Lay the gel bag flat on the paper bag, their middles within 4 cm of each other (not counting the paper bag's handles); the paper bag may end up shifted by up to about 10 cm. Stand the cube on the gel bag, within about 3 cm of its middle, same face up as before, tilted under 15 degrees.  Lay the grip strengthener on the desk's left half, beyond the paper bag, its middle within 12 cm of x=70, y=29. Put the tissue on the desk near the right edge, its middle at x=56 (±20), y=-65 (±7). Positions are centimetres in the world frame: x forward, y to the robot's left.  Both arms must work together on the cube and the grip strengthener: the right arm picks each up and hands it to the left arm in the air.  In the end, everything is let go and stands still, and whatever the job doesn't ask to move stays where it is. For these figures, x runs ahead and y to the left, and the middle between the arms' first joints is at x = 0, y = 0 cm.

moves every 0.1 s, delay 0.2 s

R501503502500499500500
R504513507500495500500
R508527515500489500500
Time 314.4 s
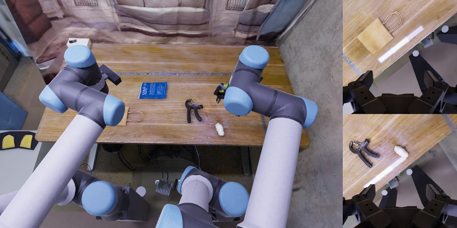C562 R562679353499600501576502435085 L438681356499600501576501434085

R512543520499483500500
R514556523499478500500
R514566522499475499500
R513573519499473499500
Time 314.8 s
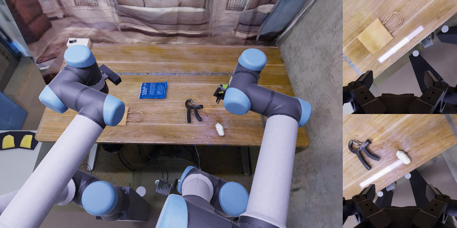C562 R564686358499600502583502444085 L438681356499600501576501434085

R511576513499471499500
R508577506499470500500
R505573500499471500500
R502568495499473500500
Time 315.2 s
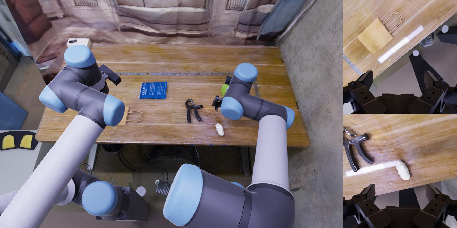C562 R569714366500600501598500479085 L438681356499600501576501434085

R500559492499476500500
R498549489499479500500
R497537489498485500500
R497524491498490500500
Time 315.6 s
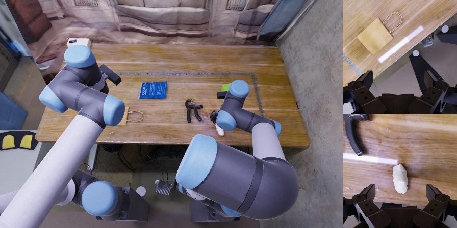C562 R570737366500600501599500512085 L438681356499600501576501434085

R498512495499496500500
R499504497
R499502497
R499502497
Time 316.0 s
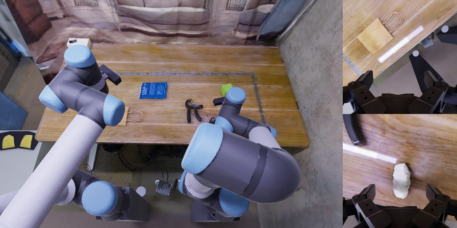C562 R570744364500600501597499523085 L438681356499600501576501434085

R499502497
R499502497
R499502498
hold
hold
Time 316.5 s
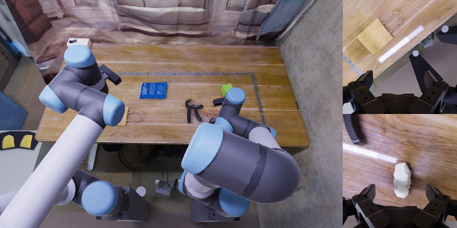C562 R570744363500600500597500523085 L438681356499600501576501434085

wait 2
R501506500500500500477
R501512500500500500477
R502516500500500500478
R501513500500500500493
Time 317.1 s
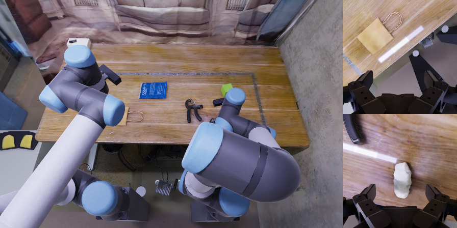C562 R570746363500600500597500523076 L438681356499600501576501434085

R501512500
R501511500
R501512500
R501511500
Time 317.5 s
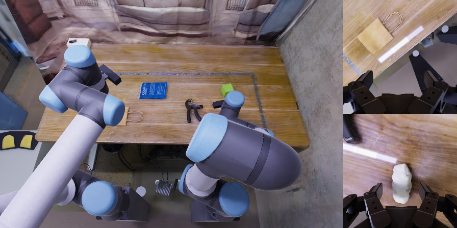C562 R570750363500600500597500523062 L438681356499600501576501434085

R501507500
R501505500
R500505500
R500504500500500500460
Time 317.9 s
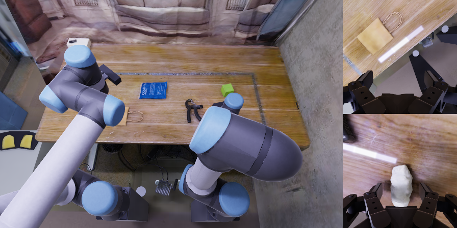C562 R571754363500600500597500523062 L438681356499600501576501434085

R500501500500500500460
R500499500500500500460
R500499500500500500460
R500499500500500500469
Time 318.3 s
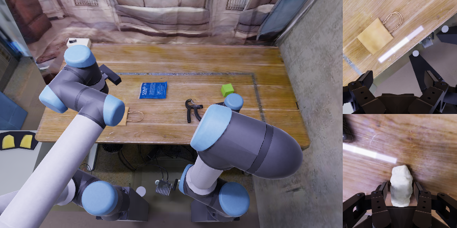C562 R571755363500600500597500523045 L438681356499600501576501434085

R500499500500500500474
R500493500500500500474
R501487501500500500474
R501487501
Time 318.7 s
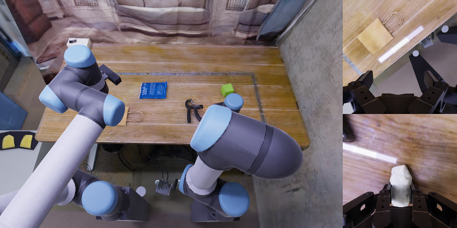C562 R570754363500600500597500523026 L438681356499600501576501434085

R501487501
R500486501
R501488501
R501494502
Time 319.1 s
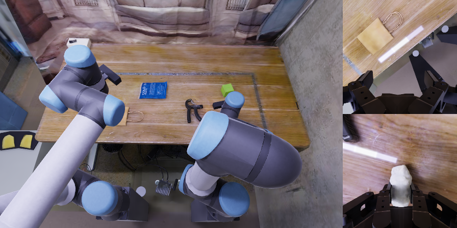C562 R570750363500600500597500523026 L438681356499600501576501434085

hold
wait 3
R509499506500502500490
R532496521500508500490
R568494539500516500490
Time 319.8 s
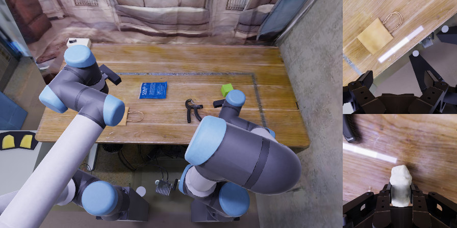C562 R571748363500600500597500523026 L438681356499600501576501434085

R604493551500524500490
R632496549500529500490
R650500539500532501490
R600503520500521501490
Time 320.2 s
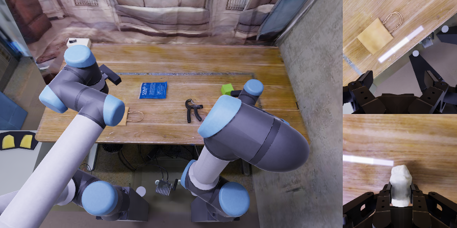C562 R597746377500600500600500502026 L438681356499600501576501434085

R599506508500520501490
R599508499500520500490
R619509495500524500490
R577508491499515500490
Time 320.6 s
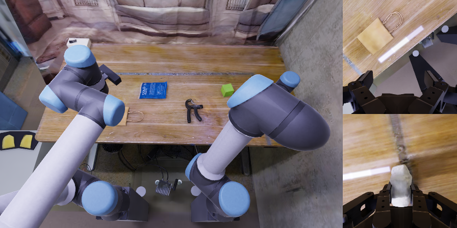C562 R631746386500600500597500478026 L438681356499600501576501434085

R535504494499507500490
R509502498
hold
hold
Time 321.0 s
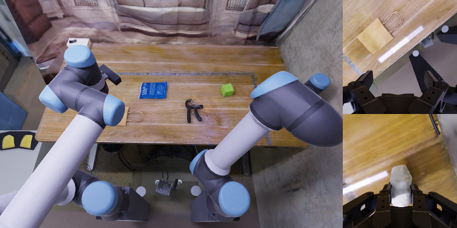C562 R664749385500600500590500456026 L438681356499600501576501434085

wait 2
R499506500
R499511500
R499513500
R500511500
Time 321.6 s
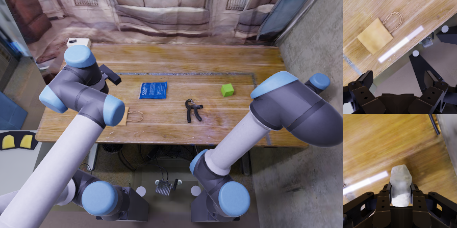C562 R664749385500600500590500456026 L438681356499600501576501434085

R499509499
R499507499
R499504499
R499503499500500500540
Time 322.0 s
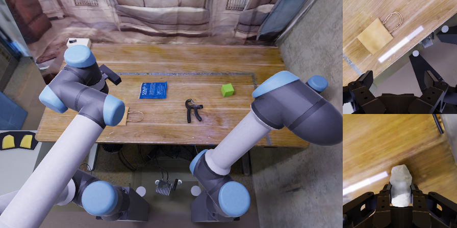C562 R664753385500600500590500456026 L438681356499600501576501434085

R499502499500500500540
R499502499500500500540
R500501500500500500540
R500495500500500500539
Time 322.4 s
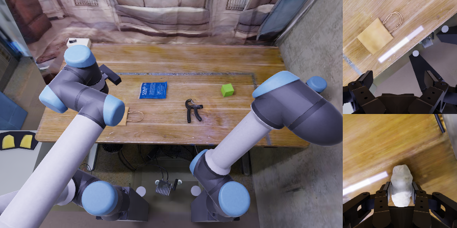C562 R664754385500600500590500456035 L438681356499600501576501434085

R500489500500500500527
R500484500500500500515
R501482501
R501481501
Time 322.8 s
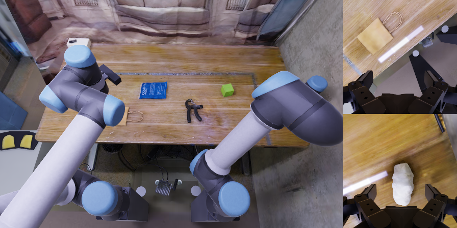C562 R663752384500600499590500456083 L438681356499600501576501434085

R502483501
R501489501
R502494501
R501496501
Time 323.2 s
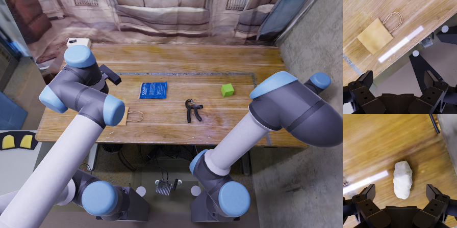C562 R663747384500600499590500456085 L438681356499600501576501434085

R501496501
R501496501
R501496501
R501497501
hold
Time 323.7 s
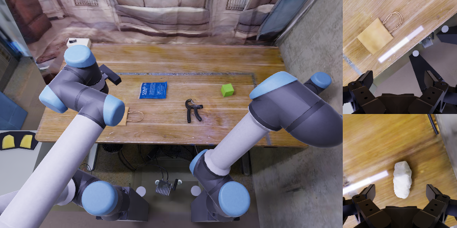C562 R663746384500600499590500456085 L438681356499600501576501434085

hold
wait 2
R492500505501499500500
R469501519502496498500
R434503537504492496500
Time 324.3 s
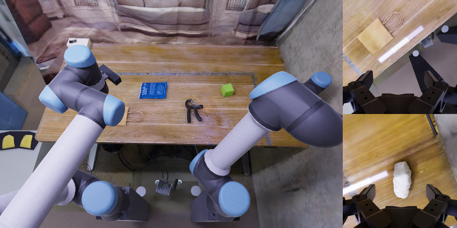C562 R664746384500600500590500456085 L438681356499600501576501434085

R397504551506489495500
R367504551508486495500
R344503543510484495500
R394502523507489497500
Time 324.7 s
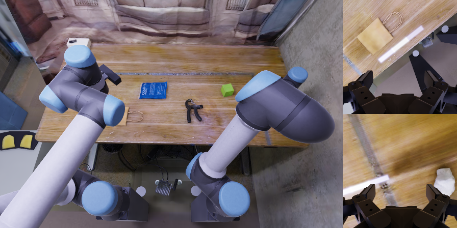C562 R638747398505600506594498465085 L438681356499600501576501434085

R388501511508489498500
R376501498509488499500
R389501496508489499500
R398500485508489500500
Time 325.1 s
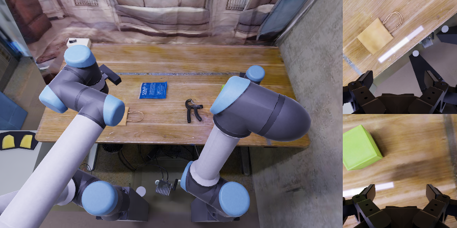C562 R594747406507598517598496480085 L438681356499600501576501434085

R400499475508488501500
R376499462509485502500
R409498463507489502500
R445499473504493502500
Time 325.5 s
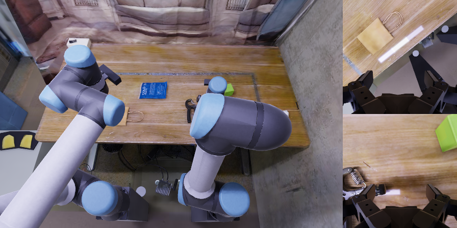C562 R552746399503596529600498496085 L438681356499600501576501434085

R475500486502497501500
R494501495
R499502498
R500502498
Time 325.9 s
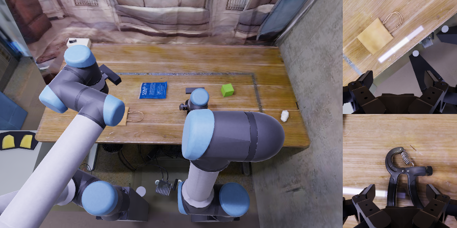C562 R533745391499594534600500504085 L438681356499600501576501434085

R500502498
R500502498
hold
hold
hold
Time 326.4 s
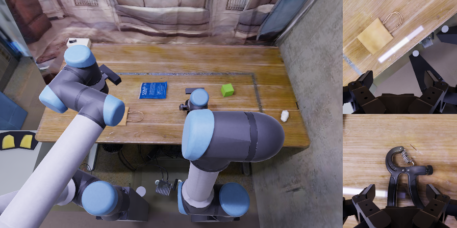C562 R533746390499594534600500504085 L438681356499600501576501434085

R501507500
R501512500
R502516500
R501511500
R502511500
R502510500
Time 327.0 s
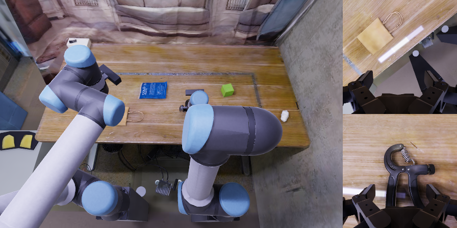C562 R533749390499594534600500504085 L438681356499600501576501434085

R502512500
R501509500
R501508500
R501507500
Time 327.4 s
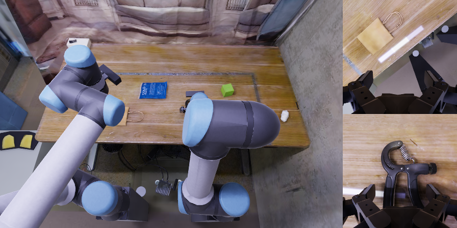C562 R534753391499594534600500504085 L438681356499600501576501434085

R500504500500500500483
R500502499500500500483
R500500499500500500474
R500500499500500500489
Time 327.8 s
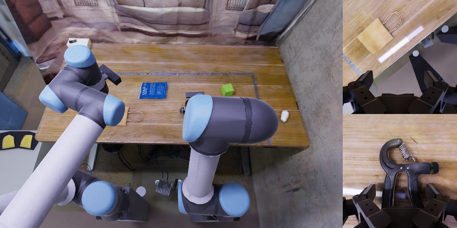C562 R534755391499594534600500504076 L438681356499600501576501434085

R500499500500500500481
R500499500500500500490
R500498500500500500460
R500496499500500500460
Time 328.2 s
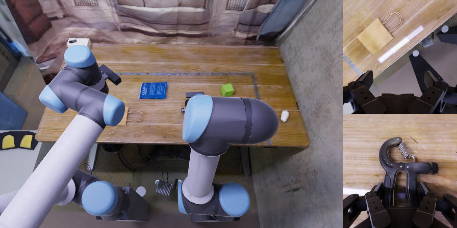C562 R534755390499594534600500504054 L438681356499600501576501434085

R500491499500500500460
R500485499500500500460
R500485499
R500486501
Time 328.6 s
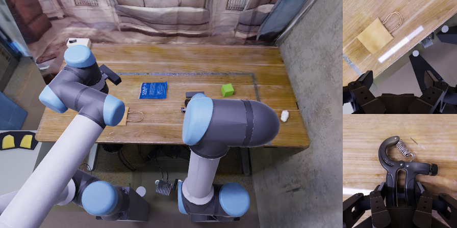C562 R534752390499594534600500504048 L438681356499600501576501434085

R500486501
R500488502
R500494502
R500498502
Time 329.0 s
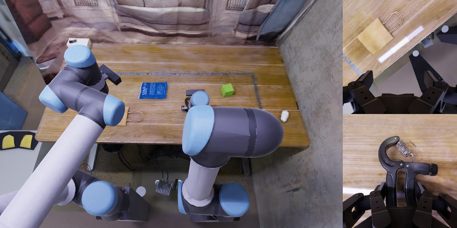C562 R534748390499594534600500504048 L438681356499600501576501434085

R500498502
R500498502
R500498502
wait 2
L501500501
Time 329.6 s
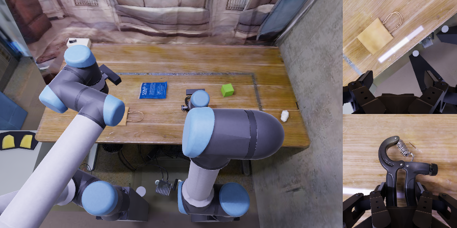C562 R534747390499594534600500504048 L438681356499600501576501434085

L502502505499503499500
L505504512498506497500
L508506519497509495500
L510508525497511493500
L511511531497513492500
L510515537498515490500
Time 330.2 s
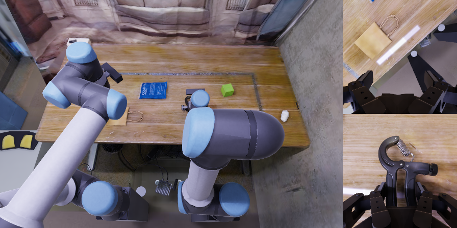C562 R534747390499594534600500504048 L439682359502600499571498430085

L509518542499516489500
L507521546500518488500
L504525549501518487500
L501528551502519486500
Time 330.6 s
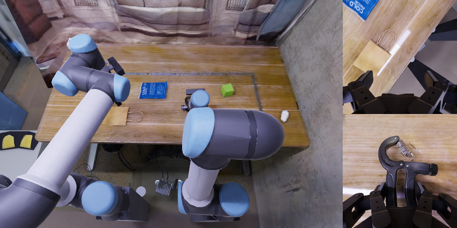C562 R534747390499594534600500504048 L443689373514599494554487417085

L497532551503518485500
L493534552505518485500
L490536550506517485500
L487536547508517486500
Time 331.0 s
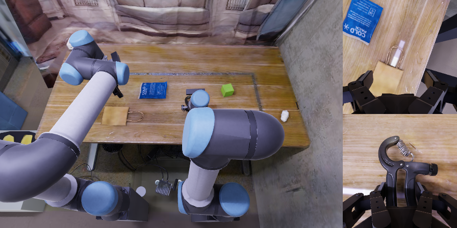C562 R534747390499594534600500504048 L443699391530595491530482407085

L485537543509515487500
L483535539510513488500
L482534534509511489500
L483529529508510490500
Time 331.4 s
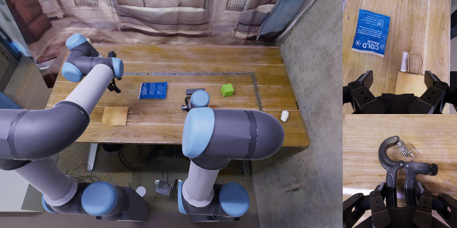C562 R534747390499594534600500504048 L438713407544590492508488401085

L485525523507508492500
L488519517506506494500
L492512511504503497500
L496505506
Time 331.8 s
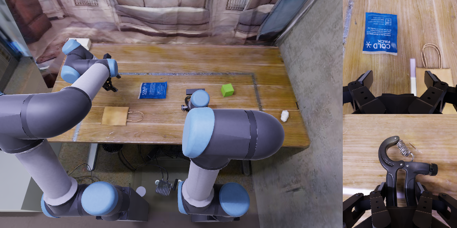C562 R534747390499594534600500504048 L433723416553585495495497400085

L499501503
L499500502
L499500502
hold
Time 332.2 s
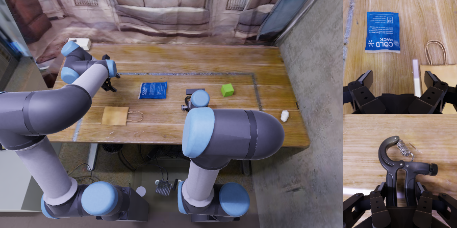C562 R534747390499594534600500504048 L431725417554584496493500400085

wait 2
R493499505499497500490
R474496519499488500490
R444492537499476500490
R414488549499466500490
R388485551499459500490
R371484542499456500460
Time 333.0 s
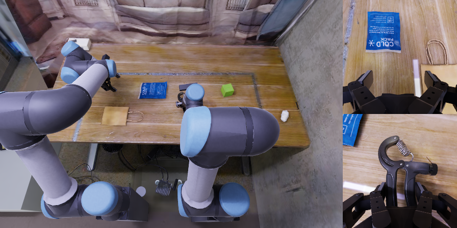C562 R521744398493594533598500522047 L431725418554584496493500400085

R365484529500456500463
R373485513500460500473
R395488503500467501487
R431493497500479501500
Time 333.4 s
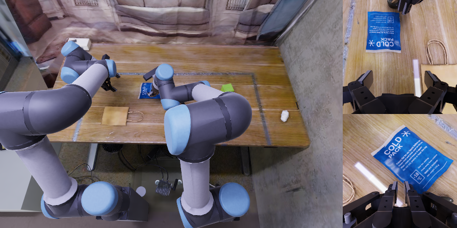C562 R476738412477594525573500569007 L431725418554584496493500400085

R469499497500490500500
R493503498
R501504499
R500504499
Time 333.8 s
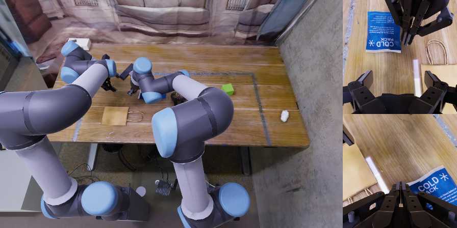C562 R453734412471594519554500584001 L431725418554584496493500400085

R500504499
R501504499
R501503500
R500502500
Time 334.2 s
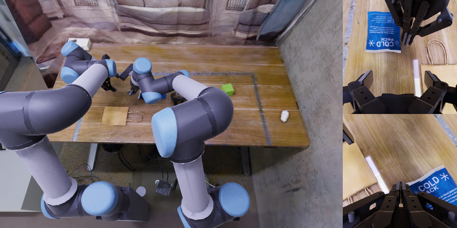C562 R453734411471594519553500585001 L431725418554584496493500400085

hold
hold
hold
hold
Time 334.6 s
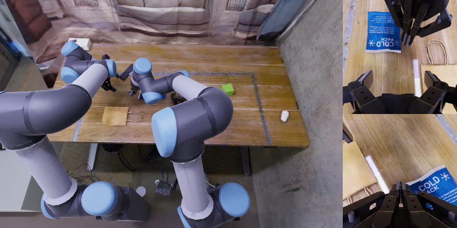C562 R453735411471594518553500585001 L431725418554584496493500400085

R504497499500505500540
R508495498500510500540
R508495498500509500540
R504497499500504500540
R501498500500500500540
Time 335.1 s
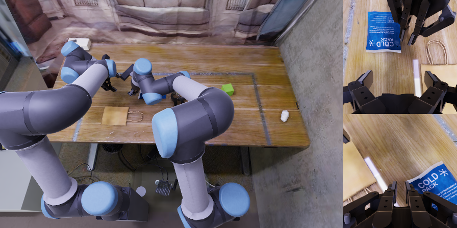C562 R455734411473594520559500581020 L431725418554584496493500400085

R501498500500500500540
R501498500500500500536
R500498500500500500524
R500499500500500500512
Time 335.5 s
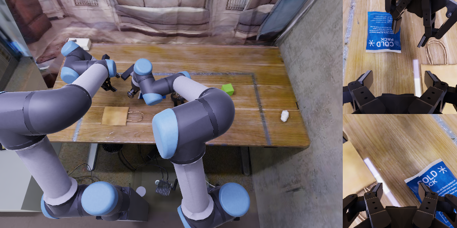C562 R455734411473594520560500580067 L431725418554584496493500400085

hold
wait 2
R510500500500502500500
R537502499500510500500
R572506495500520500500
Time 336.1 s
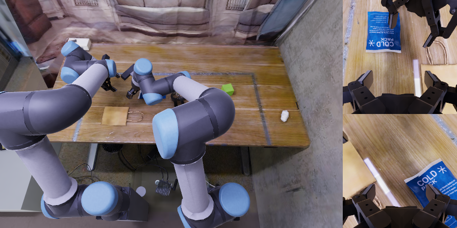C562 R455734411473594520561500580085 L431725418554584496493500400085

R601510487500530500500
R616512476500535500500
R616512464500536500500
R603512458500533500500
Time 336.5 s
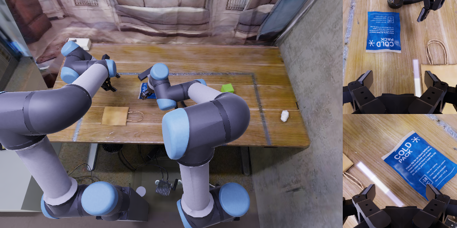C562 R482736408479594526579500561085 L431725418554584496493500400085

R581510459501528500500
R551508471501519500500
R523503486501509500500
R506501496
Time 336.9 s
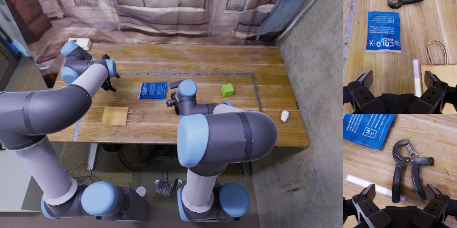C562 R516740395491594533596500527085 L431725418554584496493500400085

hold
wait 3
R498504504
R496507510499499500500
R495509514
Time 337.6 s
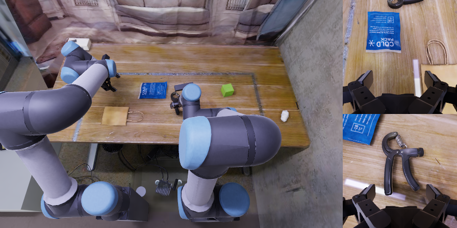C562 R520741393492594534598500522085 L431725418554584496493500400085

R495508513
R495509512
R495510512500499500500
R495511513
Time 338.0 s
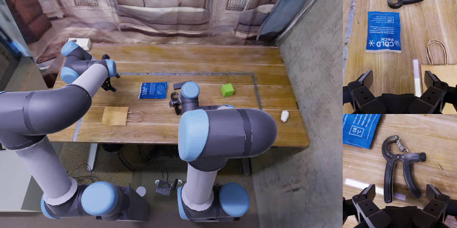C562 R519743397492594533597500523085 L431725418554584496493500400085

R494511513500498500500
R494511513
R494511513
R496507508
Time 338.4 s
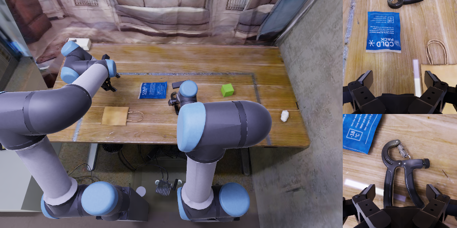C562 R517747402492594533597500524085 L431725418554584496493500400085

R497509505
R499510501
R499513501
R499512500
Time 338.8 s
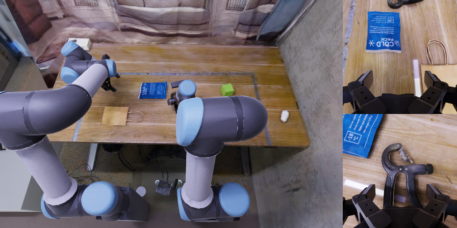C562 R516750404492594533597500524085 L431725418554584496493500400085

R499510500
R499509500
R499507500
R499506499500499500483
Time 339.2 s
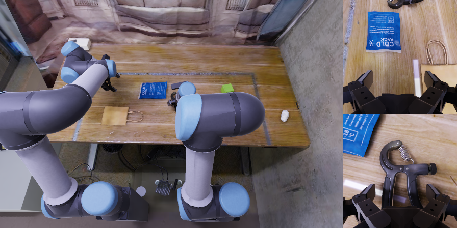C562 R516753404492594533597500524085 L431725418554584496493500400085

R499503499500499500483
R499501499500499500474
R499501499500500500489
R499500499500500500481
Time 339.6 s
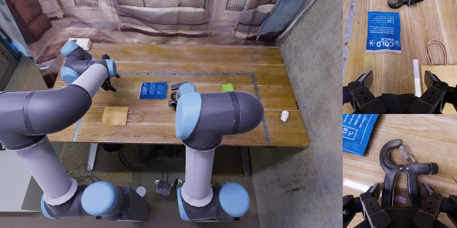C562 R516755404491594533597500525068 L431725418554584496493500400085

R500500499500500500490
R500500499499500500460
R500501499499500500460
R500495499499500500460
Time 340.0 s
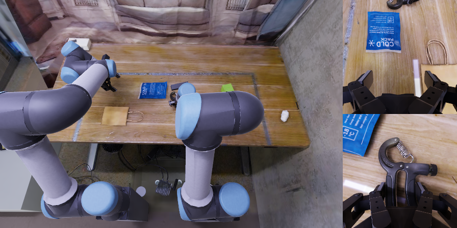C562 R516754404491594534597500525049 L431725418554584496493500400085

R500489499500500500460
R500488499
R500487500
R500487500
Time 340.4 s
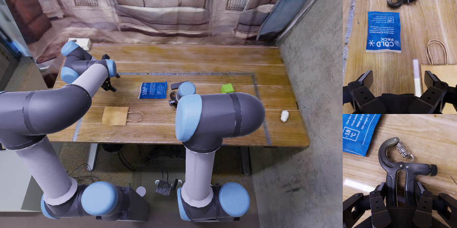C562 R516752404491594533597500525049 L431725418554584496493500400085

R500489501
R500494501
R500497501
R500497501
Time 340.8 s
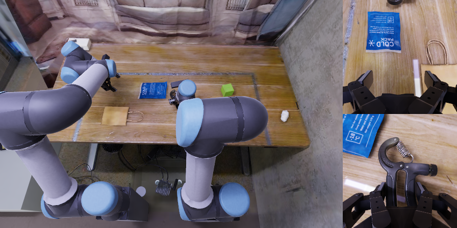C562 R516749404491594533597500525049 L431725418554584496493500400085

R500498501
R500498501
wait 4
R488498506500495500490
R455492518499483500490
R410483529499467499490
R373475529499455499490
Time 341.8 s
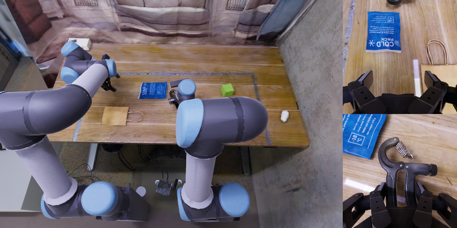C562 R515748404491594533597500526049 L431725418554584496493500400085

R358472517500451500490
R369474503500457501490
R407482494500470501490
R456493494500486500490
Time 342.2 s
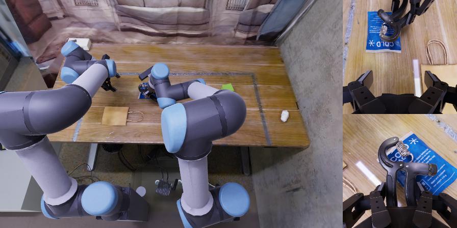C562 R476740413478594525574500568048 L431725418554584496493500400085

R489501497500496500490
R500504499
R500503499
R500504499
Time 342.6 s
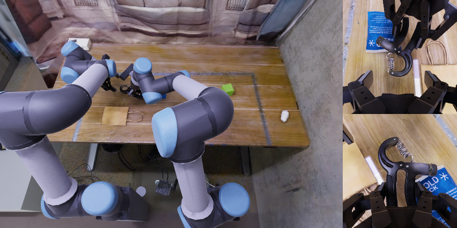C562 R453734412471594519554500584048 L431725418554584496493500400085

R500504499
R500503499
hold
hold
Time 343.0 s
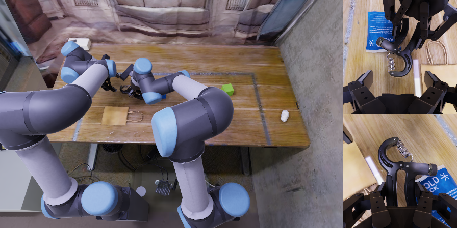C562 R453735412471594519554500584048 L431725418554584496493500400085

hold
L508511499
L523531497501497500500
L530539494501496500500
L521526495500497500500
L508508498
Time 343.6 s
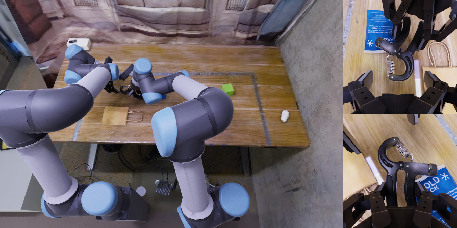C562 R453735412471594519554500584048 L434729418554584497494500400085

L502501500
hold
hold
hold
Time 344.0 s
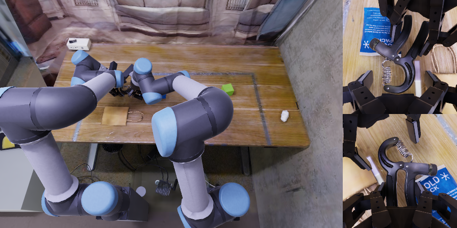C562 R453735411471594519554500584048 L439735417554584499497500400085

L501500500500500500475
L500499500500500500475
L500499500500500500465
L500499500500500500480
L500499500500500500460
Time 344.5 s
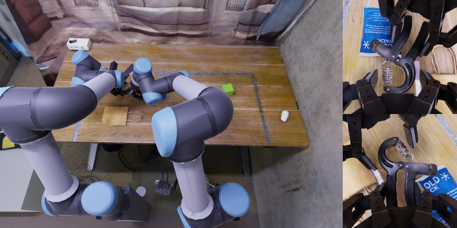C562 R453735411471594519554500584048 L439735417554584499497500400070

L500499500500500500460
L500499500500500500460
L500499500500500500460
hold
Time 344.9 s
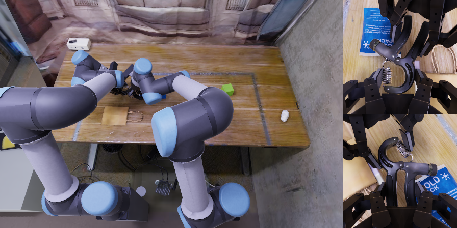C562 R453735411471594518554500584048 L439735417554584498497500400053

hold
R500499500500500500537
R500499500500500500537
R500499500500500500537
R500499500500500500530
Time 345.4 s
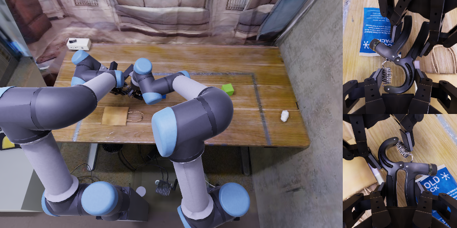C562 R453735411471594518554500584052 L439735417554584498497500400053

R502494499500500500518
R503488498500500500506
R504483497
R505482497
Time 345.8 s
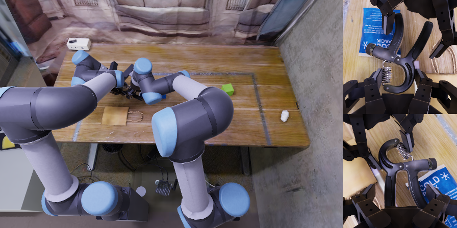C562 R453734411471594518554500584085 L439736417555584498497500400053

R504488498
R503487499
R503486500
R503481500
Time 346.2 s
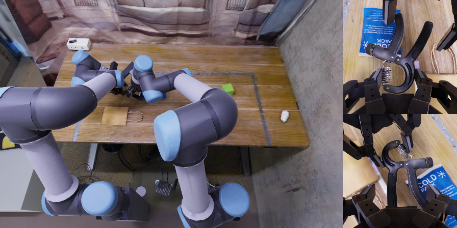C562 R454730410471594518554500584085 L439735417554584498497500400053

R503484500
R502484500500500500460
R502483501500500500460
R501486502500500500460
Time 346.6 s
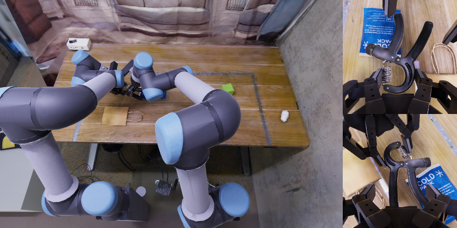C562 R455725410471594518554500584084 L439735417554584498497500400053

R501491502501500500460
R501496502501500500460
R501496502501500500460
R501497501500500500472
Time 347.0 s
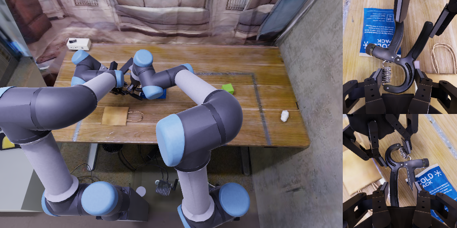C562 R455722410471594517553501585035 L439735417554584498497500400053

R501497501500500500486
R500498501
R500498501
hold
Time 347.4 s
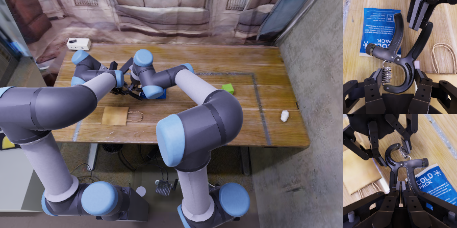C562 R456722410471594517553501585001 L439735417554584498497500400053

hold
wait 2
L497501506
L489503520
L476507539
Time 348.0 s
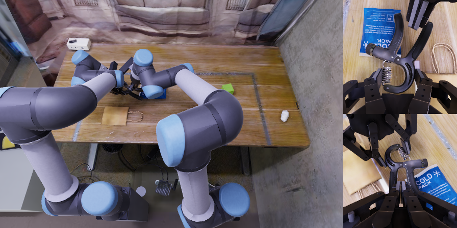C562 R456721410471594518553500585001 L439735417554584499497500400053

L464514555
L454520562
L447525562
L445527556
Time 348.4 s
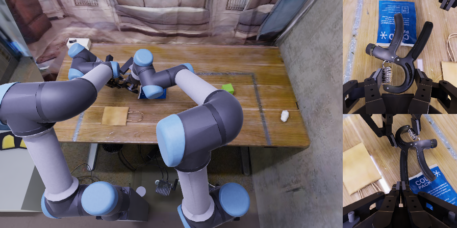C562 R456721410471594518553500585001 L429737432554584499497501400053

L448528547
L457525534
L471519520
L487513507
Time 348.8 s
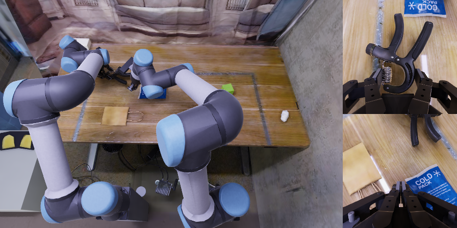C562 R456721410471594518553500585001 L410744451554584499497501400053

L498509500
L501507497
L501506497
L501506497
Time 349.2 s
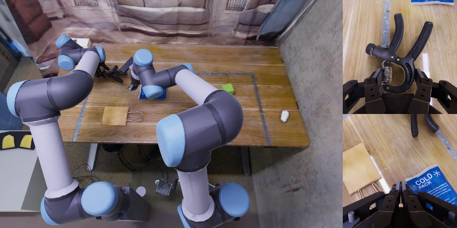C562 R456721410471594518553500585001 L405747455554584499497501400053

L501504498
L501503499
L501502499
hold
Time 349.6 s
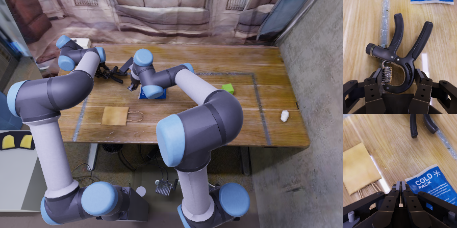C562 R456721410471594518553500585001 L405748455554584499497501400053

hold
hold
L500506500
L500512500
L500514500
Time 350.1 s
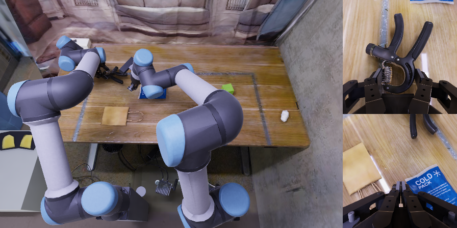C562 R456721410471594518553500585001 L405748455554584499497500400053

L500511500
L500508500
L500506500
L500504500
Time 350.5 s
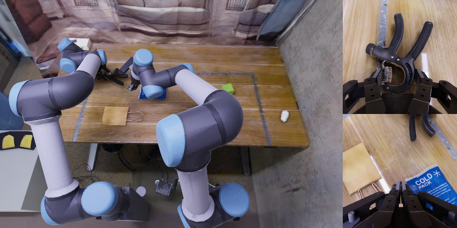C562 R456721410471594518553500585001 L405752454554584498497500400053

L500502500500500500523
L500502500500500500523
L500501500500500500523
L500501501500500500517
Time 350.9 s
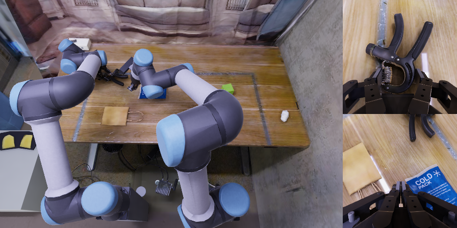C562 R456721410471594518553500585001 L405753454554584498497500400056

L500495500500500500506
L500489500
L500484500
L500481501
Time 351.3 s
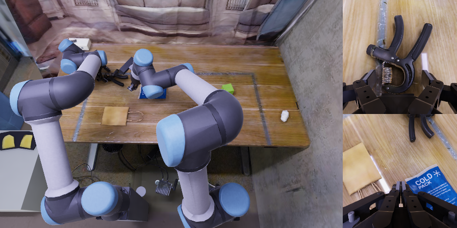C562 R456721410471594518553500585001 L405753454554584498497500400076

L500479502
L500481502
L500482502501500500460
L500482502501500500460
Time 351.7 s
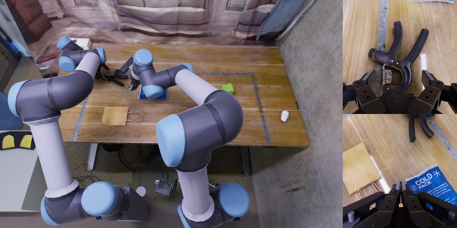C562 R456721410471594518553500585001 L405749454555584498497499400076

L500485502501500500460
L500489502501500500460
L500492502501500500460
L500492502501500500466
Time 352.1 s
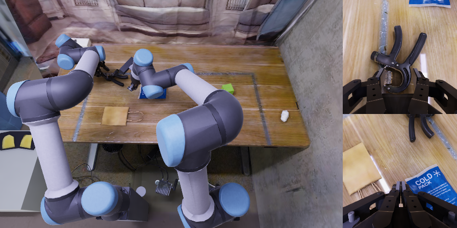C562 R456721410471594518553500585001 L405746454555584498497499400040

L500492502501500500479
L500493502501500500494
L500495501
L500497501
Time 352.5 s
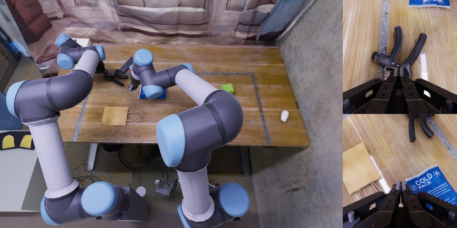C562 R456721410471594518553500585001 L405745454555584498497499400001

L500498501
hold
hold
hold
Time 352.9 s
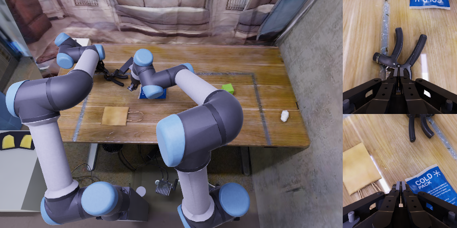C562 R456721410471594518553500585001 L405744455555584498497500400002

R501502500499502501499
R505508501497507503499
R511517500492514507499
R518527499488521510499
R522534498484527513499
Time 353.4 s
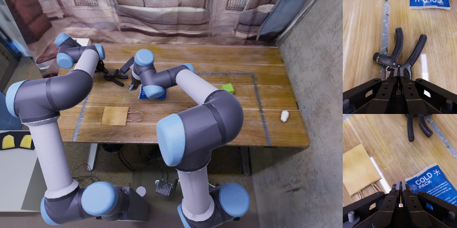C562 R457722410470594517558503582001 L405744455555584498497500400002

R524537497481530514499
R525537495479532515499
R526535493478533515499
R525532492478532514499
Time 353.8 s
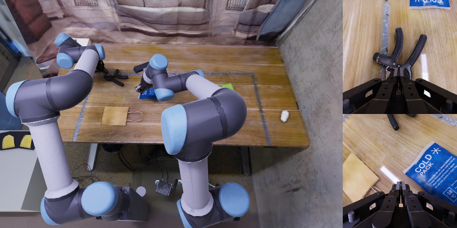C562 R464733410460591510578528556001 L405744455555584498497500400002

R523528492479529513499
R518523492482524512499
R514517493485519509499
R509512494490512506499
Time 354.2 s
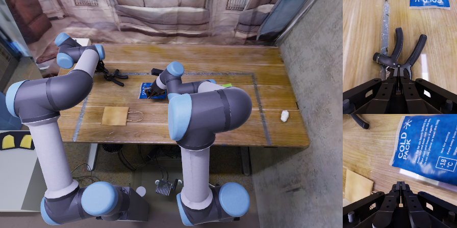C562 R473743408448585505585551513001 L405744455555584498497500400002

R504507496495506502499
R501505497
R500504498
R500504498
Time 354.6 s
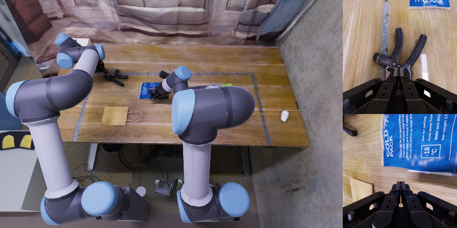C562 R476745407443582504582557495001 L405744455555584498497500400002

R499503497
R499503497
R499502498
hold
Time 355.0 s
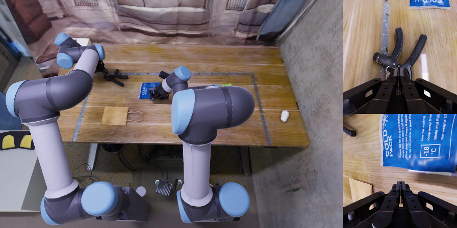C562 R476746407443582504582557495001 L405744455555584498497500400002

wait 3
L503500500501501500499
L510501501503505500499
L522502503507511500499
L534501505511517499499
L544502505515522499499
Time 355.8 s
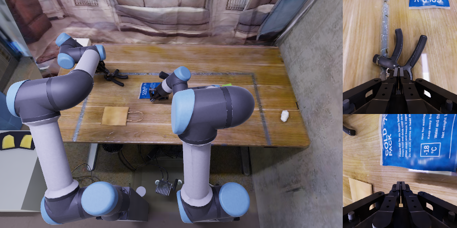C562 R476746407443582504582557494001 L407744455555584498493502400002

L552501505518527499499
L559501503520530499499
L565500501521533499499
L568500499522534498499
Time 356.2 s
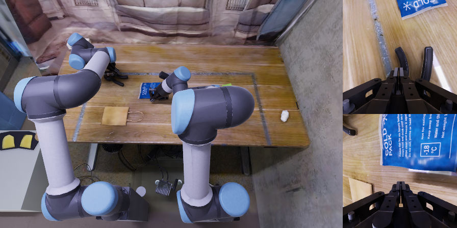C562 R476746407443582504582557494001 L423746457555584498466520408002

L570499497523535498499
L569499494523534498499
L567498491523534498499
L562498489521532497499
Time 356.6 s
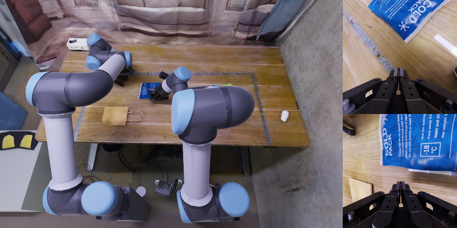C562 R476746407443582504582557494001 L447747457555583497433543439002

L557498488519529497499
L550498488517525498499
L541497489515521498499
L530497491511516498499
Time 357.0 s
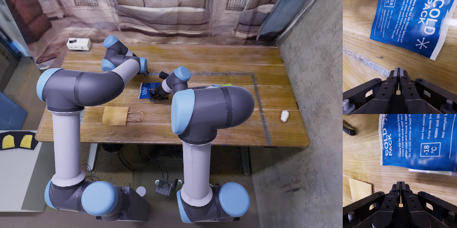C562 R476746407443582504582557494001 L469747454557582497419555481002

L519497494507510499499
L509497497503504500499
L502497499
L500497499
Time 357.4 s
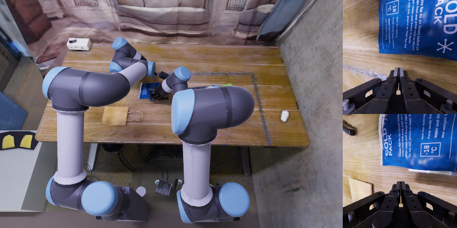C562 R476746407443582504582557494001 L479747451557582496418557503002

L500497499
L500497499
L500498500
hold
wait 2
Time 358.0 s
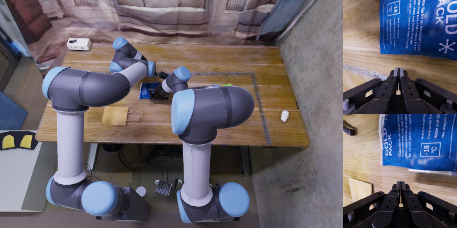C562 R476746407443582504582557494001 L479747451557582497418557504002

R501503501 L500503499
R501506502 L499506498
R502508503 L499508498
R502506503 L499508498
R502505504 L499509498
R501504504500499500499 L499510498
R501503504 L499509498
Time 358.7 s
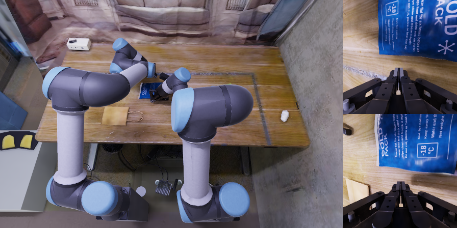C562 R476749407443582503582557494001 L479748451557582497418557504002

R502502504 L499509498
R502502504 L499509498499501500499
R502502504 L499510499
R501501504 L499510499
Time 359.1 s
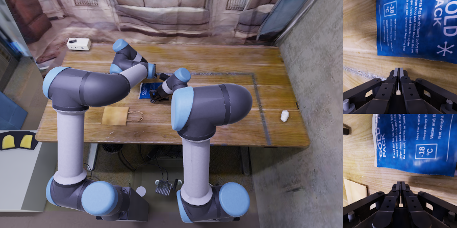C562 R476751407443582502582557495001 L479749450557582497418557504002

R502501504 L498509499
R502501504 L498508498
R502501504 L498508498
R501501504 L498508498
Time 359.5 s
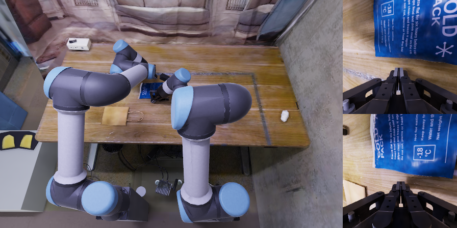C562 R477752408443582502582557495001 L479750450557582497418557505002

R501501504 L499508499
R501501504 L498509499
R501501504 L498509499
R501501505 L498508498
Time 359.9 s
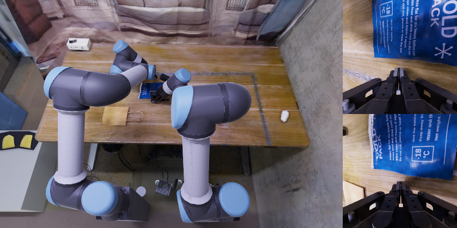C562 R477753408443582502582557495001 L479751450557582497418557505002

R501500505 L499507497
R502500505 L499508497
R502500505 L499507497
R501500505 L499506498
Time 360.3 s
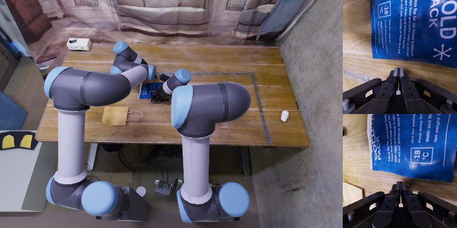C562 R477754408443582502582557495001 L479752449557582497418557505002

R501499504 L499506498
R501498503 L499504499
R501498503 L499504499
R501498502 L499503499
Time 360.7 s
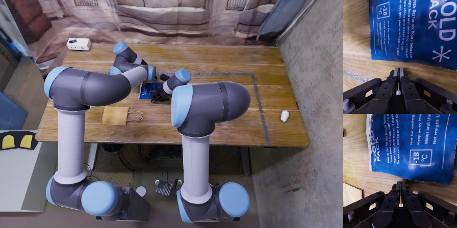C562 R477754409443582502582557495001 L479753449557582497418557505002

R501498502 L499503499
R500499501 L499502500
hold
hold
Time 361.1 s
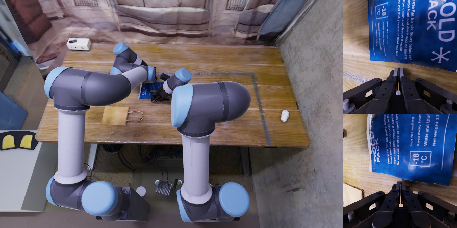C562 R477754410443582503582557495001 L479753449557582496418557505002

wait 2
R500499502 L500500498
R500499504 L500500496
R501499505 L500500495
R501501505 L500498496
R501501504 L500497496
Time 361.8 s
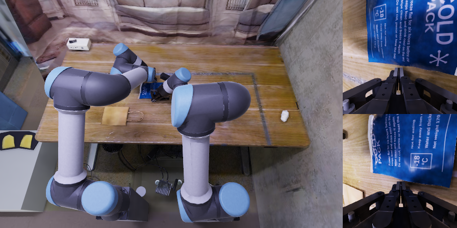C562 R477753410443582503582557495001 L479754448557582496418557504002

R500501504 L500497496
R501500503 L501497496
R501500504 L501497497
R501499503504500500499 L501497497497500500499
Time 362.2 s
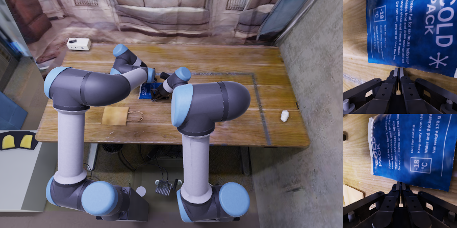C562 R477753411443582502582557495001 L478754447557582496418557505002

R501498503507500500499 L501496498494500501499
R502492503510500499499 L501491498491500501499
R502486504510500499499 L501487498490500501499
R502481503511500499499 L501485497490500500499
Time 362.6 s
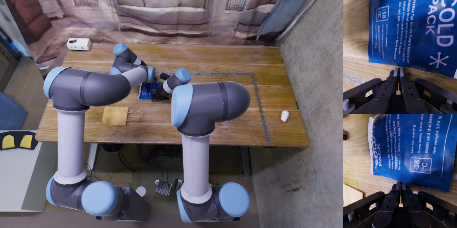C562 R477753411443582506582558497001 L478753447557582494418557503002

R501480503511500499499 L501485497490500501499
R502484504508500499499 L501490497492501501499
R502490504505500499499 L501496497495501501499
R502496504 L501501497
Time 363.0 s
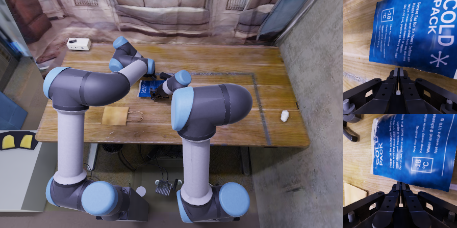C562 R477749411443581514582557503001 L478748447557581486418557497002

R502497504 L501502497
R502497504 L501502497
R502497504 L500502497
R502497504 L500502497
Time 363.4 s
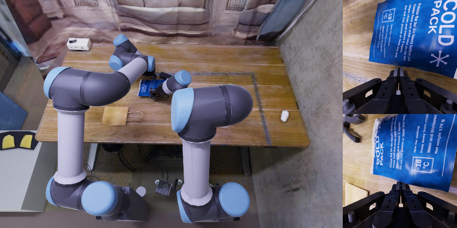C562 R477747411444581516582556505001 L478747447556581483418556496002

R502497504 L501502497
R502497504 L501502497
R502497504 L501502497
R502497504 L501502497
R502497504 L501502497
R502497504 L501502497
R502497504 L501502497
R500497502 L498502494
R497497501 L496502492
R493497497 L492502489
R491496496 L490501488
R492496497 L491500488
R492496497 L490499488
R491496496 L489499488
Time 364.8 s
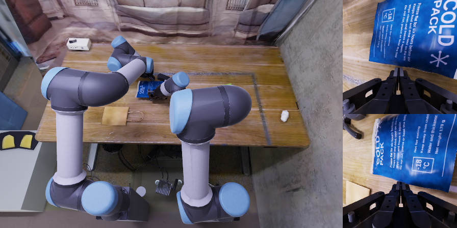C562 R474747408444581516582556505001 L476748445556581482418556495002

R489496494 L488499486
R489495494 L488499486
R491495495 L489499487
R491496495 L489499487
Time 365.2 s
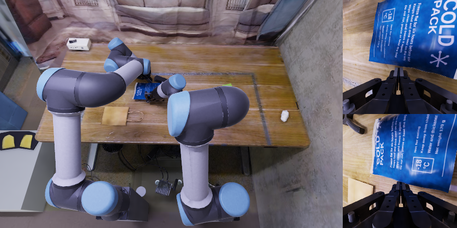C562 R470747405444581516582556505001 L472748441556581482418556495002

R491496495 L488499487
R489496494 L487499486
R489496494 L487498486
R491496496 L488498487
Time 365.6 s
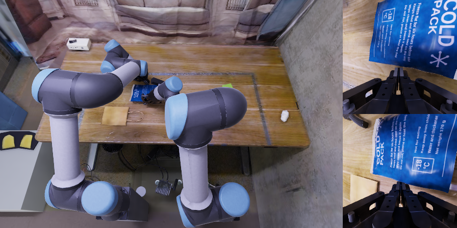C562 R466747401444581516582556505001 L468748438556581482418557495002

R491496496 L488499487
R491496495 L488499487
R490496494 L487499486
R489496494 L487499486
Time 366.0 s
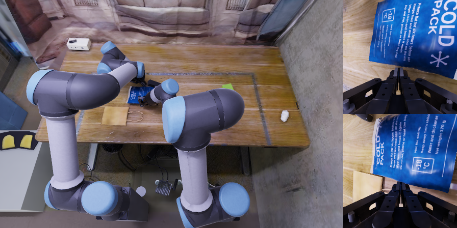C562 R462747398443581516582556505001 L463748434556581482418557495002

R491497496 L488499487
R491497495 L488499487
R491497495 L488499487
R490497494 L486499486
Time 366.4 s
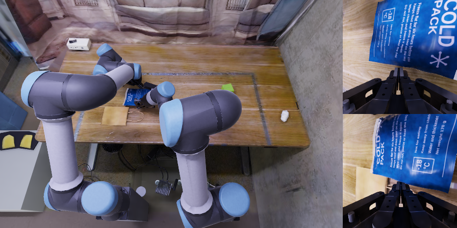C562 R457747394444581516582556506001 L459748431556581482418557495002

R489497494 L486499486
R491497495 L488499487
R491498495 L488499487
R491498495 L488499487
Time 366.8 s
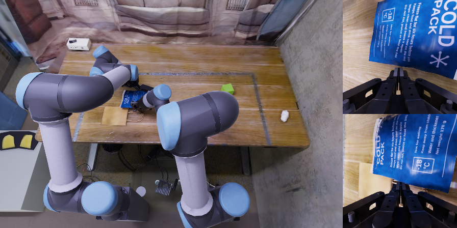C562 R453747391444581516582556506001 L455747427556581482418557496002

R489498494 L486499485
R489498493 L486500485
R491498495 L487500487
R491499495 L488500487
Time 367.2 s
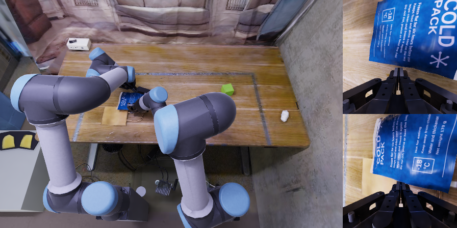C562 R449747387444581516582556506001 L451747423556581482418557496002

R491499495 L487499487
R489499493 L486499485
R490499493 L486499485
R491500495 L488500486
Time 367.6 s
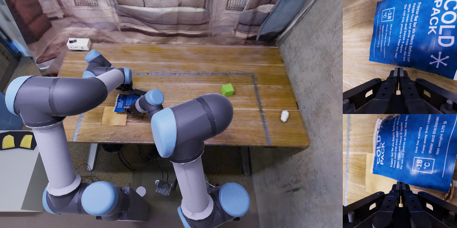C562 R445747384444581516582556506001 L447747420556581482418557496002

R491500495 L488500487
R491500495 L487500487
R489500494 L486499486
R489500494 L486500486
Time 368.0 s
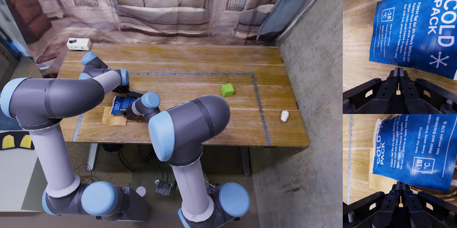C562 R441746380444581516582556506001 L443748416556581482418557496002

R490501495 L487500487
R491501495 L487500487
R490502495 L487500487
R489502494 L486501486
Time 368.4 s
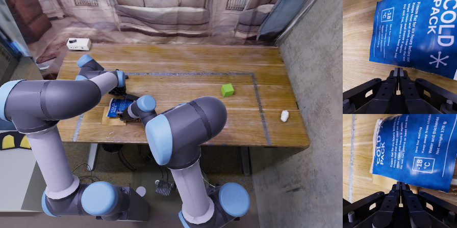C562 R436747376444581516582556506001 L438748412556581482418557495002

R489502494 L486501486
R490502495 L488501487
R490503496500501500499 L488501487501500500499
R490504496499501500499 L487502487
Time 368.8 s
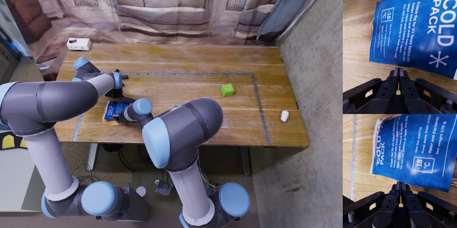C562 R433747373444581516582556506001 L434749409556581482418557495002

R489504495498501500499 L486503487503500500499
R492504497496501500499 L489504489504500500499
R494506499495501500499 L491505490506500500499
R497505501494501501499 L494504493505500500499
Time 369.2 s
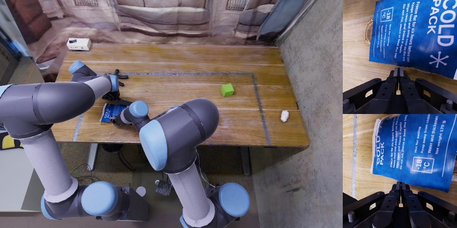C562 R428749369443581514582557504001 L430750405557581484418557497002

R498505502495501500499 L496503494505500500499
R500502502496501500499 L498501498504500500499
R500502500497501500499 L499499500504500500499
R501502499 L499498503
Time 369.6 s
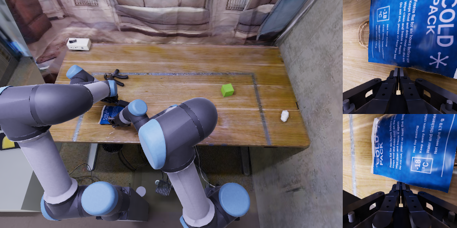C562 R426750367443582508582557500001 L428752403557582490418557501002

R500502497 L500497504
R501501496 L500496506
R501500494498500500499 L501495506502500500499
R501495494497500500499 L501492505
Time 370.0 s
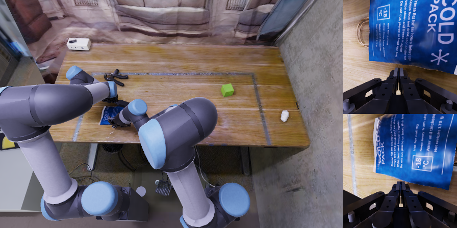C562 R426750367443582507582558499001 L428752404557582492418557502002

R500491495496500500499 L501488504503500500499
R500487496497500500540 L501484504503500500540
R500485497498500500540 L501481504503500500540
R500485498498500500540 L501482503503500500540
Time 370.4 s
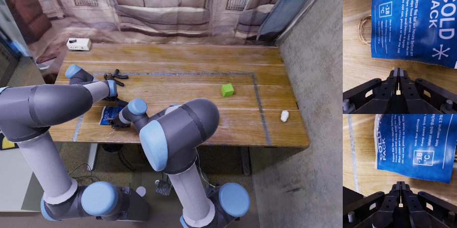C562 R426749365443582505582558497001 L428750406557582493418557503002

R501485499499500500540 L501481502502500500540
R500484500500500500540 L501481502501500500540
R500482500500500500540 L501479502501500500540
R500488500500500500536 L500485502501500500536
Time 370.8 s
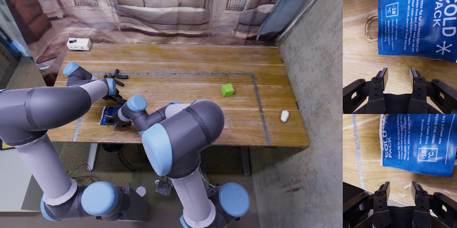C562 R426743364443582503582557496044 L428744407557582496418557505044

R500494500500500500524 L500490501501500500524
R500499500500500500512 L501496501500500500512
L501496501
L501496502
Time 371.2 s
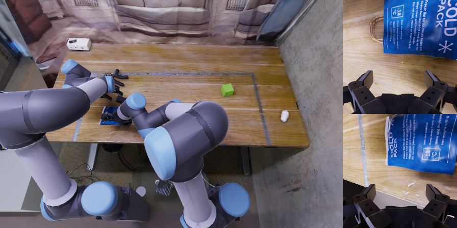C562 R426740364443582503582558496084 L428741407557582496418557505084

L500496501
L500497501
hold
hold
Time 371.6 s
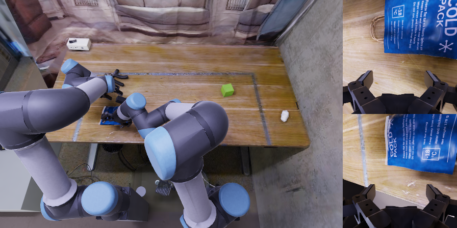C562 R426740364443582502582557496085 L428740407557582496418557505085

hold
R503500504501500500500
R512501514503500500500
R525501529506500500500
R540502543508500500500
R554502555511500500500
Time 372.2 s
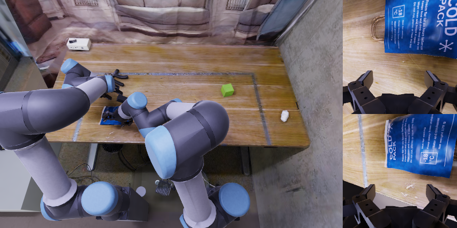C562 R429739367443582504582558497085 L428740407557582496418557505085

R568503563513500500500
R582503568515501499500
R594503569517501497500
R606504567518501495500
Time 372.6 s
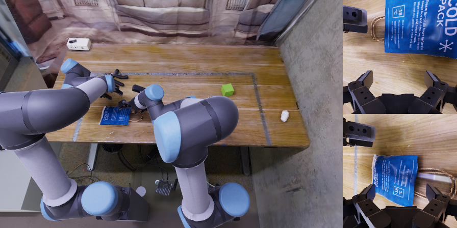C562 R448740388442580516582558505085 L428740407557582496418557505085

R616503562519500493500
R624504554519501491500
R628503544519501489500
R631503534518501488500
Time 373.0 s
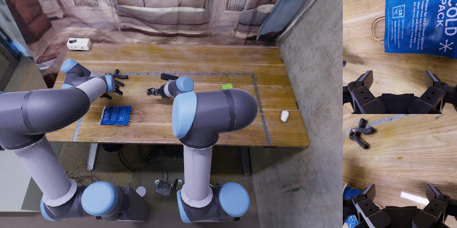C562 R486740413447578535585550517085 L428740407557582496418557505085

R629503523516501487500
R626502513515502486500
R619502503513502485500
R609502496511502485500
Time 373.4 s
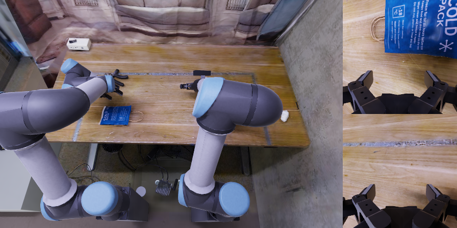C562 R533740426460574553592532525085 L428740407557582496418557505085

R596503490509501486500
R581502487507501487500
R566502486505501490500
R548502488503501492500
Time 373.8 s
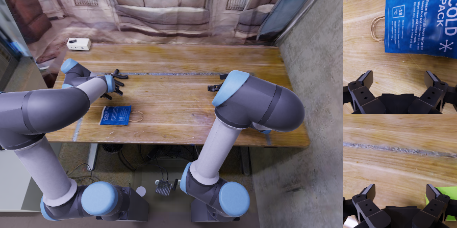C562 R568740426473572564596513526085 L428740407557582496418557505085

R529502491502501495500
R512502495
R502502498
R499502499
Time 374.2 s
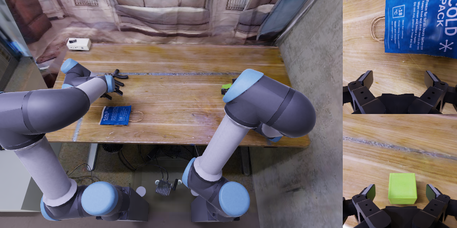C562 R588740423482571568597500525085 L428740407557582496418557505085

R499502499
R499502499
R499502499
R500502499
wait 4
R500506500500500501493 L506500502495497502500
R500511500500500501493 L511499504489494504500
R500515500500500500494 L515499506484492506500
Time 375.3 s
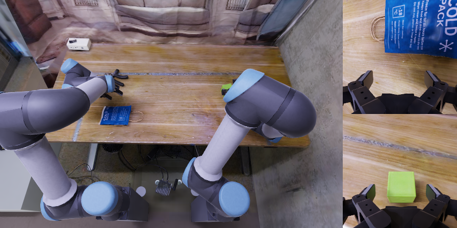C562 R589741422483571568597500525085 L428740407557582496418557505085

R501515501 L514500506484492506500
R501516501 L514501506486493505500
R501516501 L514501505488494504500
R501515501500501500500 L514502505489495504500
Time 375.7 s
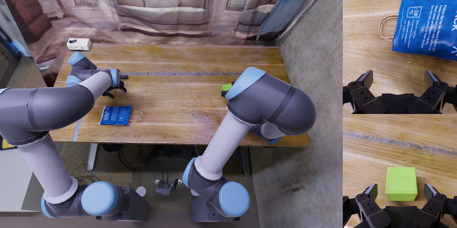C562 R589745422482571568597500525078 L432738409553584487415552490085

R501510501 L511503504492496503500
R501507501 L510502504490495504500
R501504501 L510500503487494504500
R501503501500500500460 L512497504484492506500
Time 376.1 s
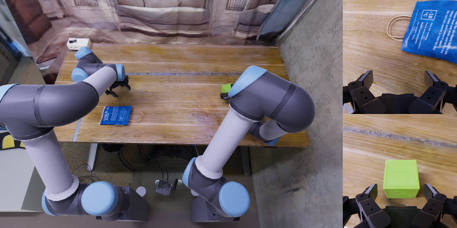C562 R589751422483571568597500524078 L438738411550584480414545476085

R501500501500500500460 L511496504484492506500
R501499501501500500460 L507498502489495504500
R501498501501500500460 L505498501489495503500
R501498501501500500460 L504496500489495503500
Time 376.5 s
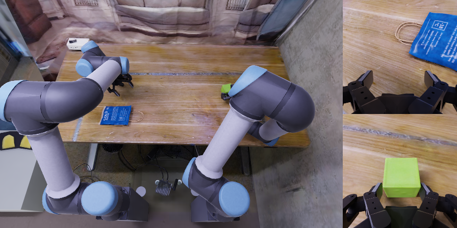C562 R589752422483571568597500524062 L441735413547583470414536463085

R501499500500500500460 L504495502489495504500
R501499500500500500460 L502495501491496504500
R501499500500500500460 L501496500491495504500
L501495499490495504500
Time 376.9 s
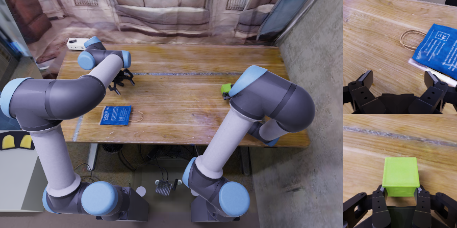C562 R589752422483571569597500524042 L443732413546580462416526453085

L501498499492496502500
R500493500 L500495500491496503500
R500487500 L500492499489495504500
R500486500 L499491500489495504500
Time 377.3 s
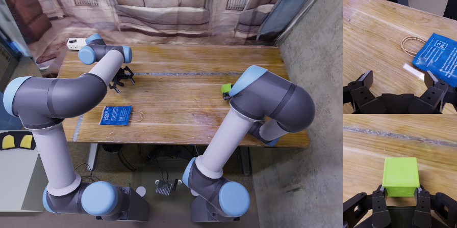C562 R589751422483571568597500524042 L443729413545578456418518446085

R500487499 L500491499488494504500
R500487499 L500490500486493505500
R499490499 L499493500489494504500
R499496499 L499500500495497501500
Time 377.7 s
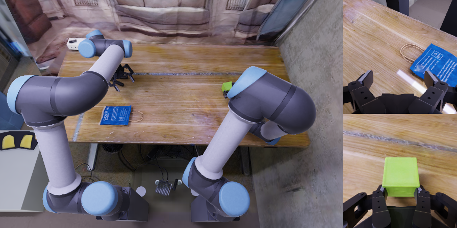C562 R589747422483571569597500524042 L443725413545574450420508441085

L499504499
L499504500
L499503500
L499503500
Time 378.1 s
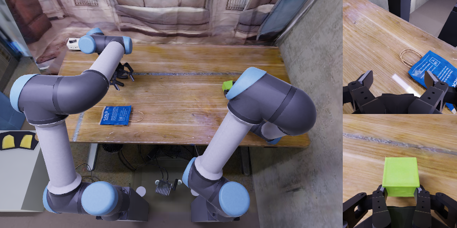C562 R589745422483571569597500524042 L444723413545571446423501436085

L499502499
L499502499
L499502500
hold
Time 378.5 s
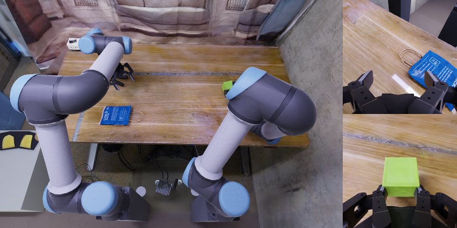C562 R589745422483571569597500524042 L443723413545571446423500436085

hold
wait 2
R494500502
R478499507499498500490
R453498513499495499490
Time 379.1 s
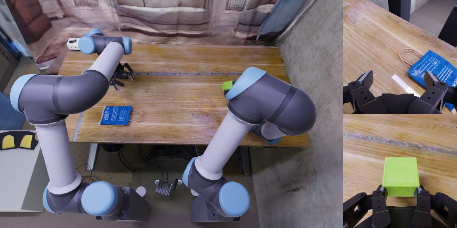C562 R589745422483571569597500524042 L443724413546571446423500436085

R428497517498492499490
R406495517499490499490
R387494514498489499490
R373491507499488499490
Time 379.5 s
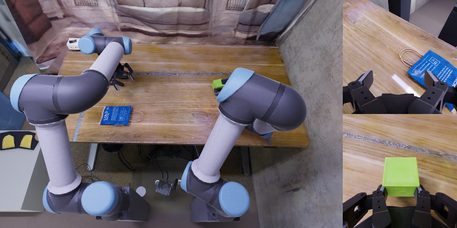C562 R575744425480572567596500529042 L443724413546571446423500436085

R362490498500488499490
R359488486501487500490
R359487475501487500490
R365486464501488501490
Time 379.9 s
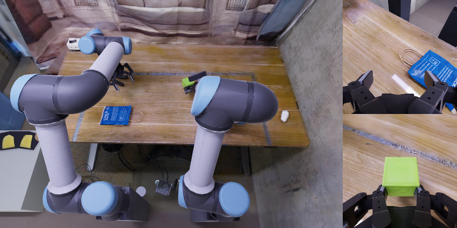C562 R524741426470573561589500545042 L443724413546571446423500436085

R375486457501489501490
R391486454502491501490
R411487456502492501490
R434489464502494501490
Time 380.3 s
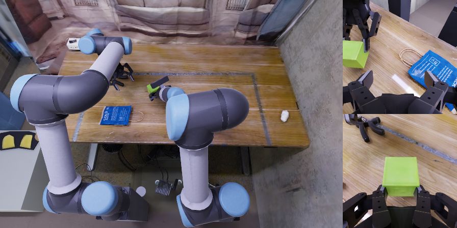C562 R477737412460572556581500558042 L443724413546571446423500436085

R459492477501496501490
R482495491
R495497499
R500498502
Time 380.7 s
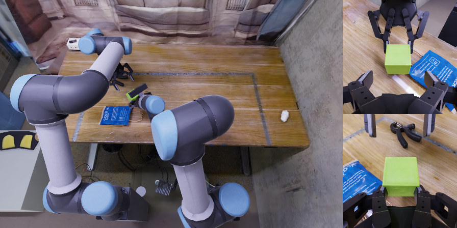C562 R455734399455571554577500564042 L443724413546571446423500436085

R500498502
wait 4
L506510493
L515528479
L519535473
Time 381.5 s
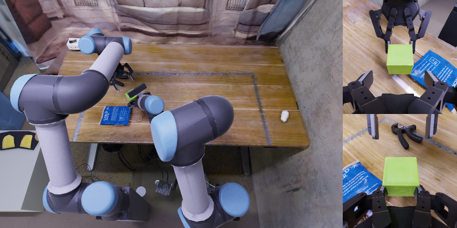C562 R455734399455571554577500564042 L443724413546571446423500436085

L513522481
L505504494
L502497499
L501497499
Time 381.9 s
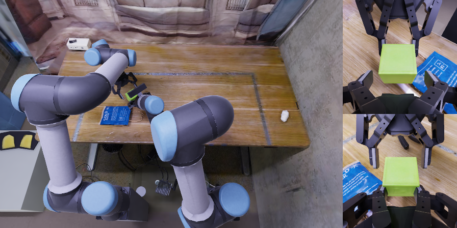C562 R454734399455571554577500564042 L448734406546570445423500436085

L501497499
L501497499
L501498500
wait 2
L500499500500501501473
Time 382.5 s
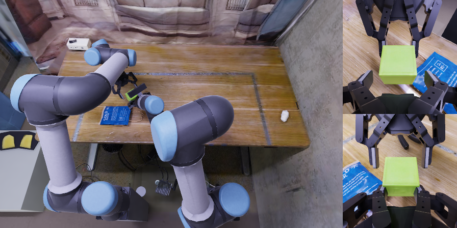C562 R455734399455571554577500564042 L448733406546570446423500436085

L500499500500501501473
L500499500500500500460
L500499501500500500475
L500499501500500500460
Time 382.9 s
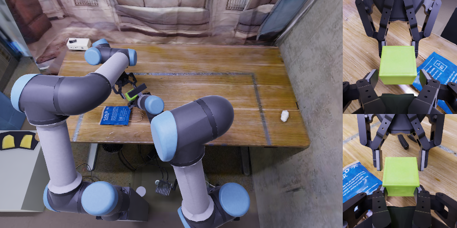C562 R455734399455571554577500564042 L448733406545571445423500437063

L499499500500500500460
L499500500500500500460
L499500500500500500460
L500500500500500500460
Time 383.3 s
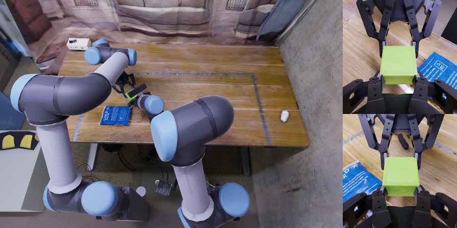C562 R455733399455571554577500564042 L448733406545571446423500436042

L500501500500500500460
R500501500500500500540
R500501500500500500540
R500500500500500500540
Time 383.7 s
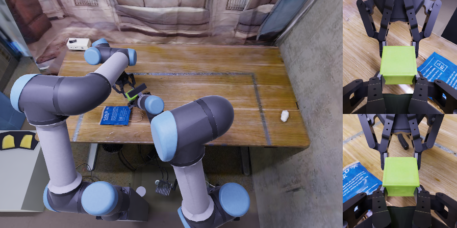C562 R455733399455571554577500564042 L448733406545571446423500436042

R500500499500500500536
R502496496500500500524
R505492493500500500512
R507488491
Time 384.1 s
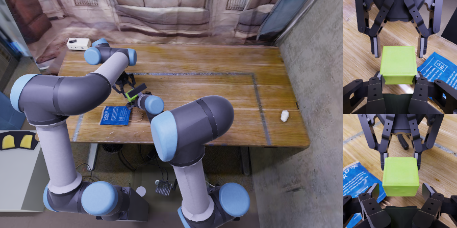C562 R455733399455571555577500564078 L448733406545571446423500436042

R507488491
R505487492
R504486493
R504485494
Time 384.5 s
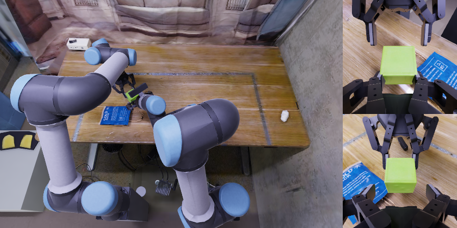C562 R457729397455571555577500564085 L448733406545571446423500436042

R503490496
R503491496
R502490496
R502491497
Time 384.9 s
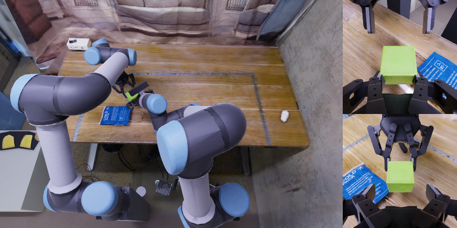C562 R458724395455571555577500564085 L448733406545571446423500436042

R501497498
hold
hold
R500502499
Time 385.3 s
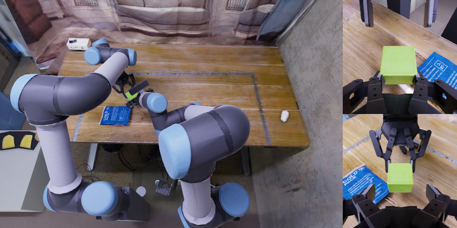C562 R458722395455571555577500564085 L448733406545571446423500436042

R500502499
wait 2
L482503491500497500490
L444511469501492501490
L414518446502487502490
L421516446503488502490
L459507469502493501490
L488499492
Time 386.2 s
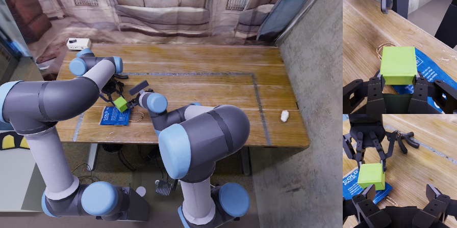C562 R458722395455571555577500564085 L429738394549572451430500429042

L500496501
L500496501
L500496501
L500496502
L500497501
hold
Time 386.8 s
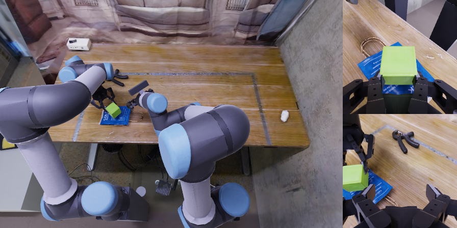C562 R458722395455571555577500564085 L422739388551573454433500426043

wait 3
L500506500
L500512500
L500512500
L500510500
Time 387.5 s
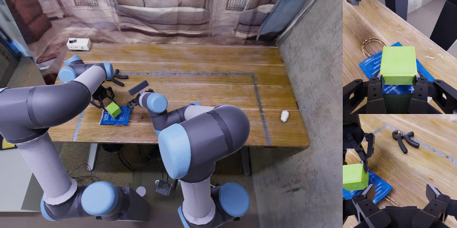C562 R458722395455571555577500564085 L422740389551573454433500426043

L500508499
L500509499
L500507499
L500506499499500500540
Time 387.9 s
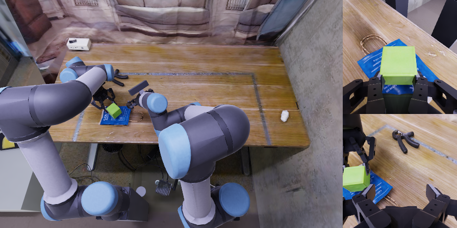C562 R458722395455571555577500564085 L422742389551573454433501426043

L500504499499500500540
L500504499499500500540
L500503499500500500536
L499496500500500500524
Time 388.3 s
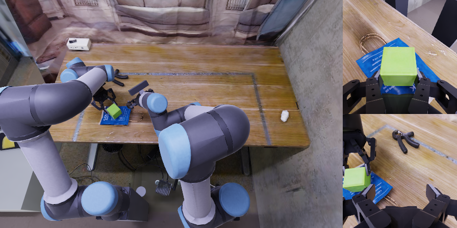C562 R458722395455571555577500564085 L422743389551573454433500426055

L498489501500500500512
L497483503
L498486503
L498485503
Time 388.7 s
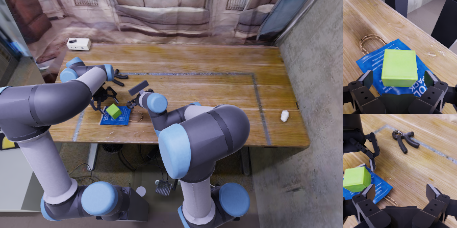C562 R458722395455571555577500564085 L422742389551573454433500426085

L497484502
L496480503
L496480503
L497480504
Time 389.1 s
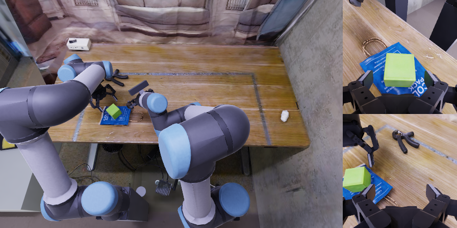C562 R458722395455571555577500564085 L422738389551572453433500426085

L498484503
L497484503
L497483503
L496482503
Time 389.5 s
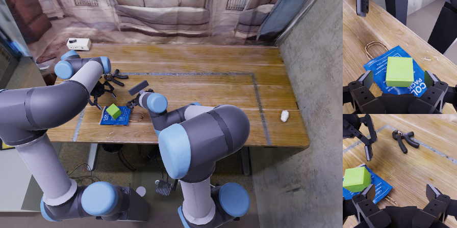C562 R458722395455571555577500564085 L421732390551572453433500426085

L498488502
L498493501
L499496501
L499496501
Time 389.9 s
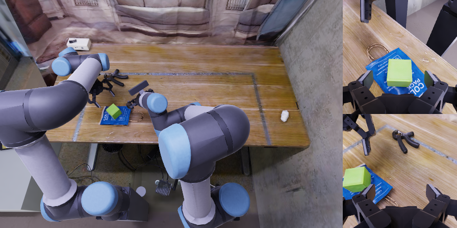C562 R458722395455571555577500564085 L420728390551572453433500426085

L500497501
hold
hold
hold
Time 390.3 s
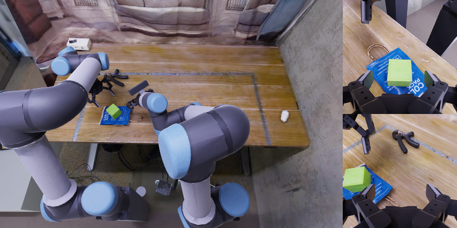C562 R458722395455571555577500564085 L420727391551573454433500426085

hold
hold
hold
hold
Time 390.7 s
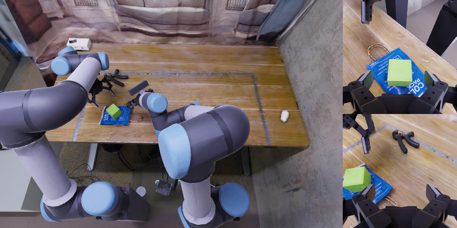C562 R458722395455571555577500564085 L420727391551573454433500426085

hold
hold
hold
hold
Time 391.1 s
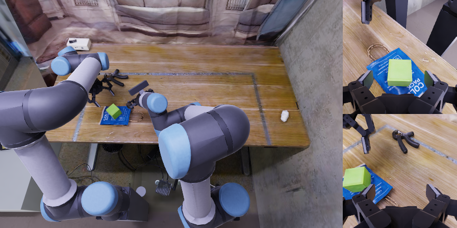C562 R458722395455571555577500564085 L420727391551573454433500426085

hold
hold
hold
hold
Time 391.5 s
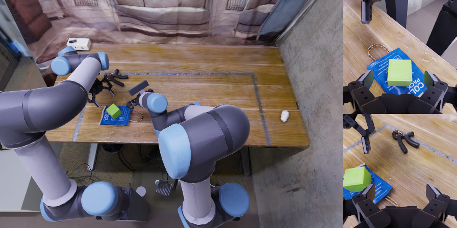C562 R458722395455571555577500564085 L420727391551573454433500426085

done
